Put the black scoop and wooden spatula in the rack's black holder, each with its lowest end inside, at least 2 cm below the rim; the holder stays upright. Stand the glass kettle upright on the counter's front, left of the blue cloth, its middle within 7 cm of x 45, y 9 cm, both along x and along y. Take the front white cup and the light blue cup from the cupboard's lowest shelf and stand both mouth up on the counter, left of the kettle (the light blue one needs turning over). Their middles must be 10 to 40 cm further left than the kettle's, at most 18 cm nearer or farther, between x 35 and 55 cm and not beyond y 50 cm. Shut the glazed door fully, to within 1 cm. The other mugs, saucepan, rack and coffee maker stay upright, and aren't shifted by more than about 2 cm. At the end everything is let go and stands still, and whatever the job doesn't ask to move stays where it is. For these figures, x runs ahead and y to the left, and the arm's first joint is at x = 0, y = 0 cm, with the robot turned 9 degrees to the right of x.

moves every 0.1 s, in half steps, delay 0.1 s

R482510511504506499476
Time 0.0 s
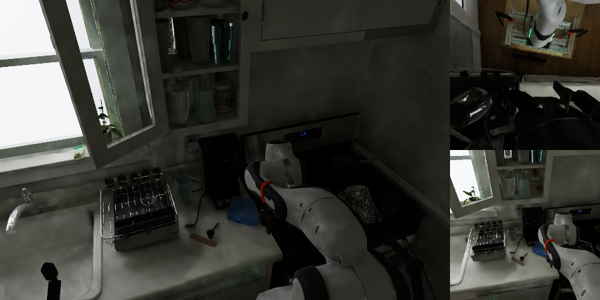C535 R546714431508597476406499467087e555634329

R464518522510512500476
R441528534514518499478
R424536539516522501494
R415540542518524501500
R413542543518526501500
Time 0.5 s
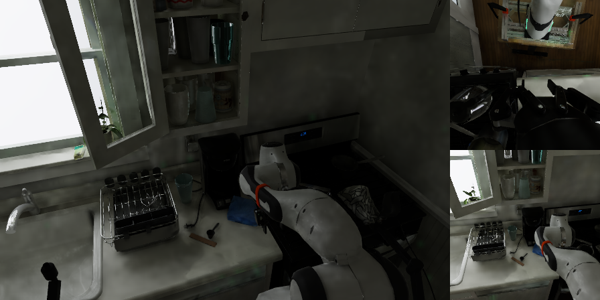C535 R540718436508598483403503475063e554634330

R413540543516526503500
R411540541516524503500
R411538543516524503500
R411540543516524503500
R411540543513522504500
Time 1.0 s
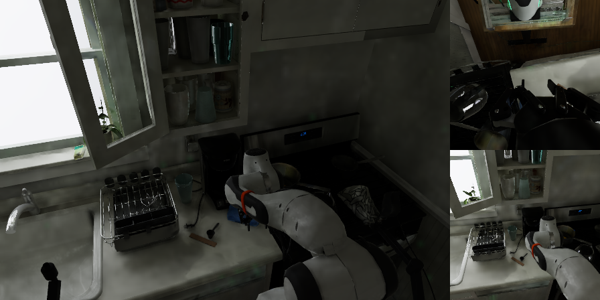C535 R526725444507600495401507490064e551632335

R413540541513522504500
R413540543513522504500
R411540543513522504500
R411540543513522504500
R411538543511522504500
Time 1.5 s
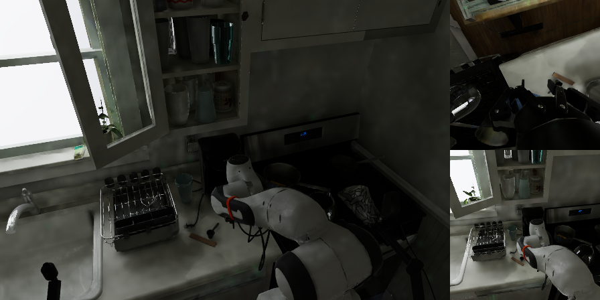C535 R512733452507600505400507504064e547630342

R413536545513522504500
R414534552514524502500
R419534557514524501500
R424534560516524499500
R430532561516522499500
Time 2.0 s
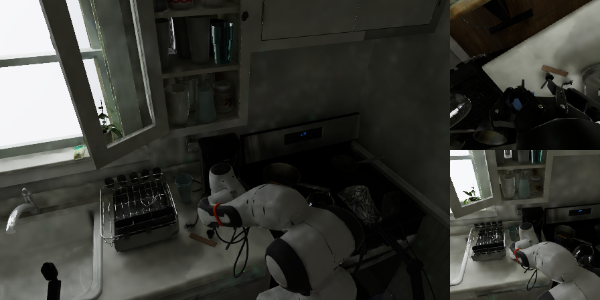C535 R497740458506599514402504518064e543628352

R437528558514520499500
R446524551513518498500
R453518544511516498500
R460512540510512500500
R467508535508510499500
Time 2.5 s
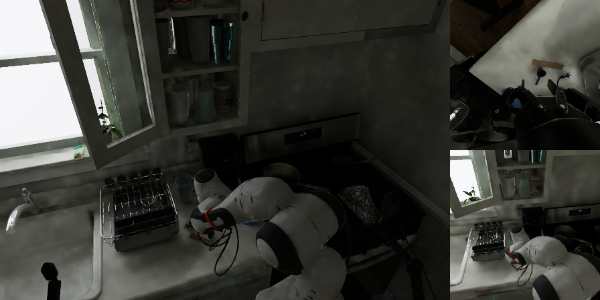C535 R486746465509597522405502530064e539628363

R474506532508508499500
R477504528506508499500
R479504527506506499500
R479504527506506499500
R479506527506506499500
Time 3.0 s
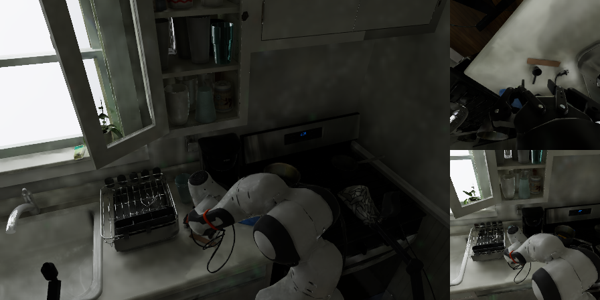C535 R482747467511596525406502535064e537628368

R481504525506504501500
R484502522
R491500519
R493498517
R493496515
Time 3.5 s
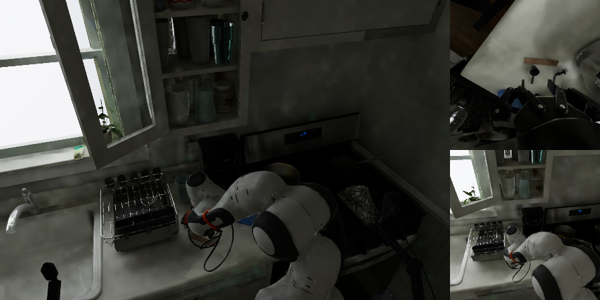C535 R480749469511596526407500537064e537629371

R493496515
R494498513
R496500509
R497500504
R500500502
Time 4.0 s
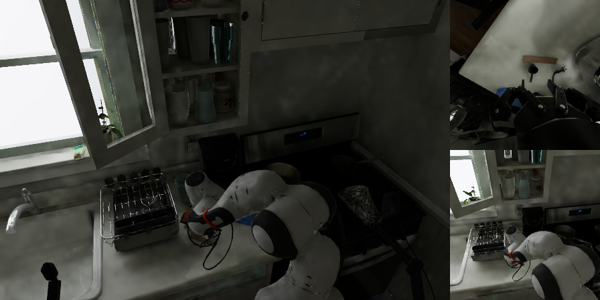C535 R480748471511596527407500537064e537629372

hold
hold
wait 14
R502518500500502498500
R504538503
R503564507
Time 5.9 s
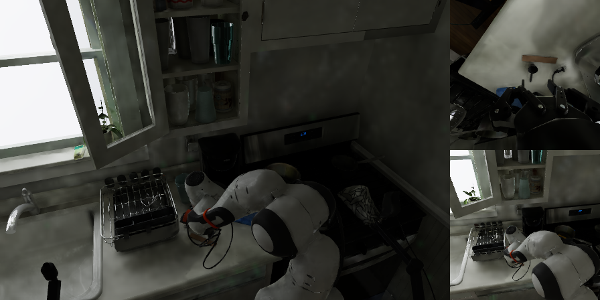C535 R480748471512595528407500537064e537629373

R501586508496504501500
R497574508495502503500
R495574507495502505500
R492566509495502505500
R492558511
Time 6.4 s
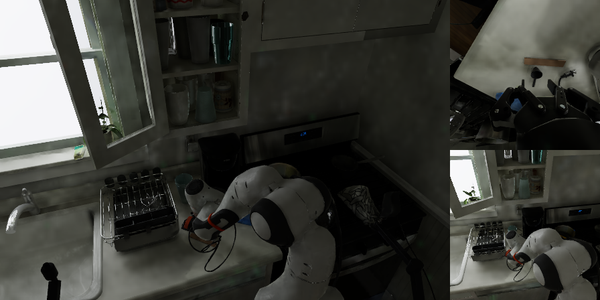C535 R481759472514595528408502539064e537631381

R492544511
R490540512
R490536512
R490534512
R490534510
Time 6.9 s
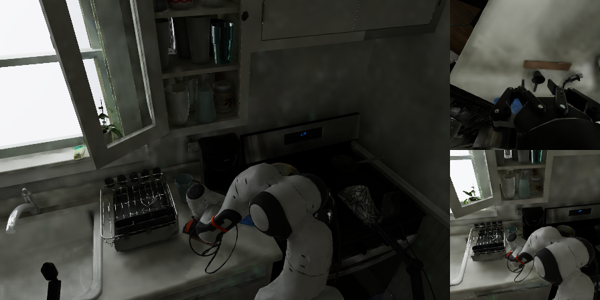C535 R482765473514595527408503539064e537632387

R490532508
R488532508
R488532508
R487530506
R487526506
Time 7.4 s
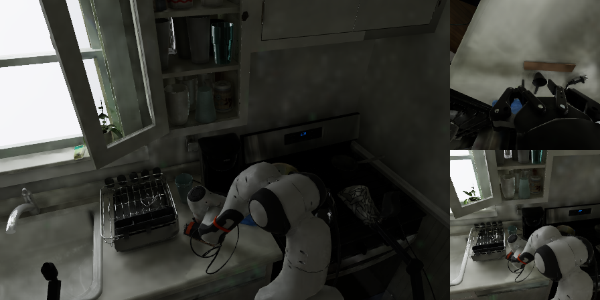C535 R482769473514595527408502540064e537634391

R485520503
R485516503
R485514503
R487512504
R487512502
R489512502
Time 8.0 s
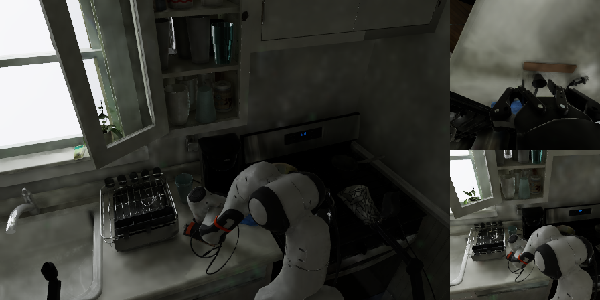C535 R482770474513595527408502540064e537634393

R492510501
R494506501
hold
hold
R502496500
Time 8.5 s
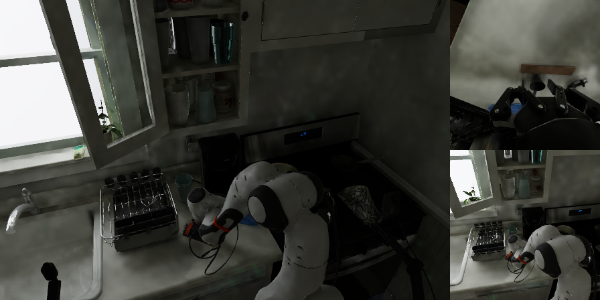C535 R480772474512596526408501539064e537635395

R502496500
R502496498
R502498498
R502498498
R502498498
R502498498
R502498498
R502498498
R502498498
R502498498
R502498498
R502498498
R502498498
R502498498502500500460
R502498498502500500460
R502498498500500500460
R502498498500500500460
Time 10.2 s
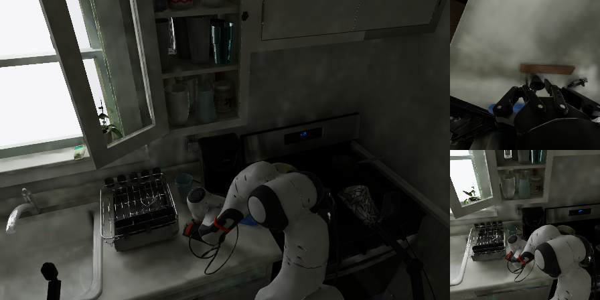C535 R480772474512596526408501539042e537635395

R503498496500500500463
R503498496500500500463
R503498496500500500463
R503498496
hold
hold
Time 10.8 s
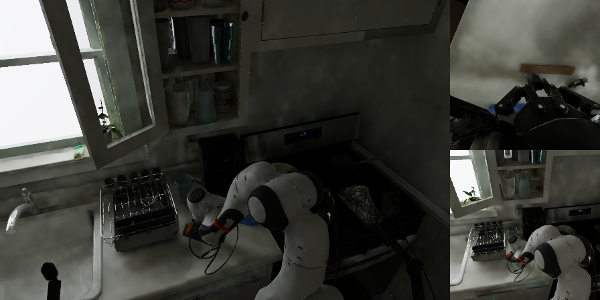C535 R481772474512596526408501539037e537635394

hold
R500474500
R500450500
R492410499497502504490
R487376496493502505490
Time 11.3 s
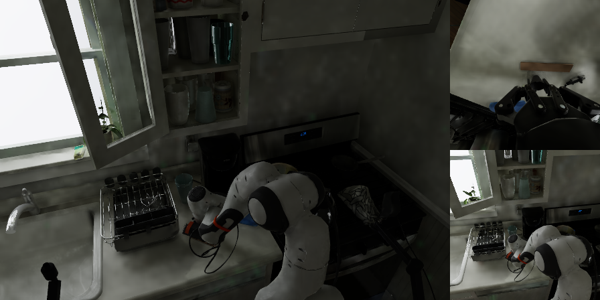C535 R480768475511596527408499540037e537634391

R468362488486508512490
R448360487478516518490
R429374487473520526490
R414390491468522531490
R404404493463522534490
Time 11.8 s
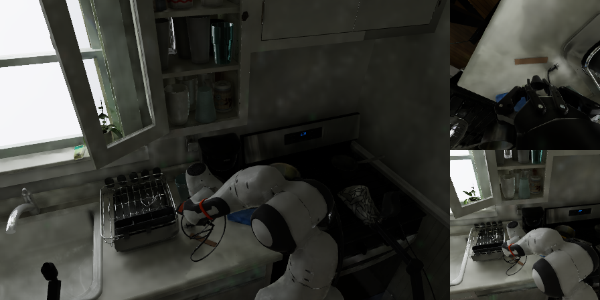C535 R473744473503598519414493550037e537629376

R397412494463522538490
R391416495461520538490
R387418494460520540490
R383426495460520540490
R378432498460522540490
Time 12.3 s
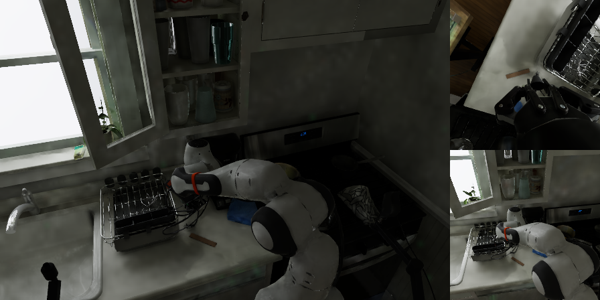C535 R458725470483599503426485566037e537629375

R380444501461522538490
R384452503463520538490
R387458504463520536490
R390460503463520536490
R388462502463520536490
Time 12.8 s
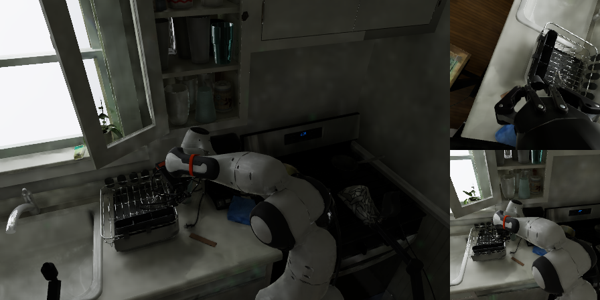C535 R441714468463592492441483579037e536630379

R388462502461522538490
R386466504460522540490
R385470506460524542490
R384476510462526544490
R386484512462528544490
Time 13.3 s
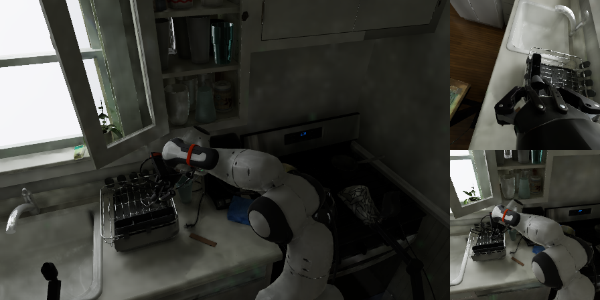C535 R424707465443580483456488589037e535632384

R394490513464526542490
R402498513465524538490
R418524514470520531490
R434548515477516526490
R452574516484510520490
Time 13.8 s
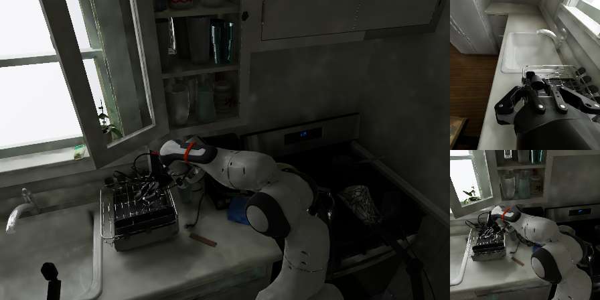C535 R410706465425563481473497596037e533634390

R467590514489504514490
R475592516492500513490
R479582517494500511490
R479566517496500511490
R477554514496500511490
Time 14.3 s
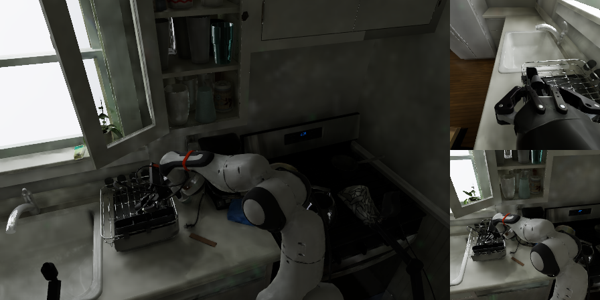C535 R407722465423561480476501597037e531637397

R477542512498500512490
R477536512498500512490
R479530513498500510490
R479526513496500509490
R479518513496502509490
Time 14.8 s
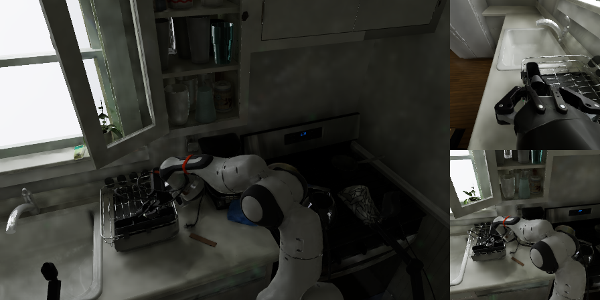C535 R407729465423560480475500597037e531640400

R479520513496502509490
R479522515498502510490
R479524513498500512490
R479522513496500511490
R479518513496500511490
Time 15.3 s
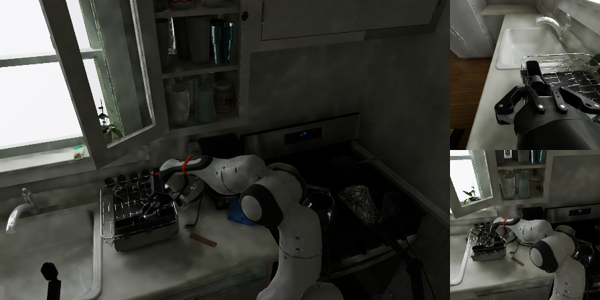C535 R407731465423560480475500597037e530640402

R481512515496502509490
R481508515498502510490
R481506515498502510490
R479504513496500509490
R481506513496500509490
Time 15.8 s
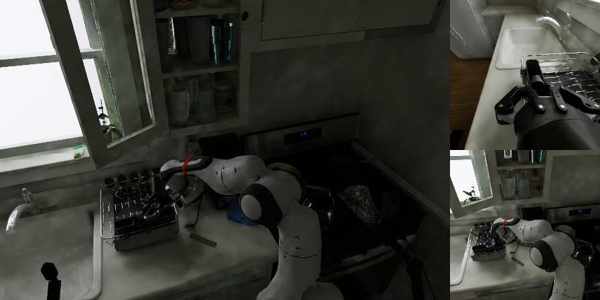C535 R407733465422559480476501597037e530641403

R483502513497500508490
R486498512499500506490
R491496506
R494492501
R498494498
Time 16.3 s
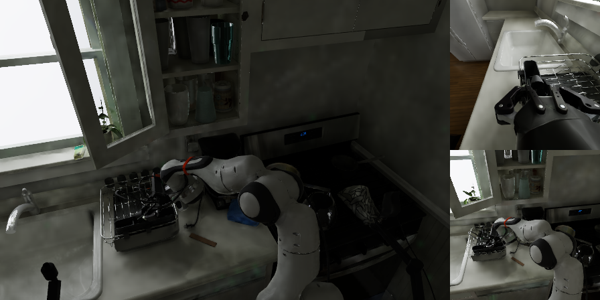C535 R405734467420556479476501597037e530643406

R503496496
R506498499
R506500499
R506500499
R506500499
R507500497
R507500497
R507500497
R507500497
R507500497
R505500495
R505500495
R505500495
R505498497
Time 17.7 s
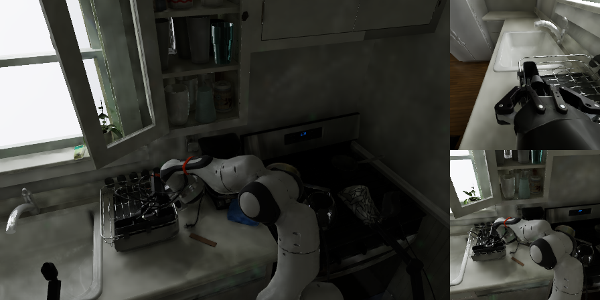C535 R404734467420556480476501597037e530643406

R503498496
hold
hold
hold
hold
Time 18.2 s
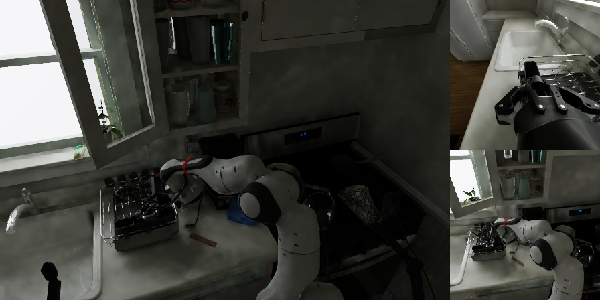C535 R405733466420557480476500597037e530643405

R500500500498500500517
R500500502498500500517
R500500502498500500517
R500500500498500500511
R498500500
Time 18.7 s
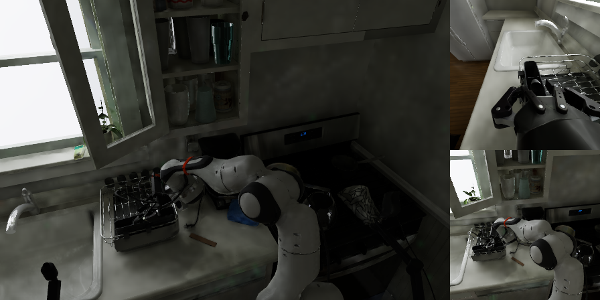C535 R405733466420557480476500597054e530643405

hold
hold
hold
hold
hold
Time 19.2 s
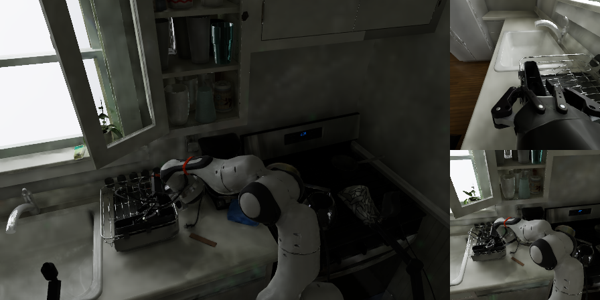C535 R405733466420557479476501597054e530643405

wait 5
R513478504
R525456507
R550440503500502498490
R569432498503506496490
R587456481502512490491
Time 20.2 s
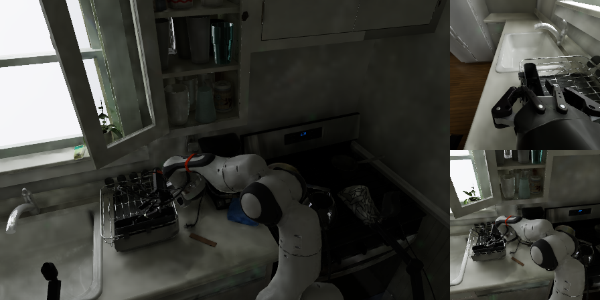C535 R407728468420556479476502597048e531641402

R597486460502516486500
R601514445501520484500
R603528437501522484500
R604534441501524484500
R607534450503524482500
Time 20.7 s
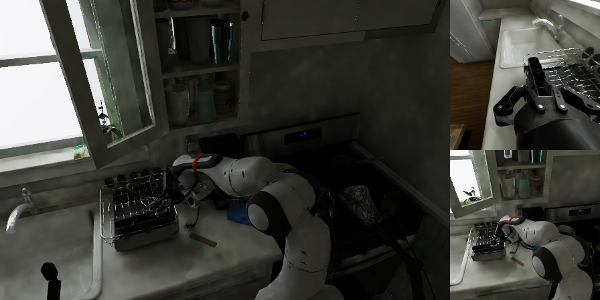C535 R421726462422560485484504599044e535633388

R607534458503524482500
R606534462503526482500
R607532468503526484500
R607534470503526484500
R608534477503526484500
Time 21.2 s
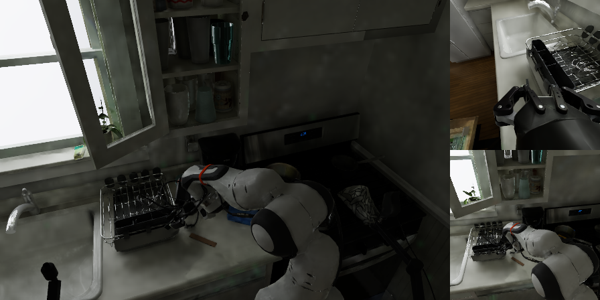C535 R438732455427568493497507600044e536629372

R607534481505528485500
R608532485505528485500
R608532487505526485500
R607532493503526482500
R606532499503528482500
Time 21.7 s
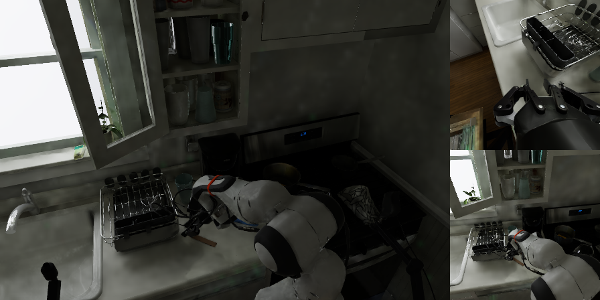C535 R456739452433574502511507599044e538628360

R604534507503528482500
R606536511504528480500
R600536518504528480500
R589532522504524480500
R576526520503520482500
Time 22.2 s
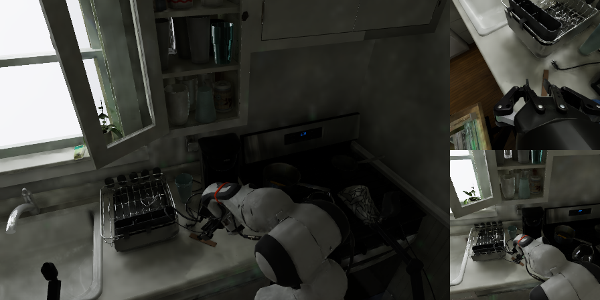C535 R472746454441580513529506596044e538628355

R564522518503516482500
R554518516503512484500
R547516512503510484500
R541516511502508486500
R537516509502506486500
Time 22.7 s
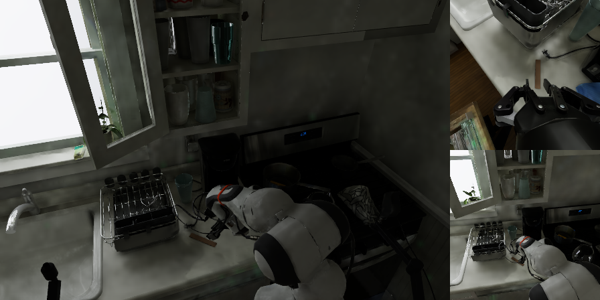C535 R481749458448583518539505592044e537628355

R530514505502504488500
R528514505502504488500
R527516507502504488500
R529516507502504488500
R527516507502504488500
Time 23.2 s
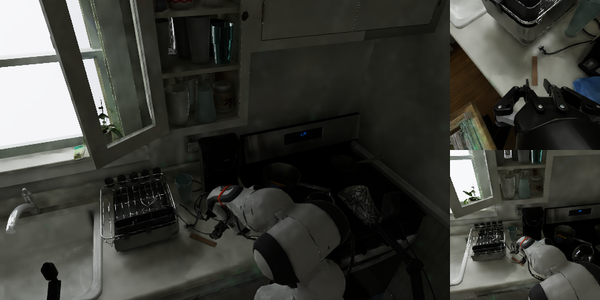C535 R484750459451585520542504591044e537628355

R524516504502502490500
R518514503502500490500
R514514502501498492500
R514512502501498492500
R514512502501498492500
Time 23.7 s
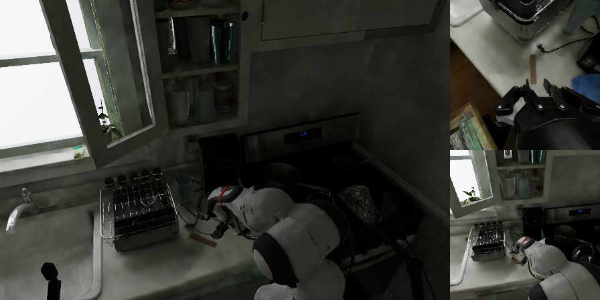C535 R485751460452585520544503590044e537628355

R510512502501500494500
R506508501
R502506500
hold
hold
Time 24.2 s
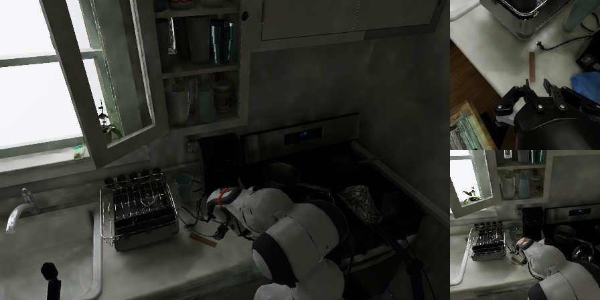C535 R487752460455587521543501590044e537628356

hold
hold
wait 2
R491518506
R482538511
R473562515
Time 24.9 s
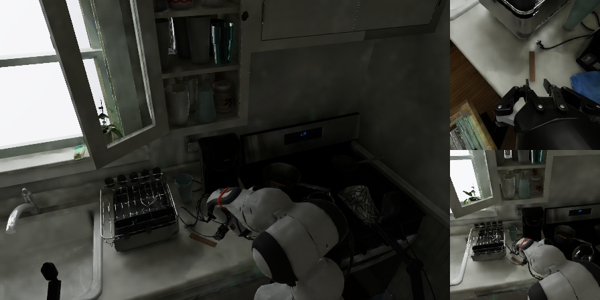C535 R487753460455587521544501590044e537628358

R460576517502502502500
R463560516
R465560514
R469552513501498506500
R474540512501498506500
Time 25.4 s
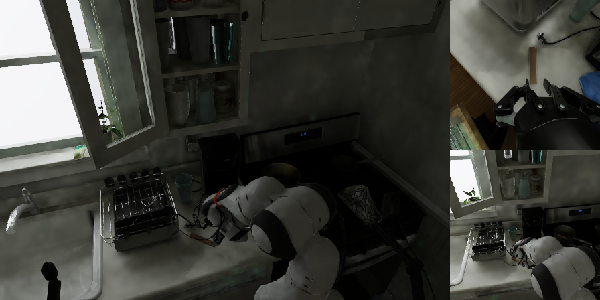C535 R485765462457588521545500589044e537629372

R476534508
R479530506
R483520505
R483514503
R486510501
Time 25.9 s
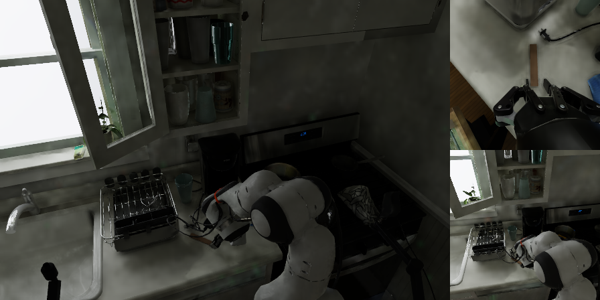C535 R483771463456587520545502589044e537631383

R486508501
R488508500
R488510500
R488510500
R488512500
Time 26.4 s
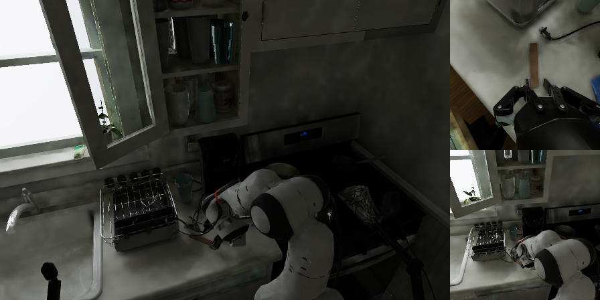C535 R483773463456587520545502589044e537632385

R488514500
R488516498
R489520496
R491520494
R491520492
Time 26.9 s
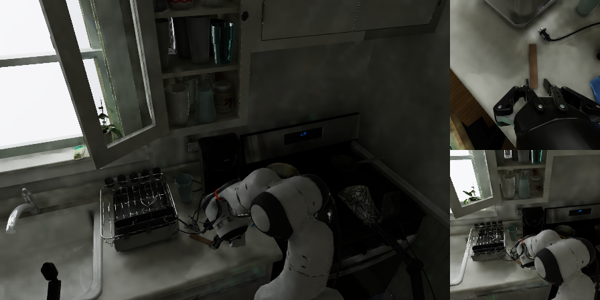C535 R482773464455587522545501589044e537632386

R492520490
R492520490
R492520490
R492520490
R494520491
R494520491
R494510491
R494502491
R494502491
R494502491
R494502491500500500460
R494502491500500500460
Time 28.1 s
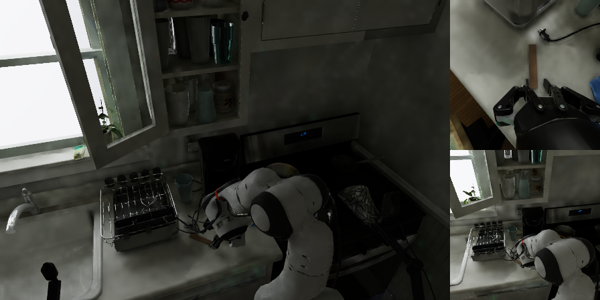C535 R482773464455587522545501589043e537632387

R500500500
R500500500500500500515
R500500500500500500520
R500500500500500500520
R500500500500500500469
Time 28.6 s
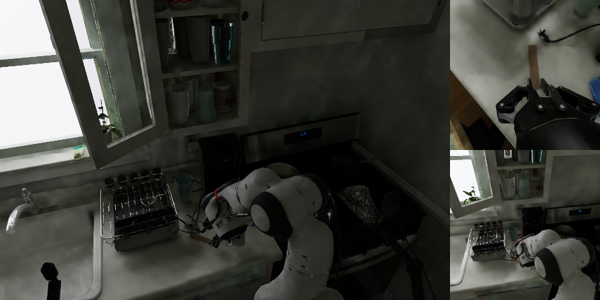C535 R482773465455587522545501589036e537632387

R500500500500500500460
R500500500500500500461
R500500500500500500476
R500500500500500500478
R500500500500500500478
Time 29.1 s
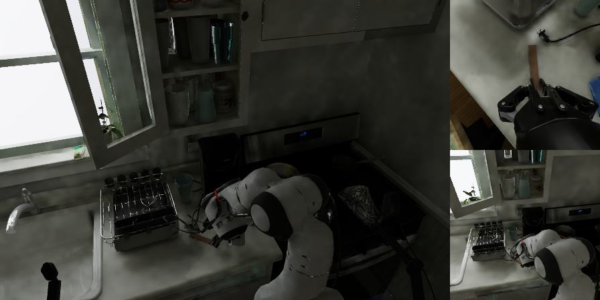C535 R482773465455587522545501589022e537632386

R500500500500500500478
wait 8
R500476500
R500450500
R498416498509492497490
R497386491517484497490
R499386482528474493490
R503400472532468490490
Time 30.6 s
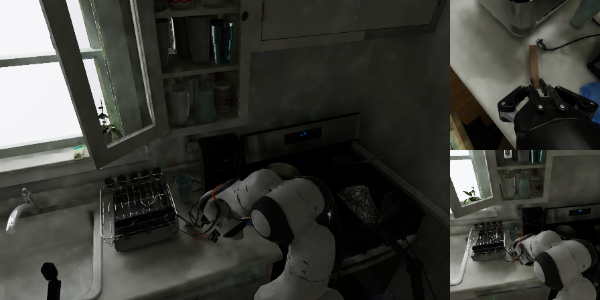C535 R480765467455586523541497591022e537631381

R504424464537464486490
R502444464539458485490
R500458467539458485490
R501462474541460485490
R500464480541462487490
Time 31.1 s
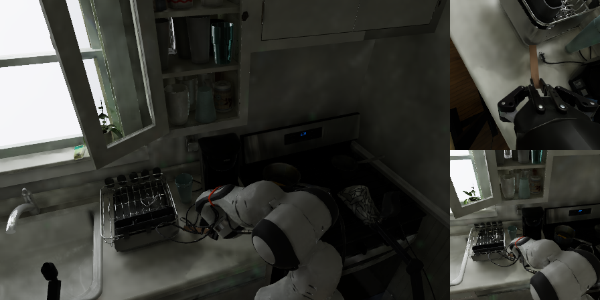C535 R478754465455584530518475595022e536628365

R498464479541460487490
R496464479543460487490
R496462479543460487490
R496462479543462487490
R493460481543462487490
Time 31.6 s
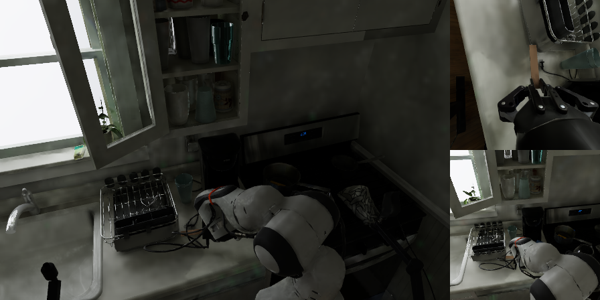C535 R476751463453580537491453588021e536628361

R493460481545462488490
R493460481545462488490
R495458483545462488490
R496458487545462488490
R496458487545460490490
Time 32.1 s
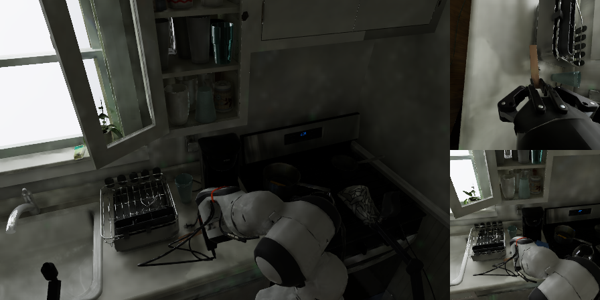C535 R473747460450575543465437569021e536628356

R496458489545460490490
R496456489545462490490
R496456491546462490490
R494456491546462490490
R494454491546462490490
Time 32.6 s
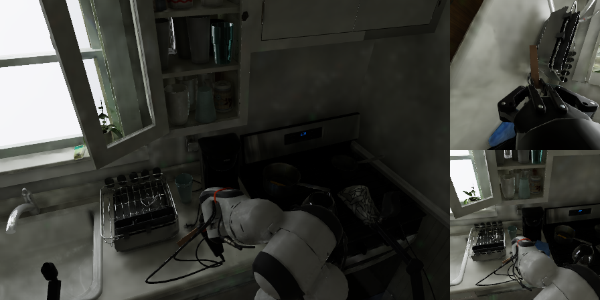C535 R470743459443569545445427541021e534629349

R491454492546462490490
R491452494546462490490
R489452494548464490490
R489452496548464490490
R486452498548464490490
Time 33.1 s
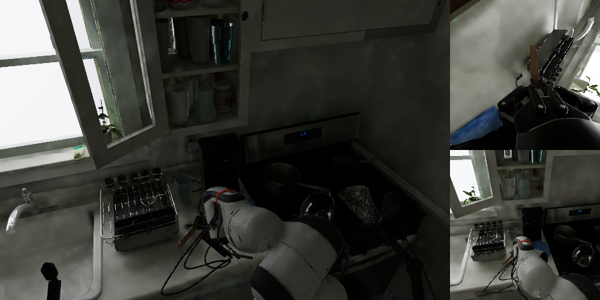C535 R466737458436562545433426508021e533631343

R486450499548464490490
R484448501548462490490
R484448501546462490490
R479446502547462488490
R477444504547462488490
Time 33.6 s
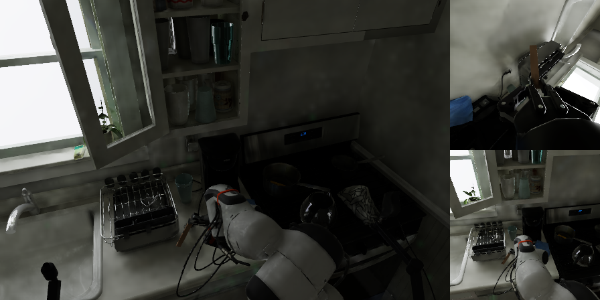C535 R461731458429556543431433473021e531633339

R472440507547460486490e488512474
R468438510547460486490e489510482
R465436514547460486490
R462434518547460488490
R460432521545460488490
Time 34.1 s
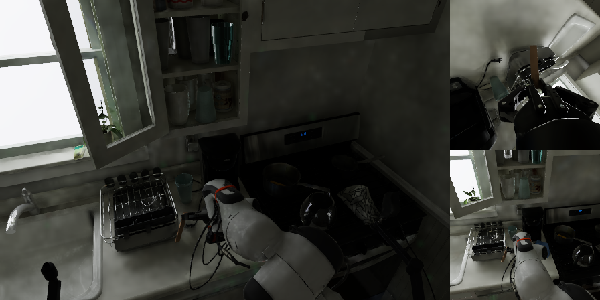C535 R455724459423552537437449442021e530633337

R457434525545458488490
R452432530545458488490
R445434535543458487490
R433432545543458489490
R423430553541458489490
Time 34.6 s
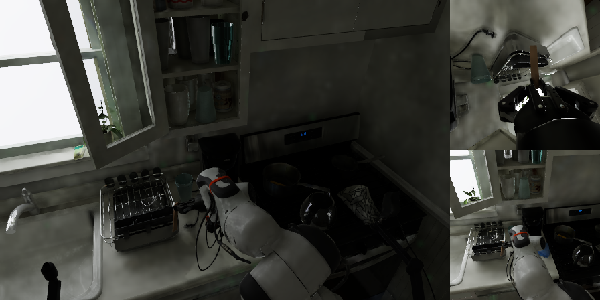C535 R447713462419551531451472417021e529633340

R418428562538458491490
R414426570534460492490
R423454567529466495490
R432482563527472499490
R453530544518480501490
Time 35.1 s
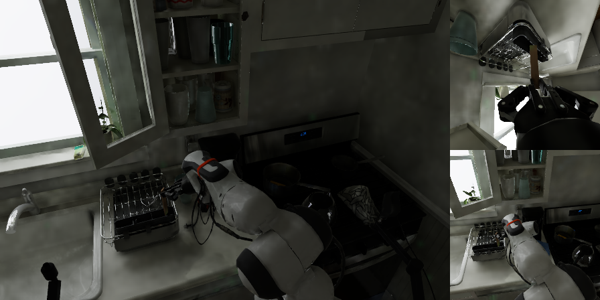C535 R434702471418552523470494405021e528631352

R470562529512486502490
R485582518506492503490
R489586514506494503490
R490582510505498505490
R490572508503498507490
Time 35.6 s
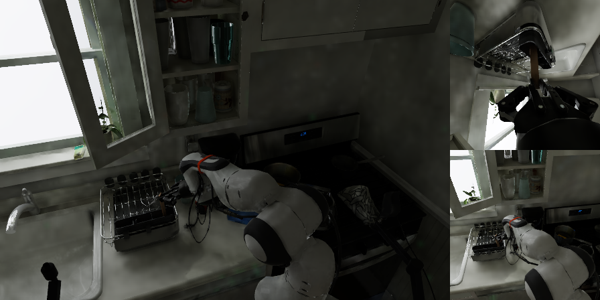C535 R431715474418553520476499403021e532629370

R491560506503500507490
R491548506503500507490
R491536504505502507490
R489526504505502507490
R487520502505502505490
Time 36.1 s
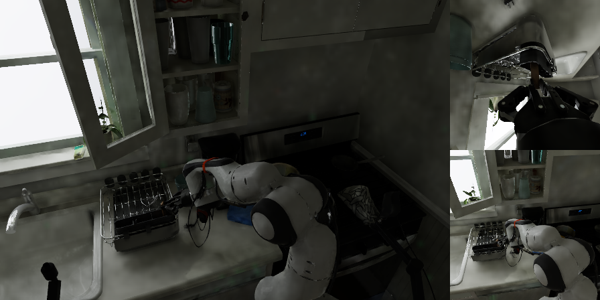C535 R431727475417553519477499403021e537631382

R487514502505500505490
R486506501505500505490
R486504501503502505490
R485506503503502505490
R485508503505502505490
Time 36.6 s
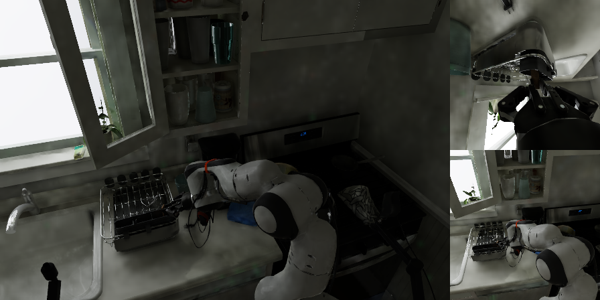C535 R431731475417553518478499403021e538632387

R485506503505502505490
R485502505505502505490
R485496505505502505490
R485492505505502505490
R487492506505502505490
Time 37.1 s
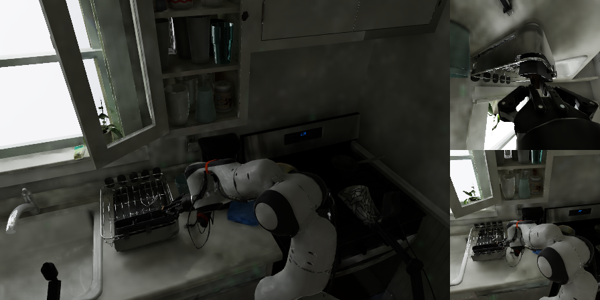C535 R431733475417552518478499403021e539633389

R487492504505502505490
R489494504
R493496503
R495498503
hold
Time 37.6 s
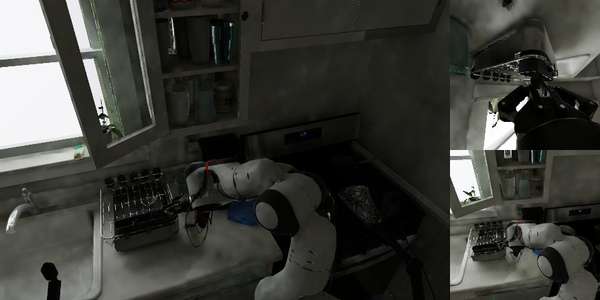C535 R429732475416550520477500403021e539633390

hold
hold
hold
hold
R502498500500500500519
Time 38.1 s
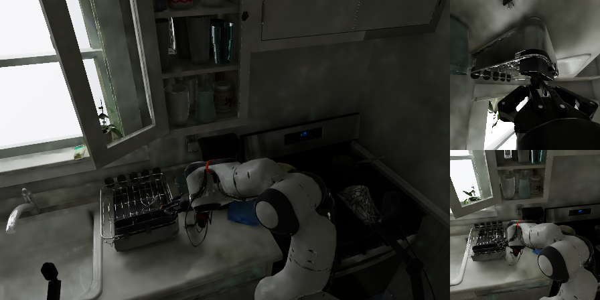C535 R429732475416550520477500403021e539633390

R502498500500500500519
R502498500500500500519
R502500500500500500511
hold
hold
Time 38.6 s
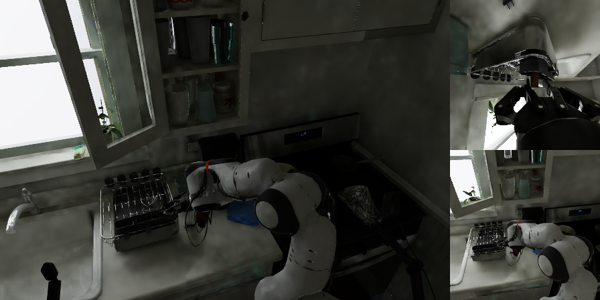C535 R429732475416550520477500403040e539633390

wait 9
R513480496
R526460492
R546422494502504502540
R570392496504508503540
R585374501509518508540
R591368504512526512533
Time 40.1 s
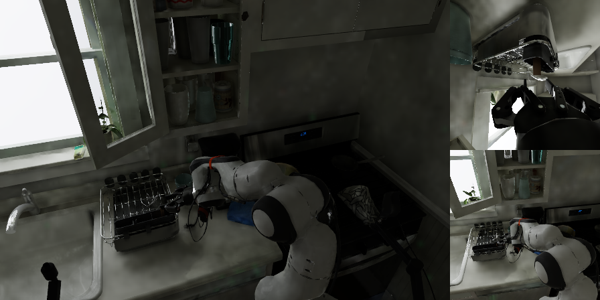C535 R432720478412543521477500403060e537631380

R590370506515532519522
R586374509514534523510
R583378513514532525500
R579380514513530527500
R578380518512526526500
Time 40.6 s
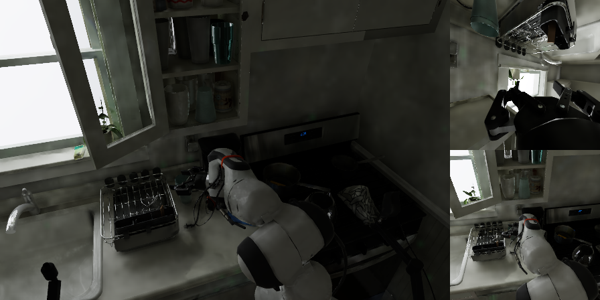C535 R445693484412525542459506409087e529630354

R580382520512524524500
R581386525510522524500
R581388525508522524500
R581390527506520523500
R580390529506520521500
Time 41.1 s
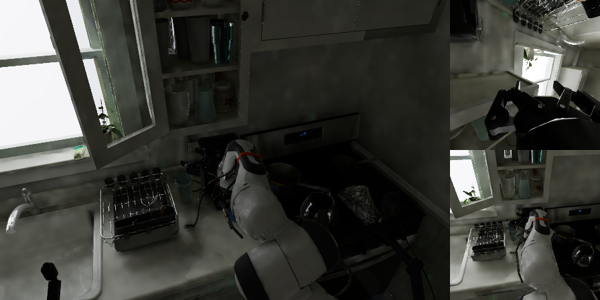C535 R459669492417505556444507417087e528632344

R583388535506518521500
R584388542504518521500e499502492
R587396546505516519500
R590402551503514519500
R586418552501512516500
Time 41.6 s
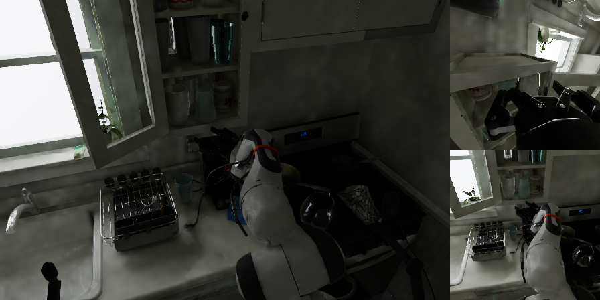C535 R474646499425489565434505425087e529632341

R580432553499510514500
R566450550498508512500
R556464549496506509500
R541478542497502508500
R532488538495500507500
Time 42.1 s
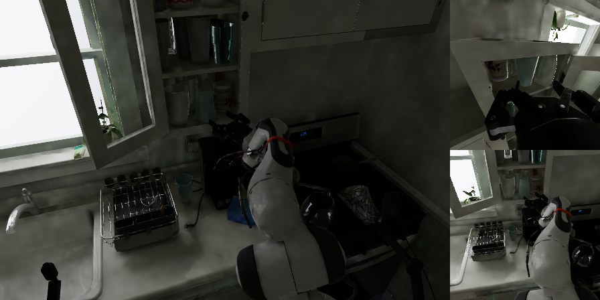C535 R488632505431481570429503430087e529632343

R521498530495498505500
R512506524493498503500
R507510519493498503500
R503512515494498501500
R503512515494498501500
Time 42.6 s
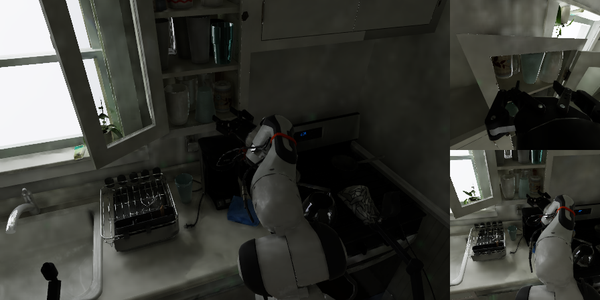C535 R491630508432479570428502431087e530631346

R503510515494498501500
R502510513494498501500
R500510510
R497508506
R496506501
R496504499
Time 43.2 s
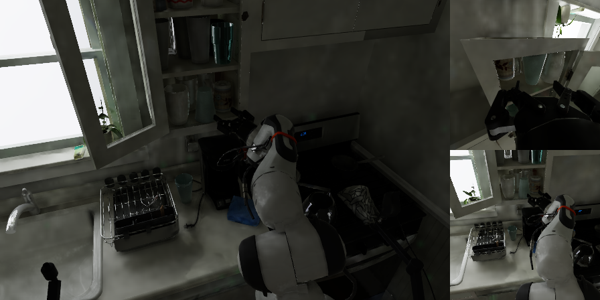C535 R492631510432480570428499430087e530631348

R496502497
hold
hold
hold
hold
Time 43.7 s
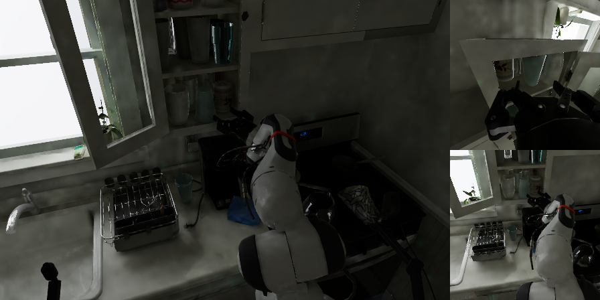C535 R491632510431481570429500430087e530631348

R485498514
R468496529
R451494548
R441492567
R442492575
R450492574
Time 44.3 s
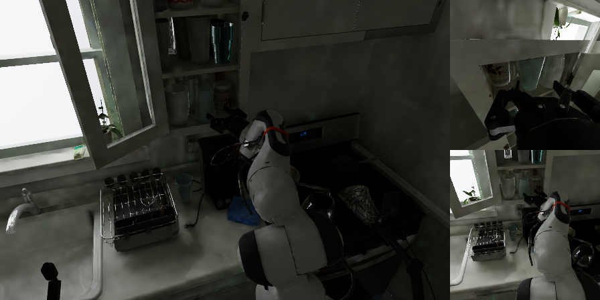C535 R484631514430483569430500429087e531630353

R462492566504504503500
R469492557504506503500
R475494548504506503500
R479494539504506503500
R480496531504506503500
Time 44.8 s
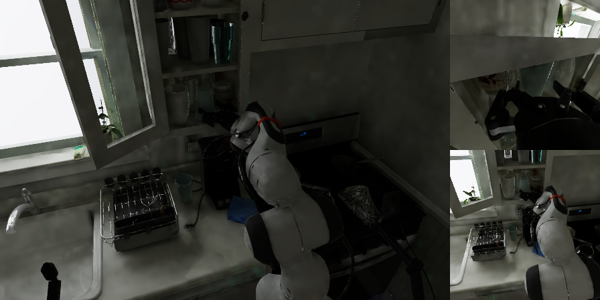C535 R476631523430483569430499428087e534629364

R485496528504506501500
R485498526504506501500
R486498524504504501500
R484500523504504501500
R488502520504504501500
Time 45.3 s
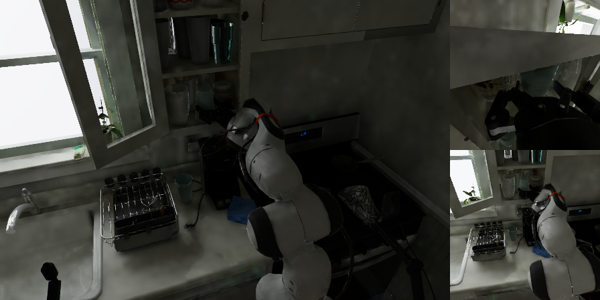C535 R473630526430483569430499429087e536629368

R491504517504504501500
R494504513504506501500
R496504509504506501500
R497502508504506501500
R497502506504506501500
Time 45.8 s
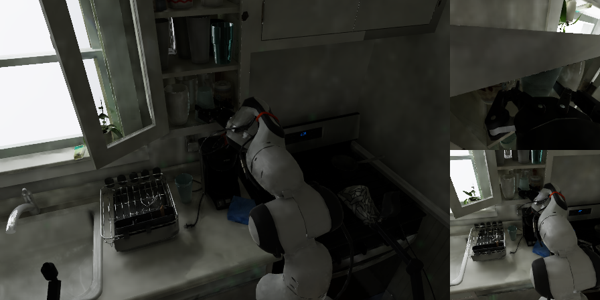C535 R473630528430482569430499428087e537629371

R497500506
R497500504
hold
hold
hold
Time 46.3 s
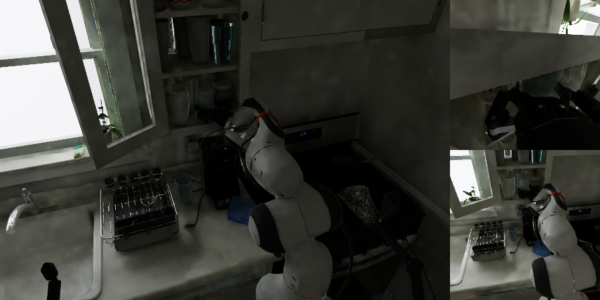C535 R472630529431481570428500430087e537629371

hold
hold
R498500498500500500460
R498502498500500500460
R498502498500500500460
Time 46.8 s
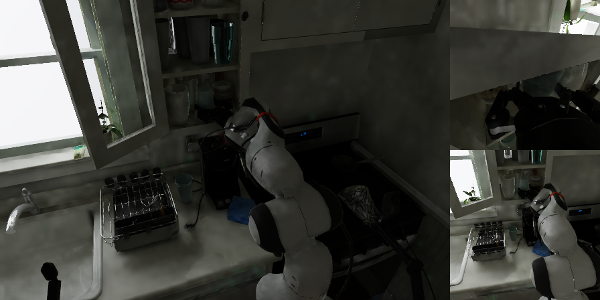C535 R472630529432481570428500430079e537629371

R498502498498498500460
R498502498500498500460
R498502498500498500460
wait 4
R510486492
R517472483
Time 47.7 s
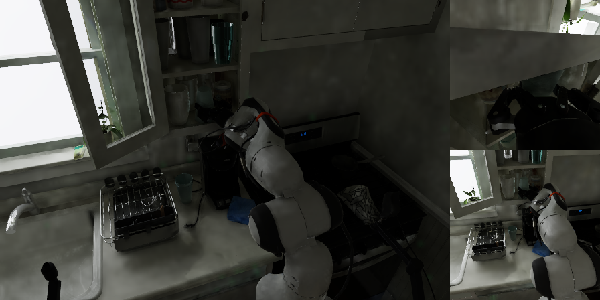C535 R472630529432481570428500430073e537629371

R535472462
R551474440
R564482418
R568492403497500495490
R568500392493500495490
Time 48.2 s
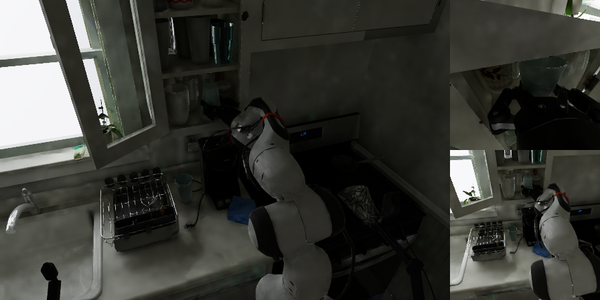C535 R480625526432478570429499430073e536629366

R565506388491500494490
R555518386480498496490
R547528385472498499490
R530540388461498503490
R520546390454498506490
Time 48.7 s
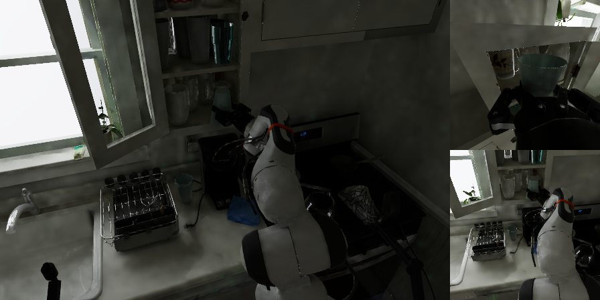C535 R490626512432483571429493430073e532630349

R508552398448500507490
R503556405444502506490
R499556413444504508490
R498556418444504508490
R500558421444504508490
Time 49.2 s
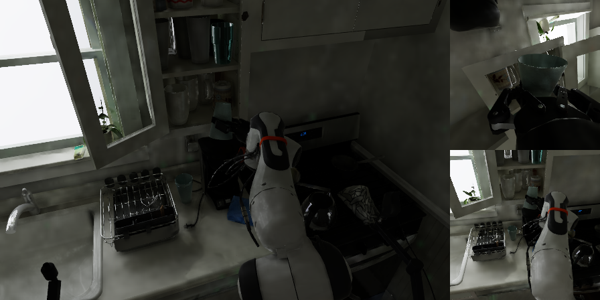C535 R490634498430502572432466435073e530634335

R500560423444506508490
R499562425444506508490
R495564424446506509490
R490566421446504509490
R488568421443504510490
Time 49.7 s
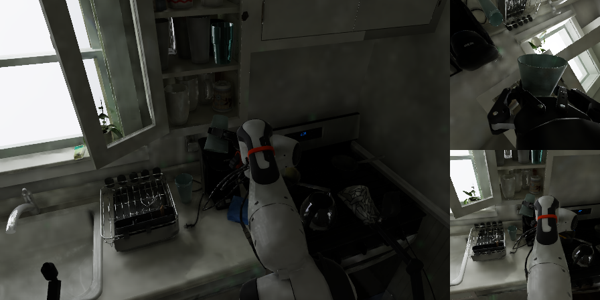C535 R486643487429521567436441451073e530637327

R486572420443504510490
R484574420444504508490
R482578422444504508490
R479578423446506507490e502526456
R477580425446506507490e503524460
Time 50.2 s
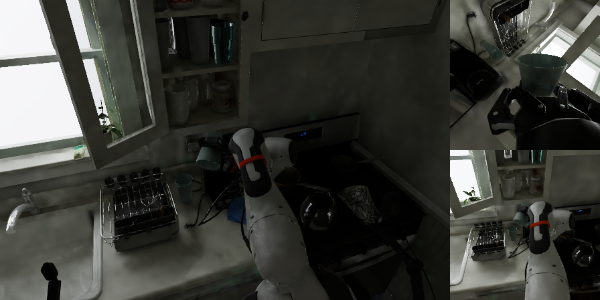C535 R479655476426537556442423474073e530640322

R475580426448506505490
R474580428448506505490
R476582431451506503490
R475584435451506503490
R473584434451506501490
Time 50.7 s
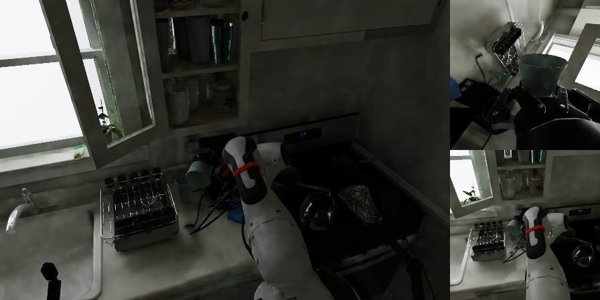C535 R471667466422546541449414500073e532640321

R472584438451506501490
R470584440451506501490
R468586443451506501490
R465586447451506501490
R462586452451506503490
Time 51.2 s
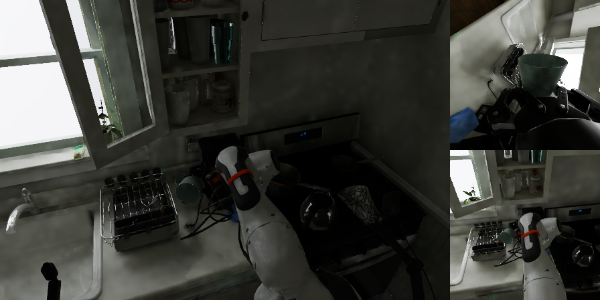C535 R462680455419553527453415524073e533640320

R459584456450506505490
R456580462452504510490
R452578463451504512490
R451578465449504511490
R449578465449506511490
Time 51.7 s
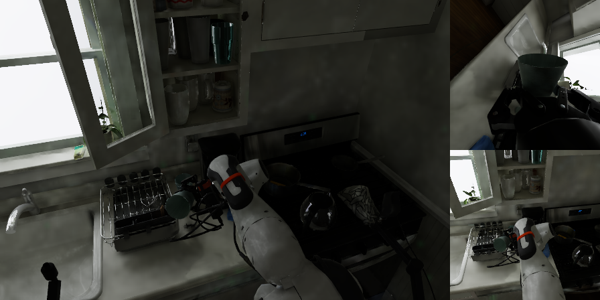C535 R453694447417555512456423547073e534638325

R447576466450506509490
R447576466450506509490e506470570
R447574468450504509490e506470578
R444574472450506509490
R443574476450506509490
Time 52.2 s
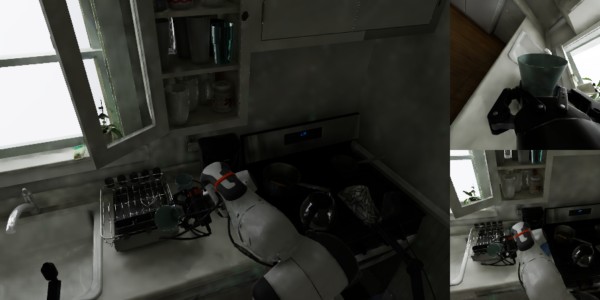C535 R443707439414551496460437567073e535633336

R441574479450506509490
R438570483450506509490
R433568486452506510490
R431568488452506510490
R431568488450506507490
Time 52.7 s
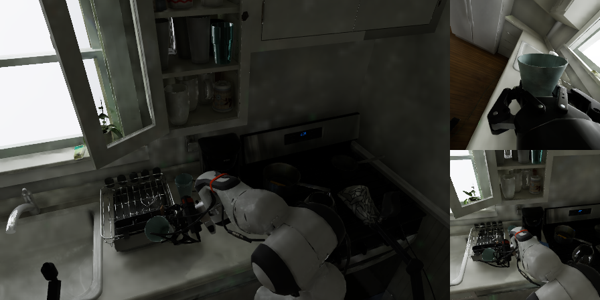C535 R432720433411542483463456582073e535629354

R429568487450504507490
R429566489450504509490
R427564489450506509490
R427564489450506509490
R431568490454504510490
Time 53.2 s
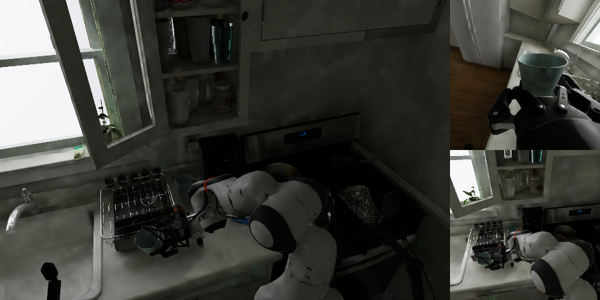C535 R421733428409531472465478591073e535631380

R435570490456504508490
R446574496464504506490
R459572503475504506490
R470558509485504505490
R482548511491504503490
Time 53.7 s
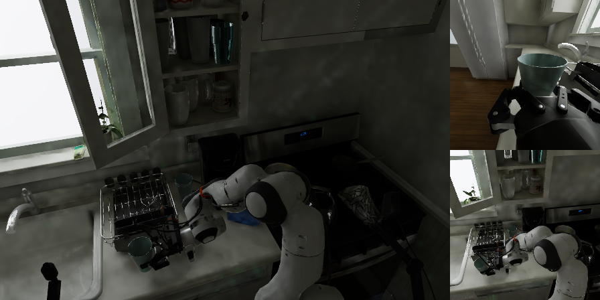C535 R412747424408520467466498594073e533641404

R488536512
R492528509
R495518507
R495514505
R495510505
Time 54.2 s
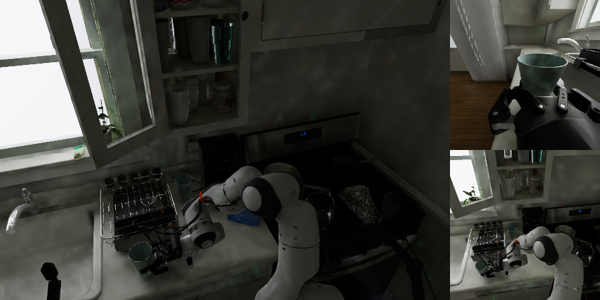C535 R411756425407519467467501594073e532648413

R495510505
R497506506
R497508504
R497508504
R497506504
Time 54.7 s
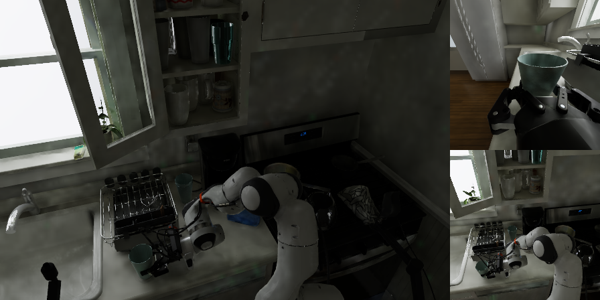C535 R411759425407519468467501594073e531650415

R497502504
R499504504
R499504504502500500515
R499504504502500500515
R499504504502500500515
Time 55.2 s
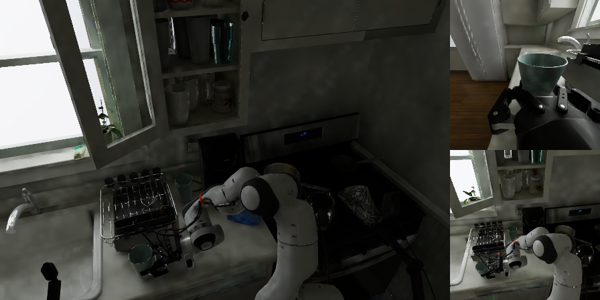C535 R410759425407518468467501594076e531650416

R499502504502500500509
hold
R500496502
R500494500
R500494498
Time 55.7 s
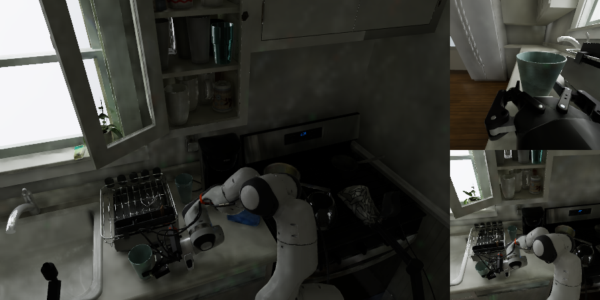C535 R410760426407518468468500595087e531651417

R500496498
R503496496
R503496496
R502496498
R502496498
R504498501
R504498501
R504498501
R504498501
R504498501
R504498501
R504498499
R502498498
R503498496
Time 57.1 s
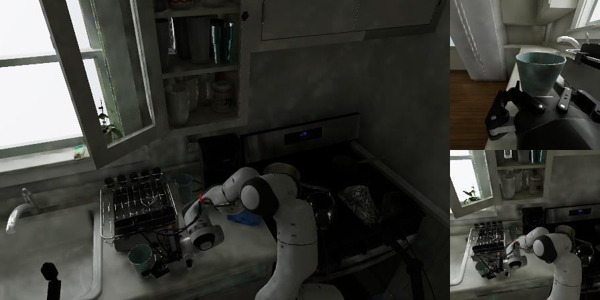C535 R410759426407518468467500595087e532651416

R503498496
R503498496
R503498496
R502500498
R502500498
R503500496
R502500498
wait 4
R524498504
R545498510
R570492519
R585484525
R584452527
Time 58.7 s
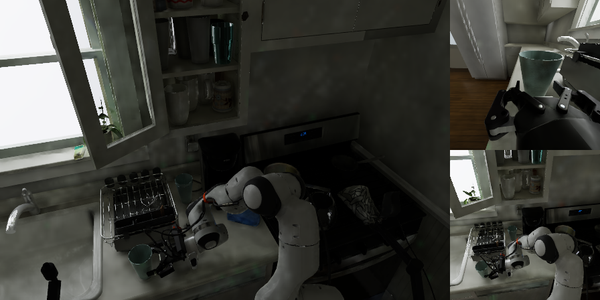C535 R416760427407519468467499594087e534649415

R579422524
R567384514498502500500
R560360503
R550350470501506494500
R540350444501510492500
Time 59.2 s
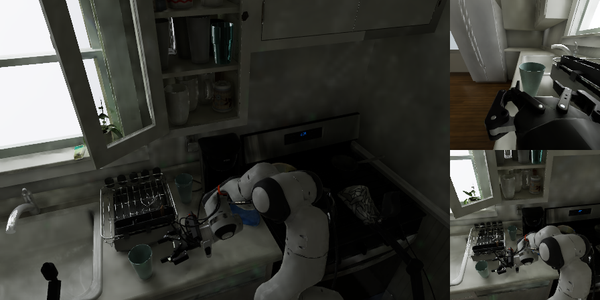C535 R429744432406516469468501595087e539639400

R537348450501520492500
R538344468503530492500
R543342508505534495500
R546338537506534499500
R544334563506534503500
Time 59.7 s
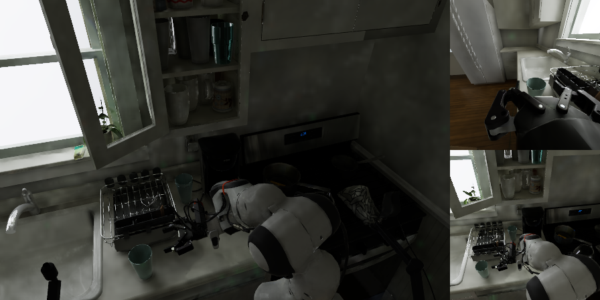C535 R438721428405523479479503598087e535629358

R539334576503532509500
R536340584502530511500e520518424
R533346589500528510500e520510455
R531352597501526508500
R530356603499524506500
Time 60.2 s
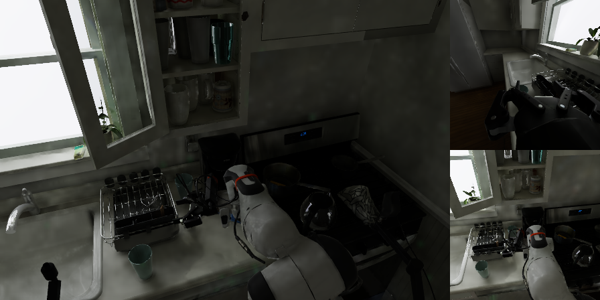C535 R448696442403524500500501600087e534633335

R532362607499524504500
R534364614500526502500
R537368620502526502500
R539368623502526500500
R539370625502526500500
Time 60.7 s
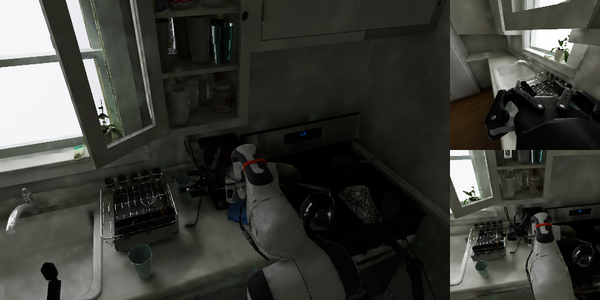C535 R456676461405525517518501598087e534634334

R540372629500526502500
R539376633500526502500
R538380639499524504500
R521412609499516504500
R517420609497514506500
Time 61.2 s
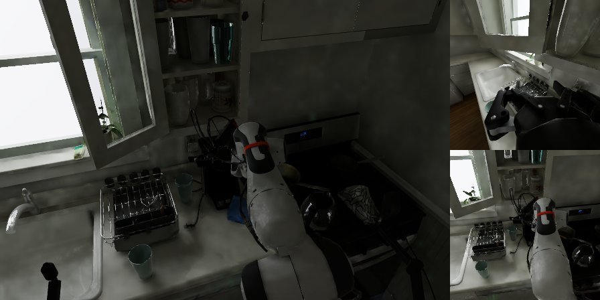C535 R466656479410527536537499593087e531633337

R519422611497514506500
R518418617497516504500
R513416618499514504500
R498434603499510506500
R484454587499504508500
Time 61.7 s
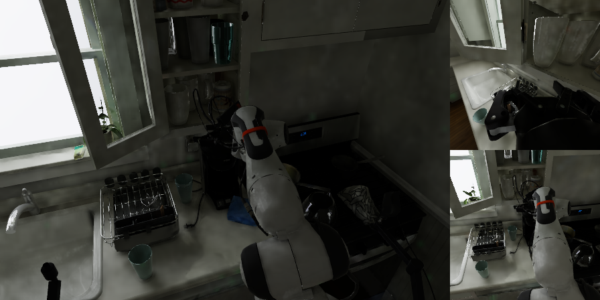C535 R470645494416528546547499588087e531631345

R479472571499500508500e533484579
R481480562499498506500
R482480554499498508500
R479480549499498508500
R478480545499498508500
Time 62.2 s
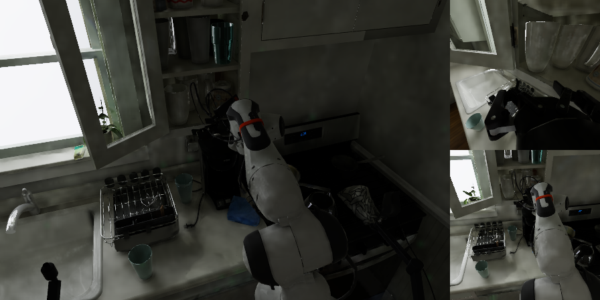C535 R468643501417528548549499587087e533629352

R476482542499498508500
R477482539499498508500
R481482535499498508500
R486482534499498508500
R490480533499498508500
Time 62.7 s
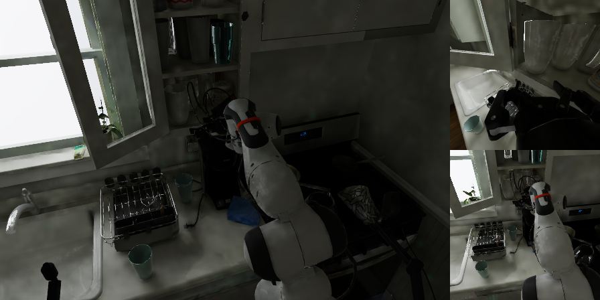C535 R466643503417528548550499587087e533629355

R490480531499498508500
R490480531499498506500
R490480531499498506500
R491484529499496506500
R496492524499496506500
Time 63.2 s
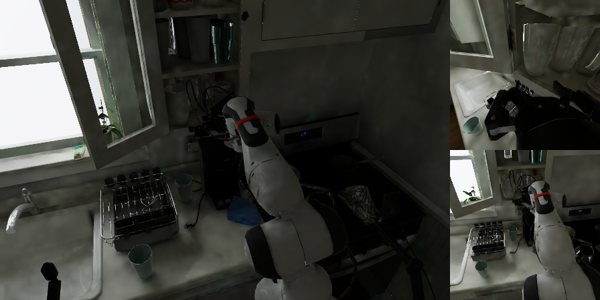C535 R465641504417527548550499587087e534629356

R501500518
R504504511
R502504500
R499500494
R500498490
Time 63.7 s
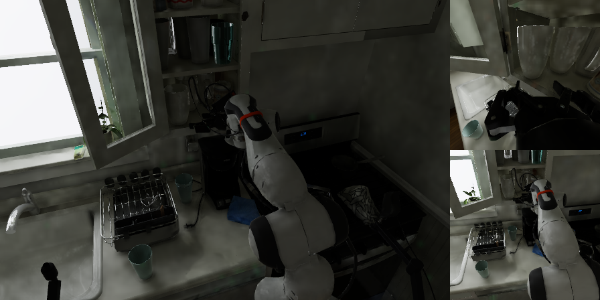C535 R465641508415526546548502588087e536628361

R500498490
R503500492
R503500492
R505500493
R505500493
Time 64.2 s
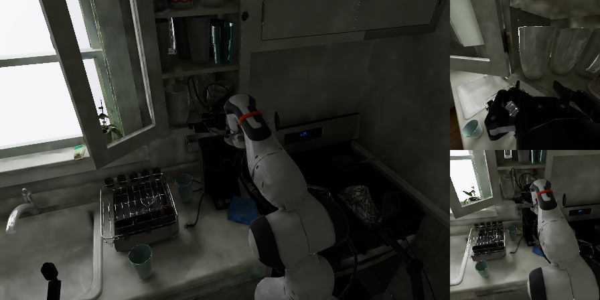C535 R464641508415526546548501588087e536628361

R505502493
R505504495
R505506495
R503508496
R503506496
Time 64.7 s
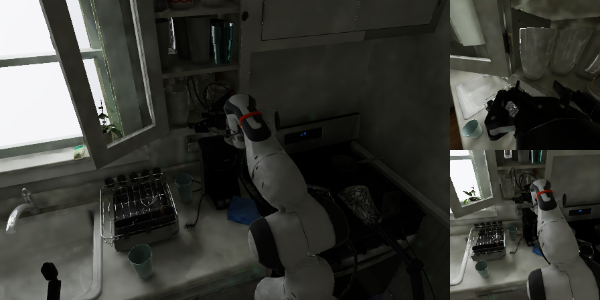C535 R464640507415526546548500588087e536628360

hold
hold
hold
hold
hold
hold
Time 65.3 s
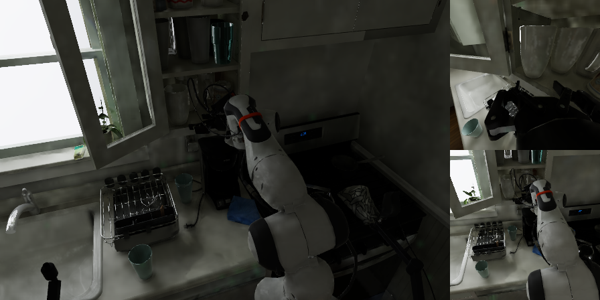C535 R465641507416526547548500588087e536628360

hold
hold
R482504511
R466508522
R452514532
R443516545
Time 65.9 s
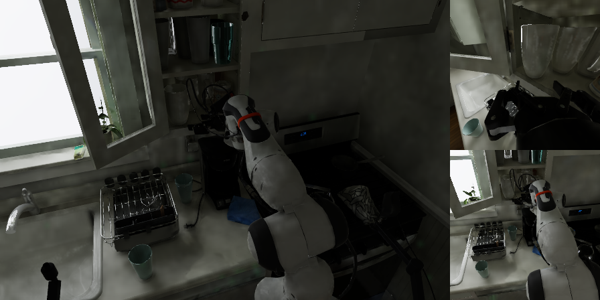C535 R463642506415527546548500588087e536628360

R444510553
R447504558
R451498558
R453496557
R463494550
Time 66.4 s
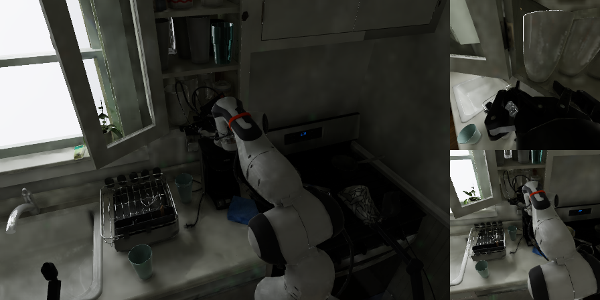C535 R455645510416527547549500587087e536628365

R466494545
R466494541
R467494539
R465494536
R465496536
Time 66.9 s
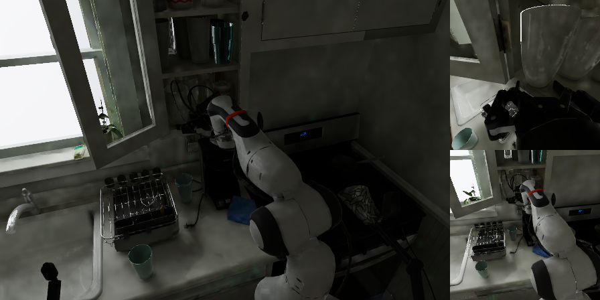C535 R451645513416527547548499588087e537629371

R465496536
R467496535
R472496532
R477494528497502506500
R481494527497502506500
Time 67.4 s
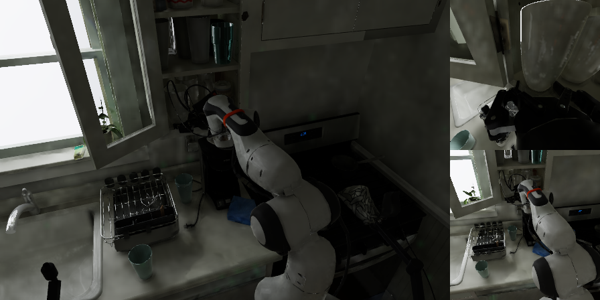C535 R448645515416527546548498588087e538629374

R481494525
R482494523
R482494523
R484498522
R489502518
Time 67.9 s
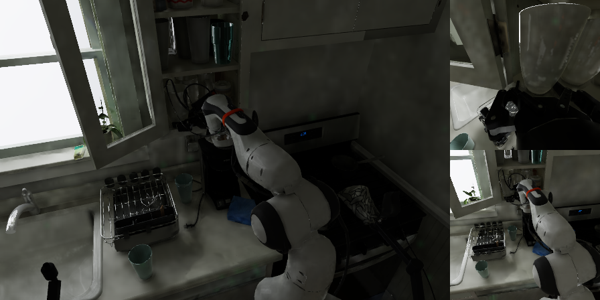C535 R447644516416526547549499587087e538629375

R496504513
R501504508
hold
R501500496
R501498492
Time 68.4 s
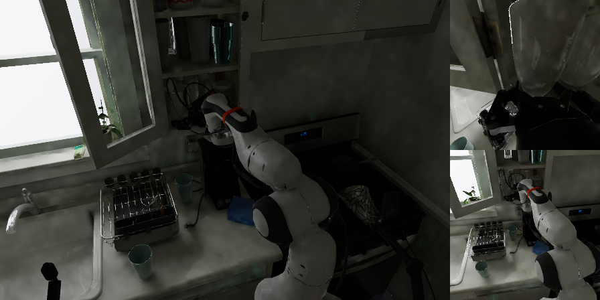C535 R446644519415525547548501588087e539630380

R501500492
R503500492
R503500494
R503500494
R503500494
R503500494
R503502494
R503504494
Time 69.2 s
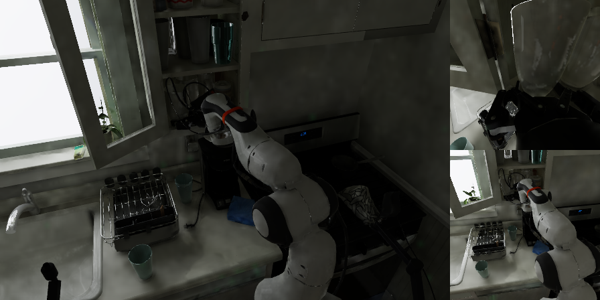C535 R446644519415525547548501588087e539630379

R505506497
R505508497
R505506497
R504504499
hold
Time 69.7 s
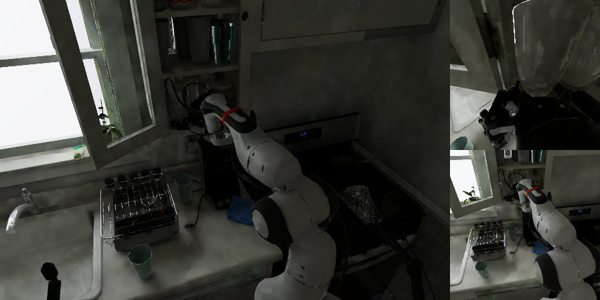C535 R446644518415525547548501587087e539630379

hold
hold
hold
hold
R500500500500500500460
R500500500500500500460
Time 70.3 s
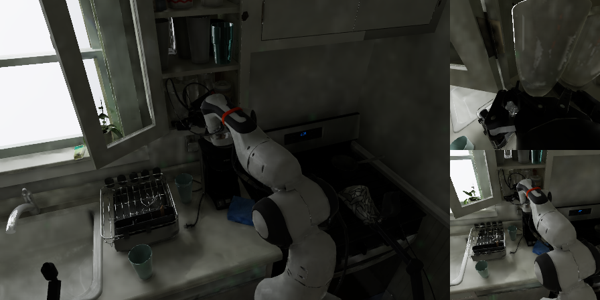C535 R446644518416526547549500587086e539630379

R498500498500500500460
R498498500500500500460
R498498500500500500460
R498498500500500500460
R498498500
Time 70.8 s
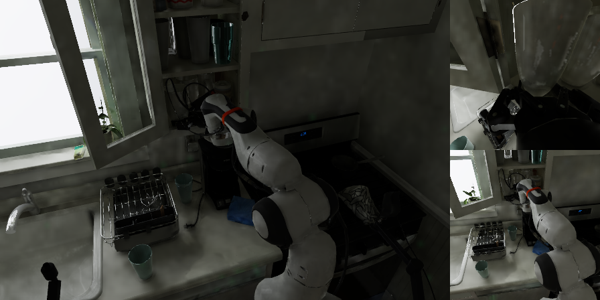C535 R446644518416526547549501587077e539630378

R498498500
R498498500
R498498500
R506484489
R512470480
R528468456
R544466435
R557468421
R563468412
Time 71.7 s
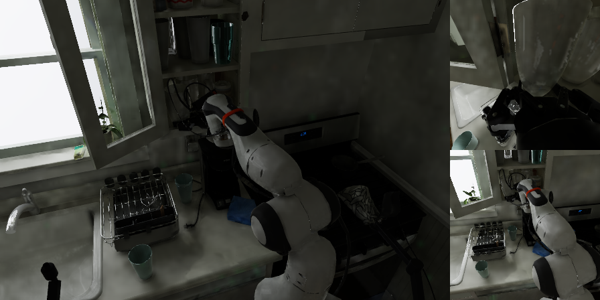C535 R449644514416528546549501587077e537629372

R563468408503500505490
R559468407503500507490
R555474406505500507490
R549480407504498509490
R537498409504496509490
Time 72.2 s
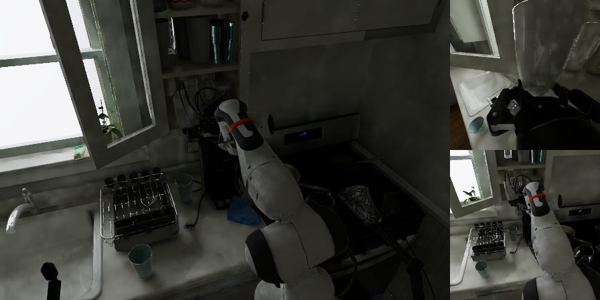C535 R461643498417530546549500587077e534629352

R526512411504494511490
R508530420506492511490
R494540430508490510490
R485548438510488510490
R480548444510486510490e524506470
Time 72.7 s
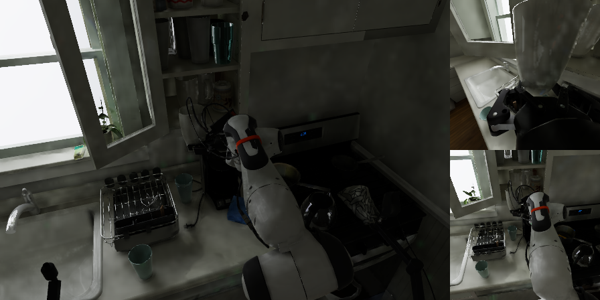C535 R465653485416532544547503588077e532632338

R479546447510486510490e525504476
R477544449510486512490
R476540451512488512490
R476540451512488512490
R477540449512488512490
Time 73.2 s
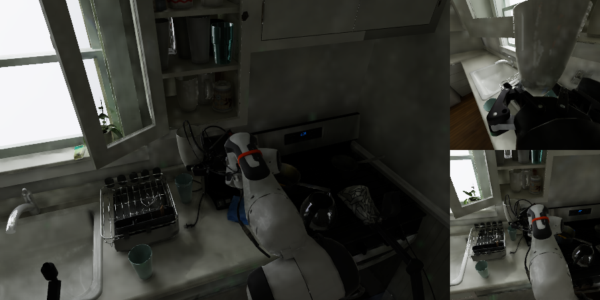C535 R463670476414532539542503591077e534633334

R475540449512488512490
R473540448512488512490
R471540448510490510490
R468540450510490510490
R468540450512490510490
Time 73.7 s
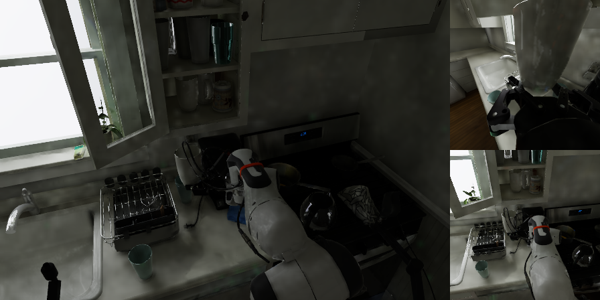C535 R461687468411532534537504593077e535634333

R466540449512490510490
R468540452512490510490
R466542451510490512490
R466542453510490512490
R463544455510490512490
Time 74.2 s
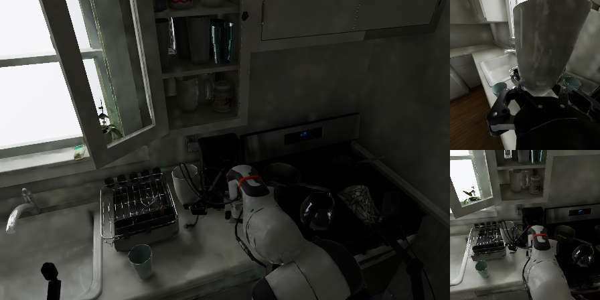C535 R459702458410532530532503595077e536634332

R463546459510490512490e519486530
R460548460510490512490e519482542
R458550464510490512490
R455554466508490514490
R455558468508490514490
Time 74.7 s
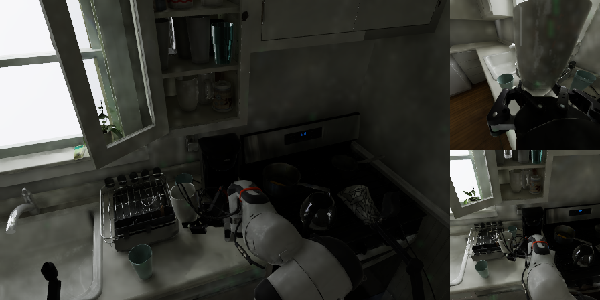C535 R457717449409532526528502596077e537633334

R455560468506490513490
R455560468506490511490
R453560467506490511490
R451560467506490511490
R451560467506490513490
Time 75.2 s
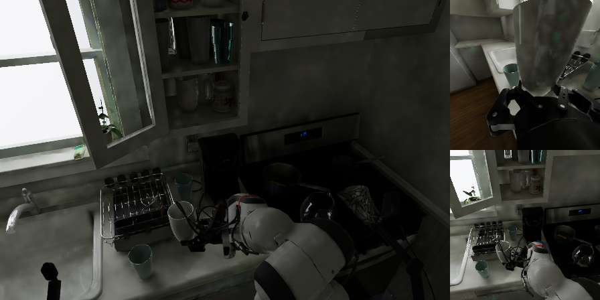C535 R455732440407532520522502597077e536630344

R453562469506490513490
R455564470506490513490
R456566474506492513490
R457568478506494513490
R456570482505496515490
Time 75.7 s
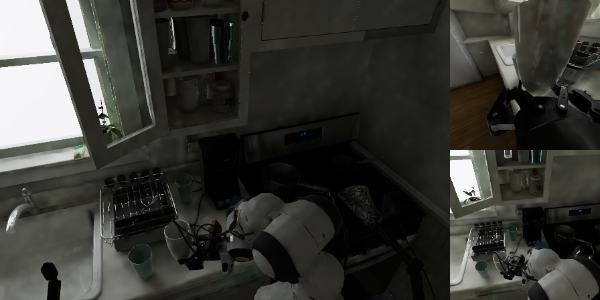C535 R452748431406532513515502599077e536629361

R458570495505498515490
R458566507505500515490
R458552517506502513490
R461544525506504513490
R465538526506504511490
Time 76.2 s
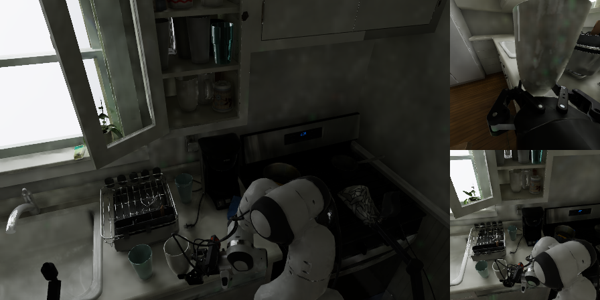C535 R450762425405531509511503599077e537631384

R469532525506504509490
R471526523507504507490
R474522520507502507490
R474518518507502507490
R475518516507502505490e495528552
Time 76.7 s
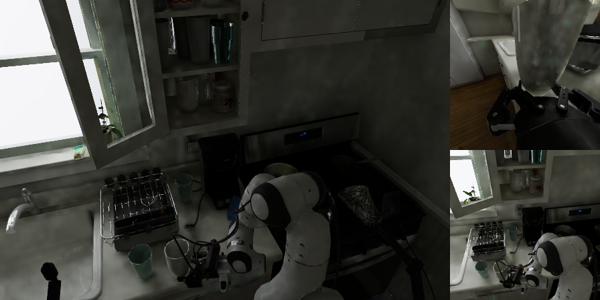C535 R449768427405529511512503599077e539636397

R475514514507500505490e493524541
R476514512507500505490
R472514507507498505490
R471510503509498506490
R469508503509498506490
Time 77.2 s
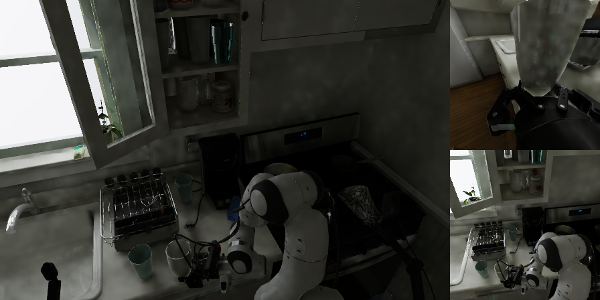C535 R450771428405529512513504599077e539638401

R471506503507498505490
R473506503507498505514
R473506501507498505511
R473506501507498505511
R478506500505498505506
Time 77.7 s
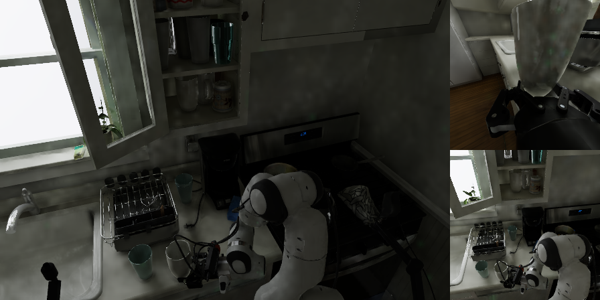C535 R448771428404527512513502599084e539639403

R488510500
R496510501
R502506502
R504502503
R504496503
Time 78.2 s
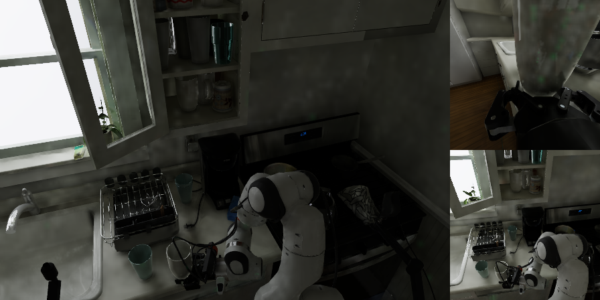C535 R446772428404525511511501599087e538642406

R504496501
R504496501
R502496500
R502496498
R502496498
R502496498
R502496498
R502496498
R502496498
R502496498
R503496496
R503498496
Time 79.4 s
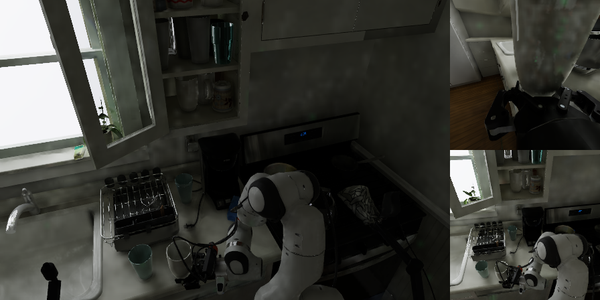C535 R446772429404525512512500599087e538642406

R503498496
R503500496
hold
hold
hold
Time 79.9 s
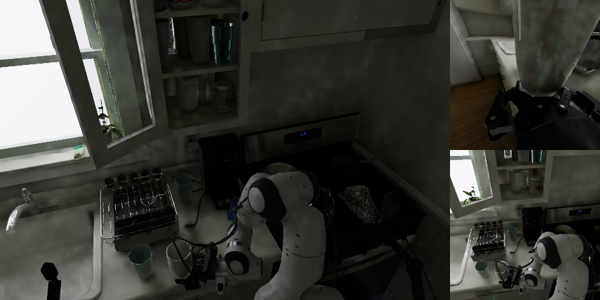C535 R446772428404526512512500599087e538641405

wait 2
R529496499
R560492495
R574488493
R585466493499494504500
R585444493499488508500
R567400502498478514500
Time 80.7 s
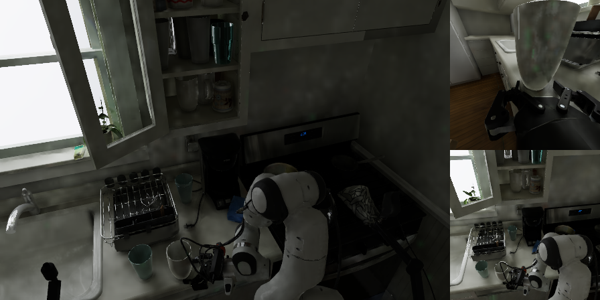C535 R455771428404527513513500599087e541638401

R549366509499470518500
R536342515500466520500
R532334514501462518500
R528334513501460518500
R527336517499460516500
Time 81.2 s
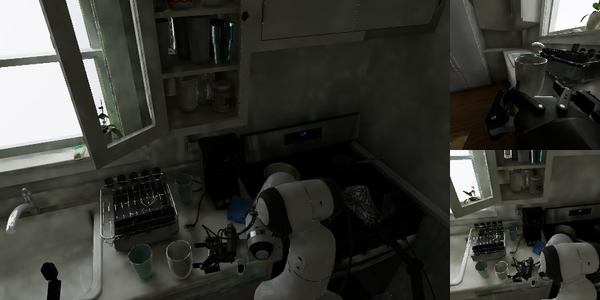C535 R463747431401514497497502600087e543631383

R514342525499464516460
R503346529499468516460
R480354531497474516460
R462362532498478514460
R443370532498484512460
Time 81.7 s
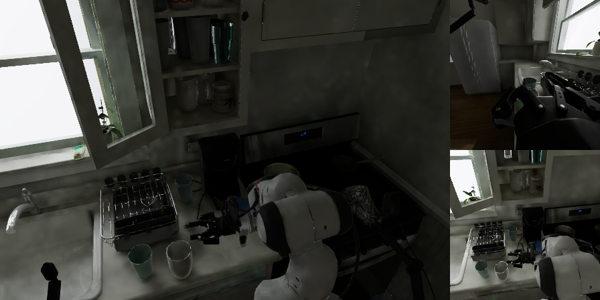C535 R462716436402502480480500598049e541628369

R427374536498488512460
R410374539495492515471
R403376542495494517486
R400380547494496521500
R401386555494498521500
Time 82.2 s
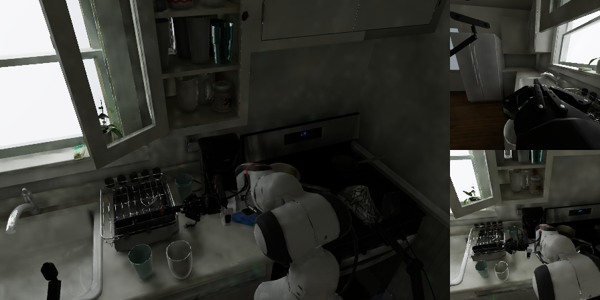C535 R447693441403493475475500597000e539628365

R397396563491500525500
R394402570489498526500
R395416575488498530500
R398428579488498532500
R397436587485498540500
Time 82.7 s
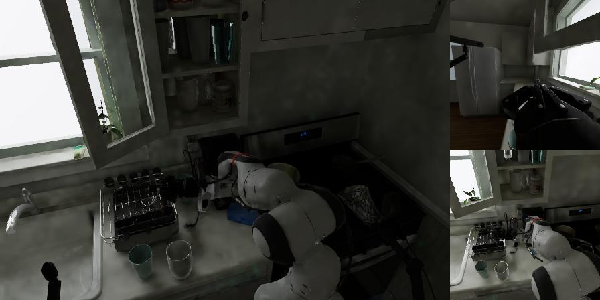C535 R428671445406479475475499597000e538628368

R392440594484500544500
R398452593486500546500
R404464593488502547500
R410476592487504550500
R414484594487504552500
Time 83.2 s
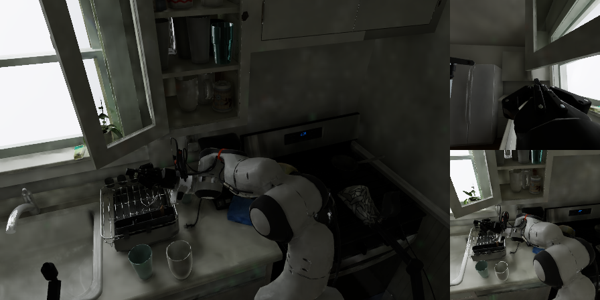C535 R410658451414455476473501596000e536633386

R417490591486504554500
R419492591488506557500e437616659
R431468589489506551500e436606629
R438446584490508545500
R465438569495508530500
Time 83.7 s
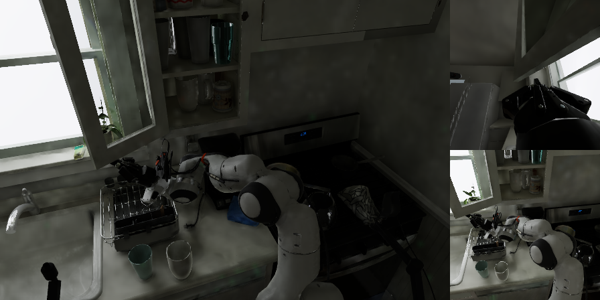C535 R395649457431431481472501596000e529643406

R488436553499508518500
R524464525500508510500
R550490505499510504500
R555488500499510506500
R574488485501512504500
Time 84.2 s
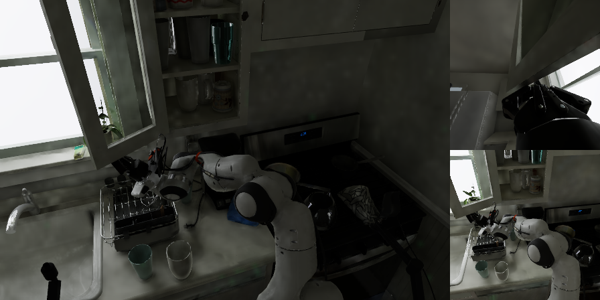C535 R393641458437424483472501596000e527645408

R584488472501514504500
R592488466503516505500
R600488463503516505500
R605488460506516503500
R603488460506516503500
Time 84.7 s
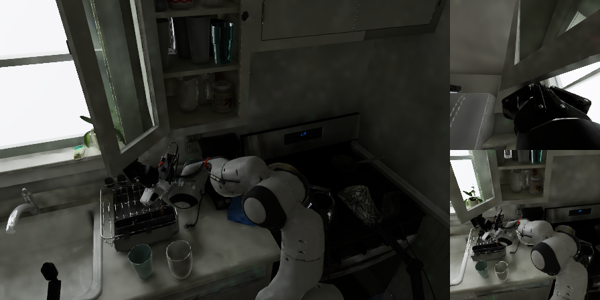C535 R405641451437423487477503597000e532637396

R606488464506516503500
R607488468504514503500
R610488477504512503500
R613488484504510503500
R617488493502510500500
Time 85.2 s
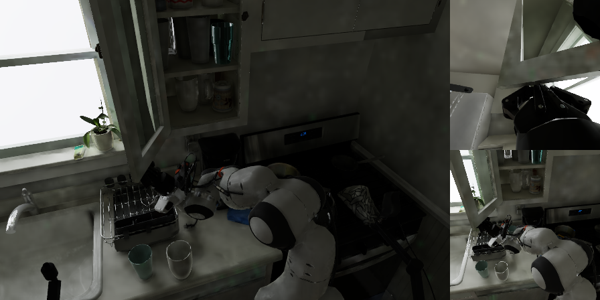C535 R421641443438422491484501599000e535630378

R620488501502512500500
R621490507502512500500
R620488511502512502500
R618490519500514502500
R615490525500516502500
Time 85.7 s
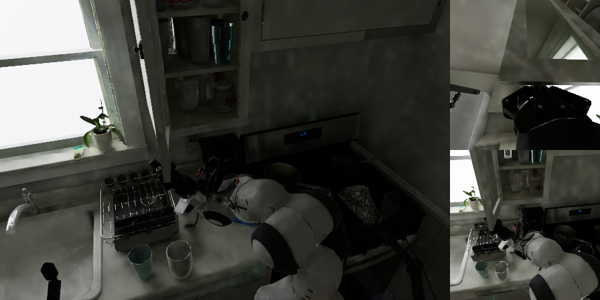C535 R439641441437423494490500600000e536628362

R614490531500518502500
R613490537500520502500e525500464
R610490544500520502500e527498476
R607488548499518504500
R599490550502516502500
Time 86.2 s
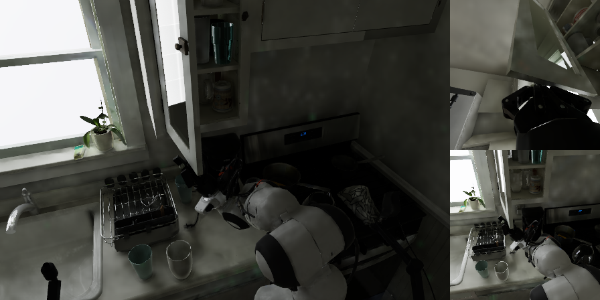C535 R458641447436423503503501600000e539628353

R590490553502514500500
R585492558503514496500
R584492564503514492500
R581492571504514491500
R577492579502514488500e517496528
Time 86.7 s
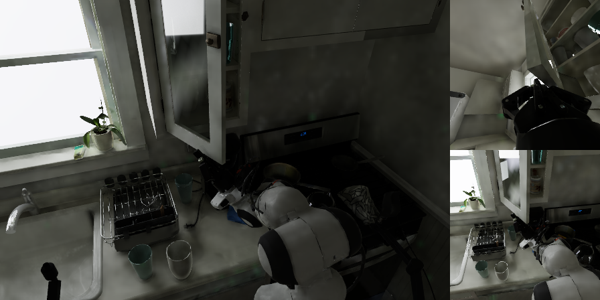C535 R473641456438423511515502599000e541628353

R568490587501514486500e518496534
R562490596501514486500
R554490605501514486500
R551488611501514486500
R547486620502514488500
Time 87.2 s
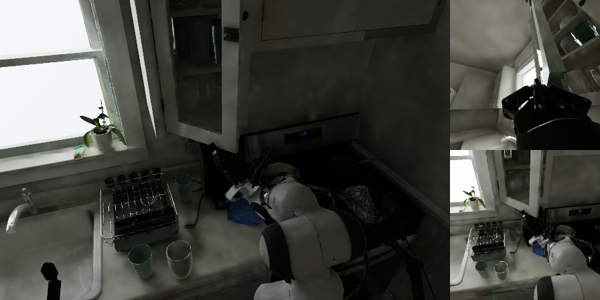C535 R484641468434428520526503596000e542628354

R546486626502514488500
R541484631502514488500
R537484635502514486500
R528484637503514484500
R522482636503514482500
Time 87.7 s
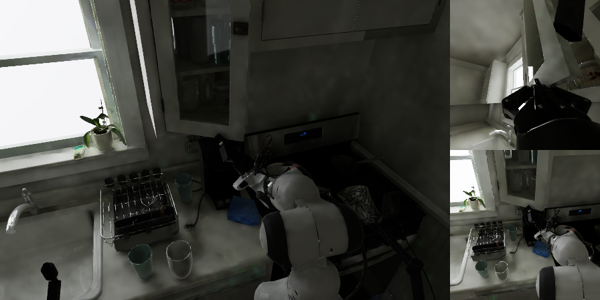C535 R489642484431434530536505593000e543627360

R517482611506510487500
R512480604506510487500
R509482595508510487500
R506492591504510487500
R504510588502510486500
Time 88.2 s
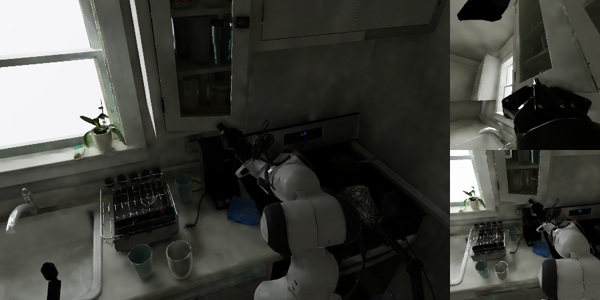C535 R490638498430438535542503591000e544627366

R503524584501510486500
R501532575500508488500
R501532571500506488500
R502532567500504490500
R502532565500504490500
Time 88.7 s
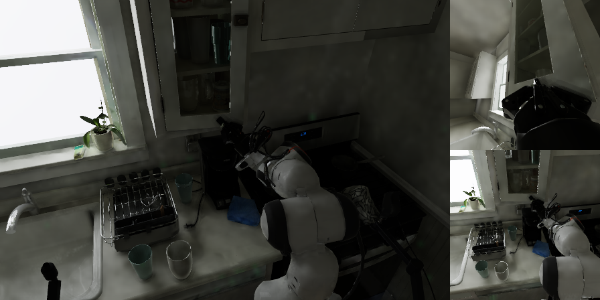C535 R489636504430440539546503589000e544628369

R500532565502504490500
R500532565502504488500
R501532563502504490500
R502532559502504490500
R503532553502502490500
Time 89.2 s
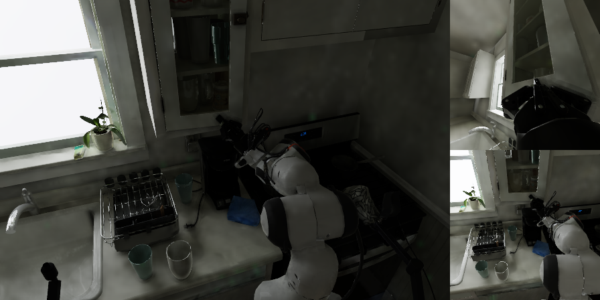C535 R489636507429441540547503588000e545628371

R504532547502502490500
R504532545502502490500
R504534543502502490500
R504534543502502490500
R507532542501502492500
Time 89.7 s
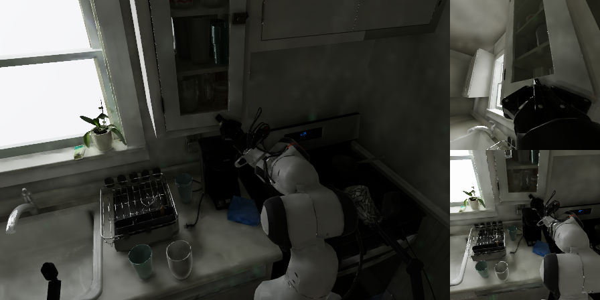C535 R488636509429442540548502588000e545628372

R509528538
R509524528
R505516517
R504514511
R502512511
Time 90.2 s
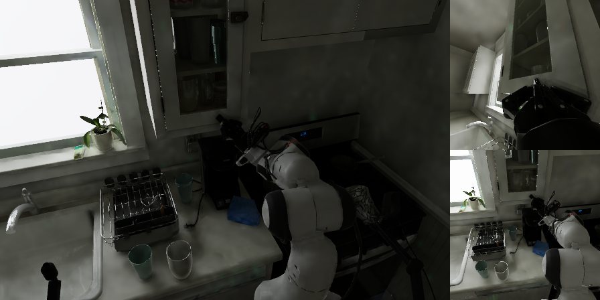C535 R489638512427443538547499588000e546629377

R502512511
R514514490
R526516470
R542520447496502497500
R553520420497502495500
R558522401501498486540
R562524391503494474540
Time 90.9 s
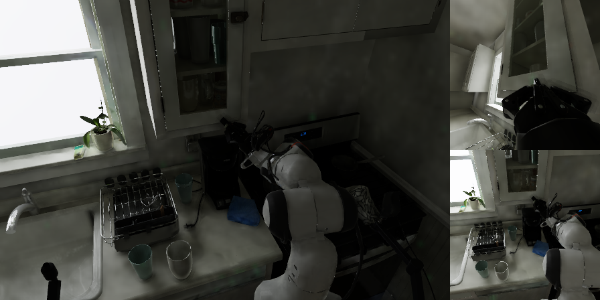C535 R493642511426445539548498588001e547628375

R563528398504492464540
R563532408503490458540
R557534421504490456536
R552536428504488454524
R546536435504488454512
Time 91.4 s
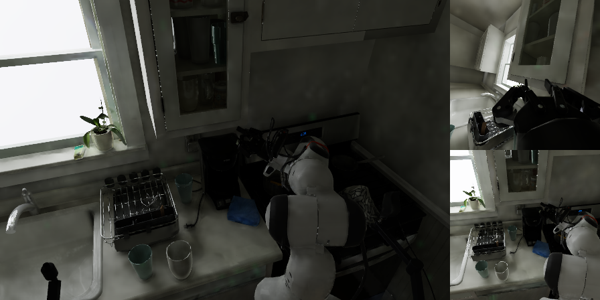C535 R506651500412467534541481589055e547627368

R543532443507488452500
R542532445507488452500
R542532445508486453500
R544534445508486453500
R545536443510486453500
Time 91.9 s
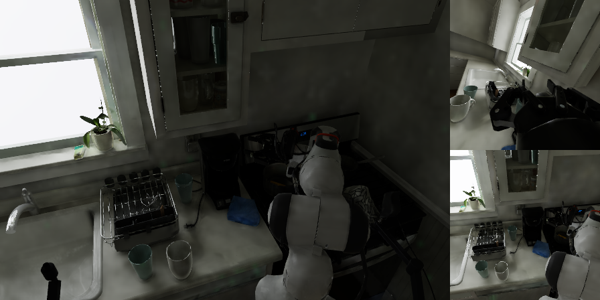C535 R517661494404498526525466590062e548627367

R546538445510486453500
R547538443508486453500
R547540443508486453500
R547540443509486451500
R547542441509486451500
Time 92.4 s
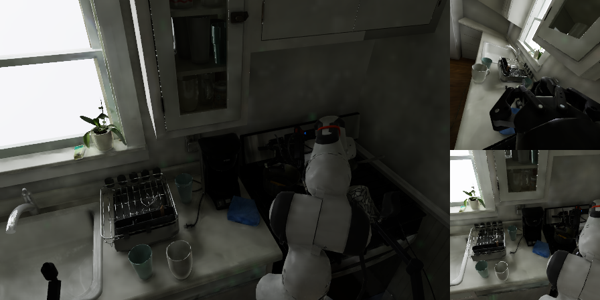C535 R529672488407530520504455589062e549627367

R549542442509488451500
R549544444509490451500
R549544444511490451500
R547546443511490451500
R545548441509490449500
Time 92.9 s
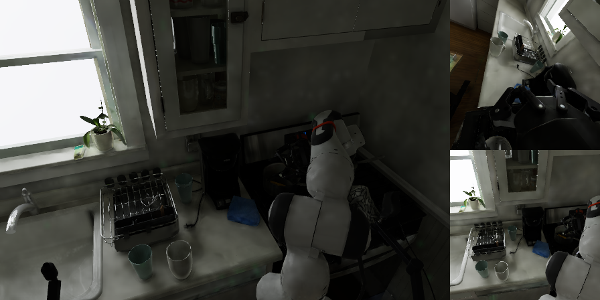C535 R543683482421559515481452586062e548627365

R543548443509490449500
R539550440509490449500
R538554438509490451500
R536558435509490451500e453508422
R536560433509490449500e450510418
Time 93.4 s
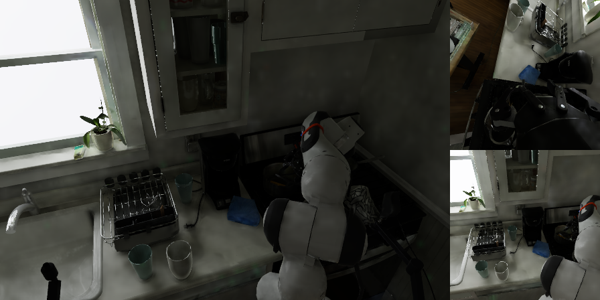C535 R556692478445582514458458581062e544627360

R534558433511490449500
R528556434511490449500
R526556434509490449500
R527558432509490449500
R529558430509490449500
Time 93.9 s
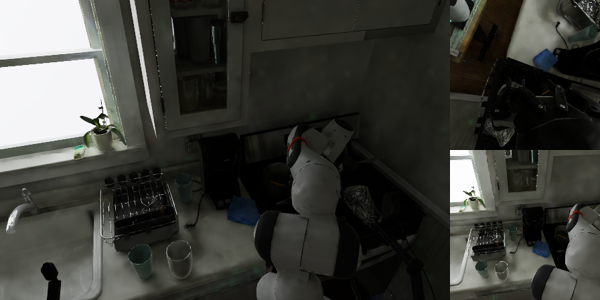C535 R568702474475595517440471574062e538628352

R533558431509490451500
R533556431508492453500
R524546435506496465500
R520540436505498470500
R519536440505498474500
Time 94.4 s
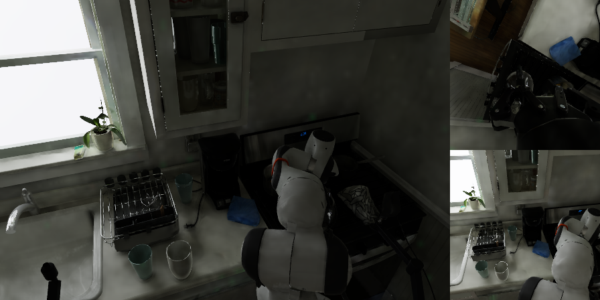C535 R575709470502598522428486568062e531631345

R520532443504500476500
R514528446501502482500
R512526447501502484500
R511524449501502484500
R513524451503502484500
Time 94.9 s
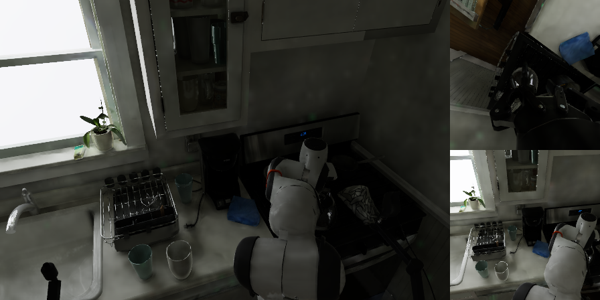C535 R578712468513596524425494566062e527633341

R511524451502502486500
R511524449501502486500
R512524447501504486500
R509520451500504490500
R505516452501506494500
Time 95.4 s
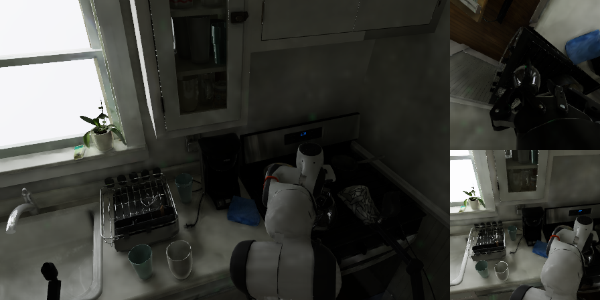C535 R580714467520594526423498564062e525634340

R504514454501506496500
R502512456501506496500
R502512456498506498500
R502514456498506498500
R502512458498506498500
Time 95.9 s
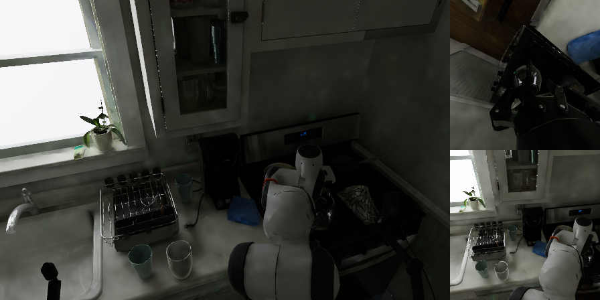C535 R581715466521594526423499564062e524634339

R498506467
R496498479
R494492491
R494492499
R495496503
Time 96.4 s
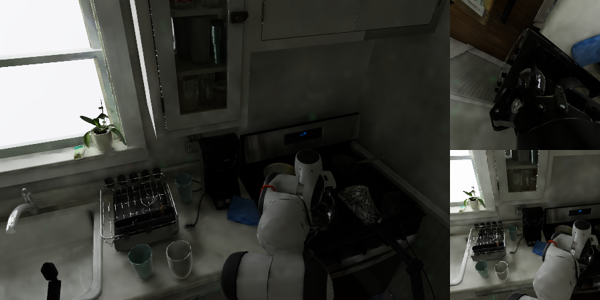C535 R581716461524594525424502565062e521637335

R497500508
R497502508
R497502508
R497502508
R497502508
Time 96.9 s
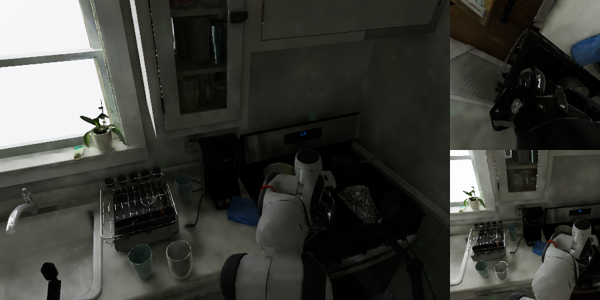C535 R581716460524594525425501566062e521637335

R499502508
R499502508
R499502508
R499502508
R499502506
R499500506
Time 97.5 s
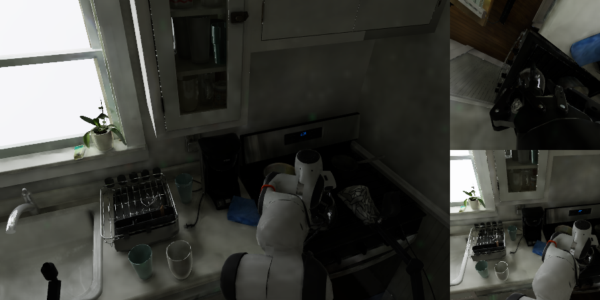C535 R581716461523594525425500566062e521637335

hold
hold
hold
hold
hold
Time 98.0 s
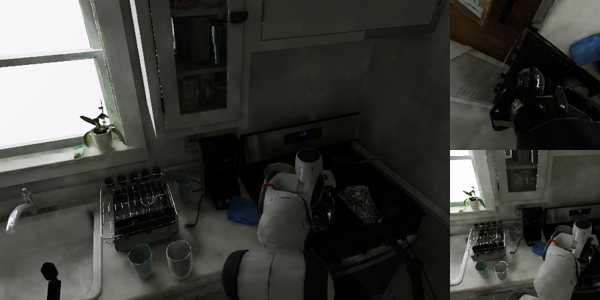C535 R581716462522594525425500566062e522636337

R506520503500498498500
R508540510500496498500
R513566519502494498500
R518586524502492498500
R522592524500492498500
R523586520500494498500
R522570516501494496500
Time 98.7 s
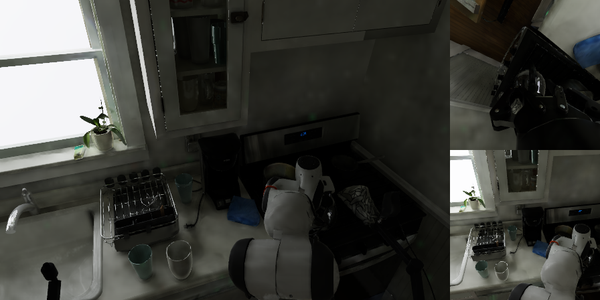C535 R582727465521594526424499565062e525633343

R520556514501494496500
R517544509501494494500
R513534504501494494500
R514528502501494492500
R512526500501494492500
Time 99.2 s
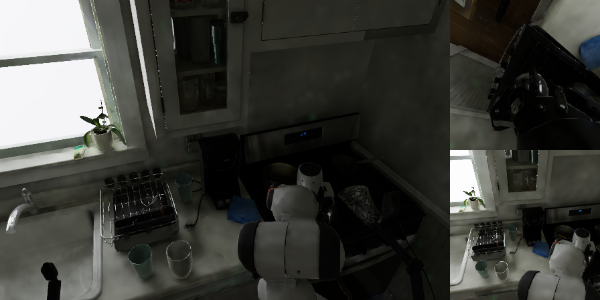C535 R584736468519595526424498565062e530630351

R513524498501494492500
R513524498501494492500
R514526499501494492500
R513520498499494492500
R511516496499494492500
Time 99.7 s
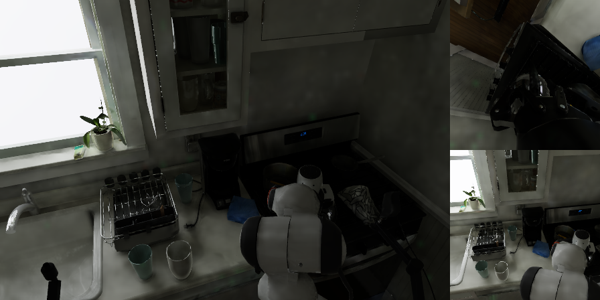C535 R585739469519595526424498565062e531629354

R511510496499494492500
R511506496501494492500
R511504496501494492500
R511504496501494492500
R509506494499494492500
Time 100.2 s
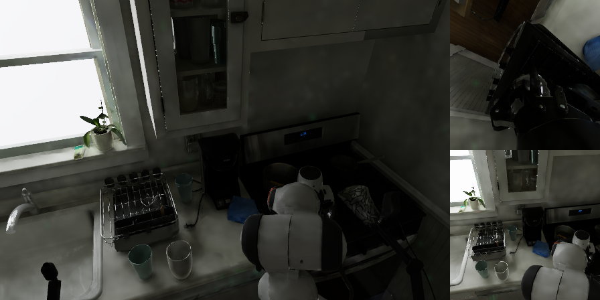C535 R585740469520595526424498565062e532629355

R505506493499496494500
R503502494
hold
hold
hold
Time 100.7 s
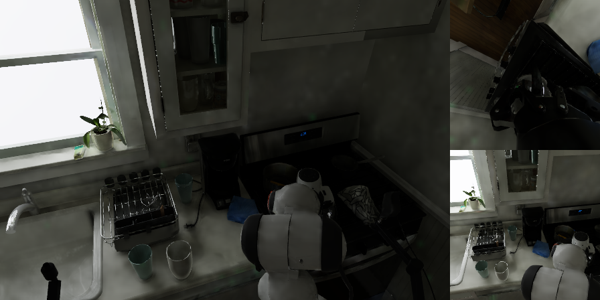C535 R586741469522594526422500563062e532629355

hold
hold
hold
hold
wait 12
R498502498500500502460
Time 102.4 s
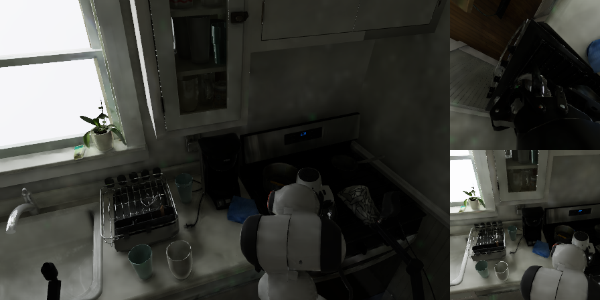C535 R586741469522594527422500563062e531629355

R498502498500500502460
R498502498500500502460
R498502498500500502460
R498502498500500502470
R498502498500500502470
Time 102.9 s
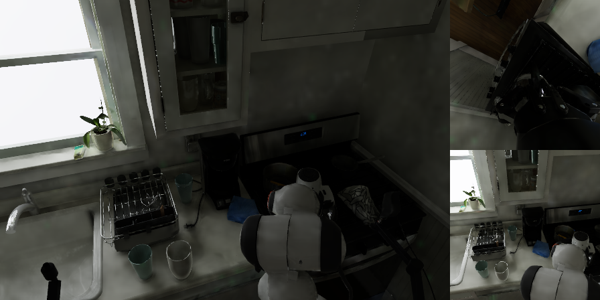C535 R586741469522594527422500563030e531629355

R498502498500500502470
hold
hold
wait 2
R494478497
R491452494
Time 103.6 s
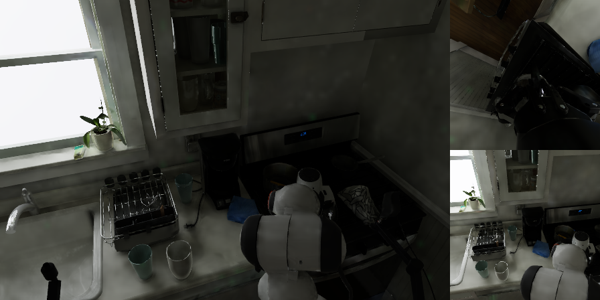C535 R587741468522594526423500563030e531630354

R475426489
R461404491504496499490
R436412493507492497490
R420426492511488498490
R408448490511488498490
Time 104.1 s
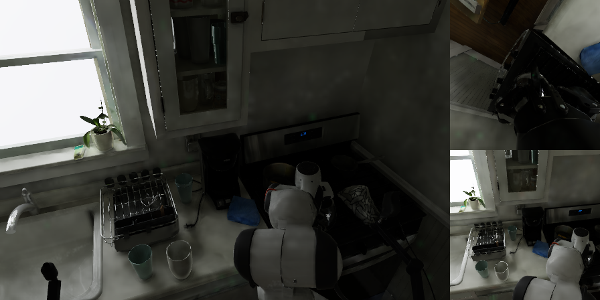C535 R581733464521595522422502562030e527632346

R407468485511488498490
R407480483511488498490
R408484481511490496490
R407482483511492496490
R407480483511492496490
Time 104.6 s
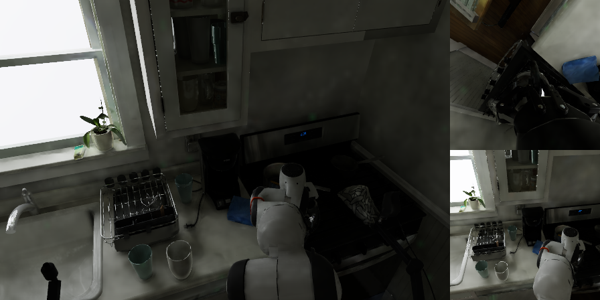C535 R564731459518595524416501555030e524637332

R407476483511494498490
R407476483511494498490
R407476485513496498490
R407478485513496498490
R407480485513496498490
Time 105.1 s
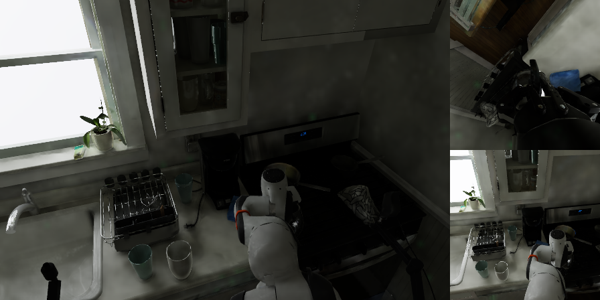C535 R547732453516595525413502549030e524642322

R407480485513494498490
R405480485513494498490
R405478485513494498490
R405480485510496500490
R405478485510496500490
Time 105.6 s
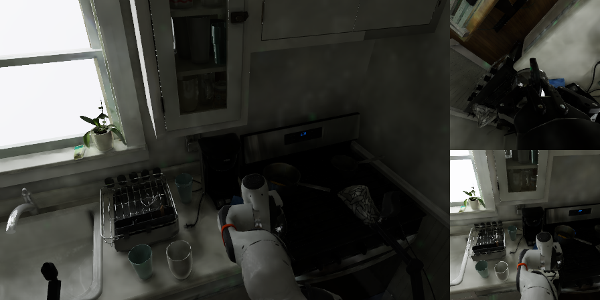C535 R530732448515595526410502544030e527646314

R403478487510494500490
R399476488512494500490
R394474489512494502490
R392474489512494502490
R393474487510492502490
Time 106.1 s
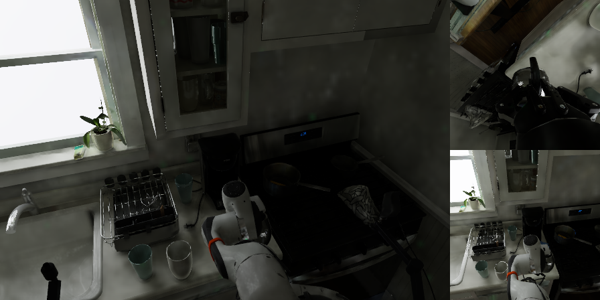C535 R514734442514595528408503539030e530648310

R393474487510492502490
R393478487509492504490
R390482488508492503490
R396502489508492503490
R400522492505494505490
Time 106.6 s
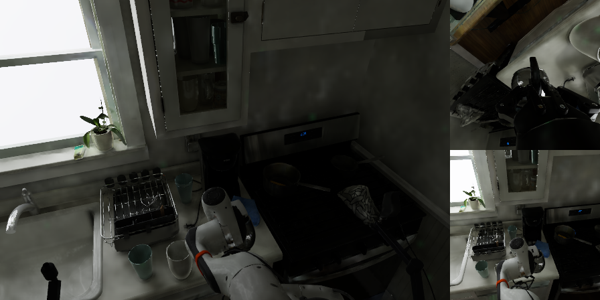C535 R498733437514594531405503533030e532649308

R421546498505496507490
R438556507505498507490
R453552514503500509490
R464550518503500509490
R472542521503502509490
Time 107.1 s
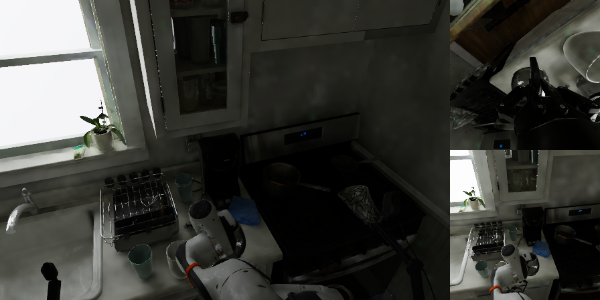C535 R490742434514594532405504529030e530649310

R476540518503502509490
R479540513501502508490
R480538511499504506490
R480536509499504506490
R480536509499504506490
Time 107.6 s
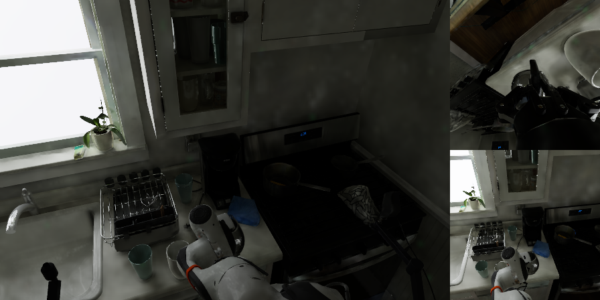C535 R489746435513593534404503529030e529646313

R480530509499502508490
R482530507499502508490
R482532507499502508490e483484529
R481528507499502508490e481488527
R482524509499502506490
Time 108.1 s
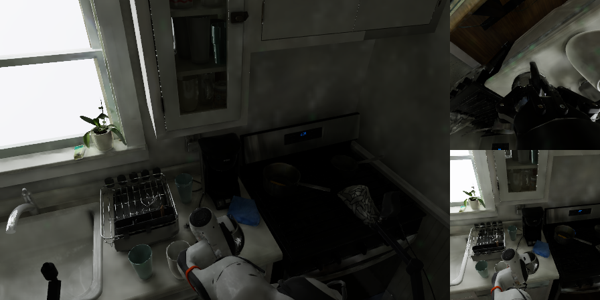C535 R489750435513593533404502530030e528646314

R482516509
R482514509
R482512509499500506490
R482512509499500506490
R482510509
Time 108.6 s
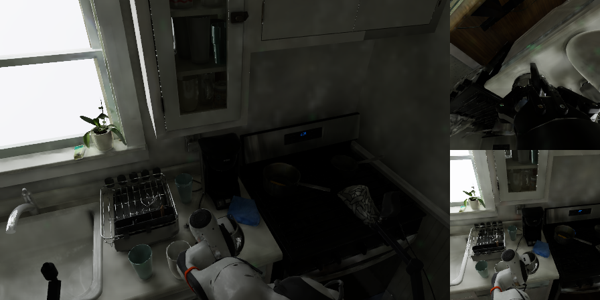C535 R488751436513593534405502530030e526646315

R485508505
R487506502
R490504498
R493504495
R495504495
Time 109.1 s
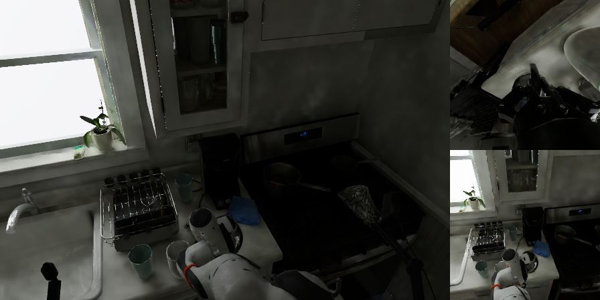C535 R487752437511594534405500531030e525645317

R497504495
R497504495498498500532
R497504495498498500532
R497504495498498500532
R498500498500500500523
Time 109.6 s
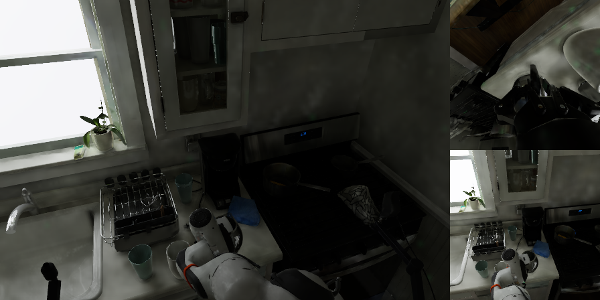C535 R487752437511594533405500530044e525644317

R500494502502500500512
R499490504
R501490504
R502492502
R504492503
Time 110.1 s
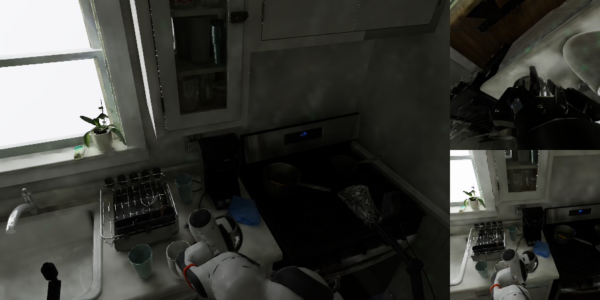C535 R486753436510594532405500530061e526644318

R504494503
R506494501
R506494501
R503472494
R501452486
R496418475500500498526
R494392464500498498526
R496382465503498496524
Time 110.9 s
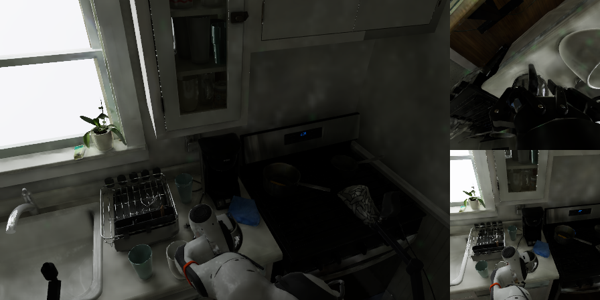C535 R485747436509595531405499531070e527646315

R503382470505498495511
R514400478506498491500
R519418485504500491500
R522440492502500490500
R521456496502502490500
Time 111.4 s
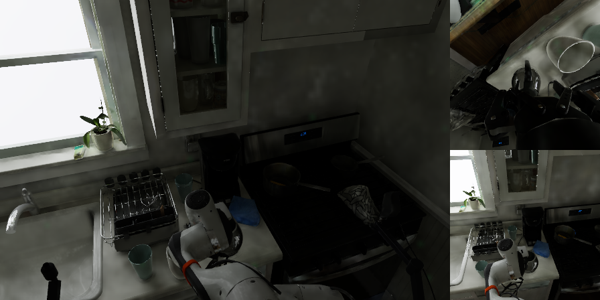C535 R482727431506594533405496530087e533652305

R521474498500502490500
R521486498500502490500
R523494498500502490500
R523496498500502488500
R523496498502502488500
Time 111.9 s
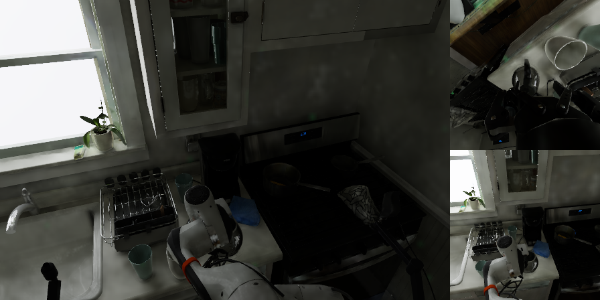C535 R482723431506594533405496530087e534653304

R522496500502502490500
R518496499501502492500
R513496498
R507498497
hold
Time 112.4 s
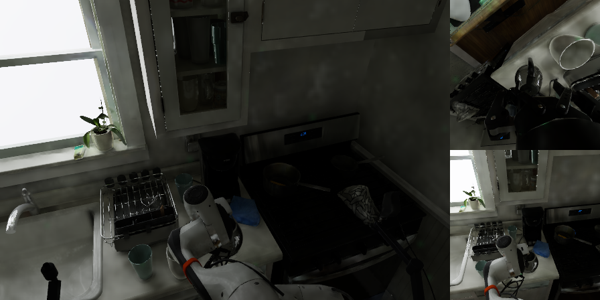C535 R485723431510594533404500529087e534653304

hold
hold
hold
hold
hold
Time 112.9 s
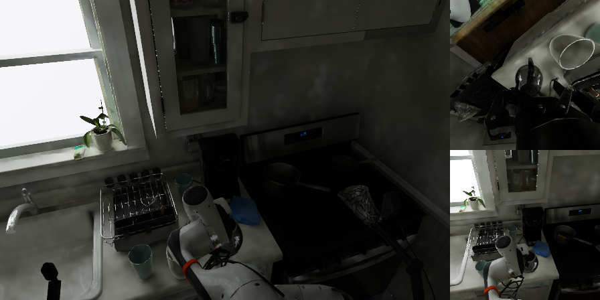C535 R485723431511594533405500530087e534653304

hold
hold
hold
hold
hold
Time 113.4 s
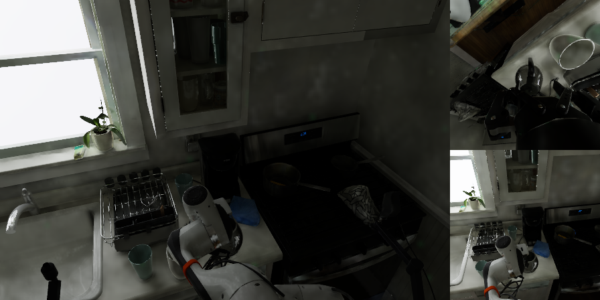C535 R485723431511594533405500530087e534653303

hold
hold
hold
hold
hold
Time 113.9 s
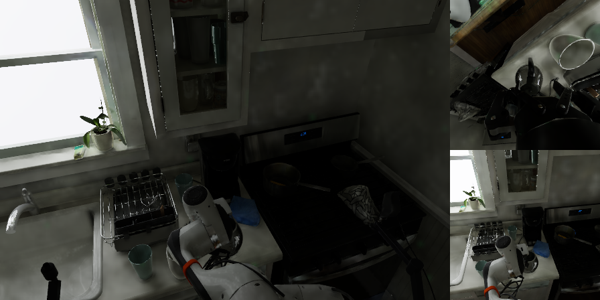C535 R485723431511594533405500530087e534653303

hold
hold
hold
hold
hold
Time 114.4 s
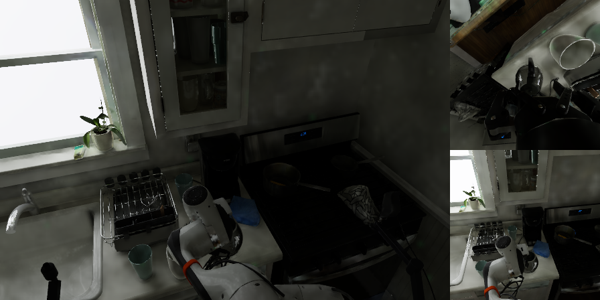C535 R485723431511594533405500530087e534653303

done
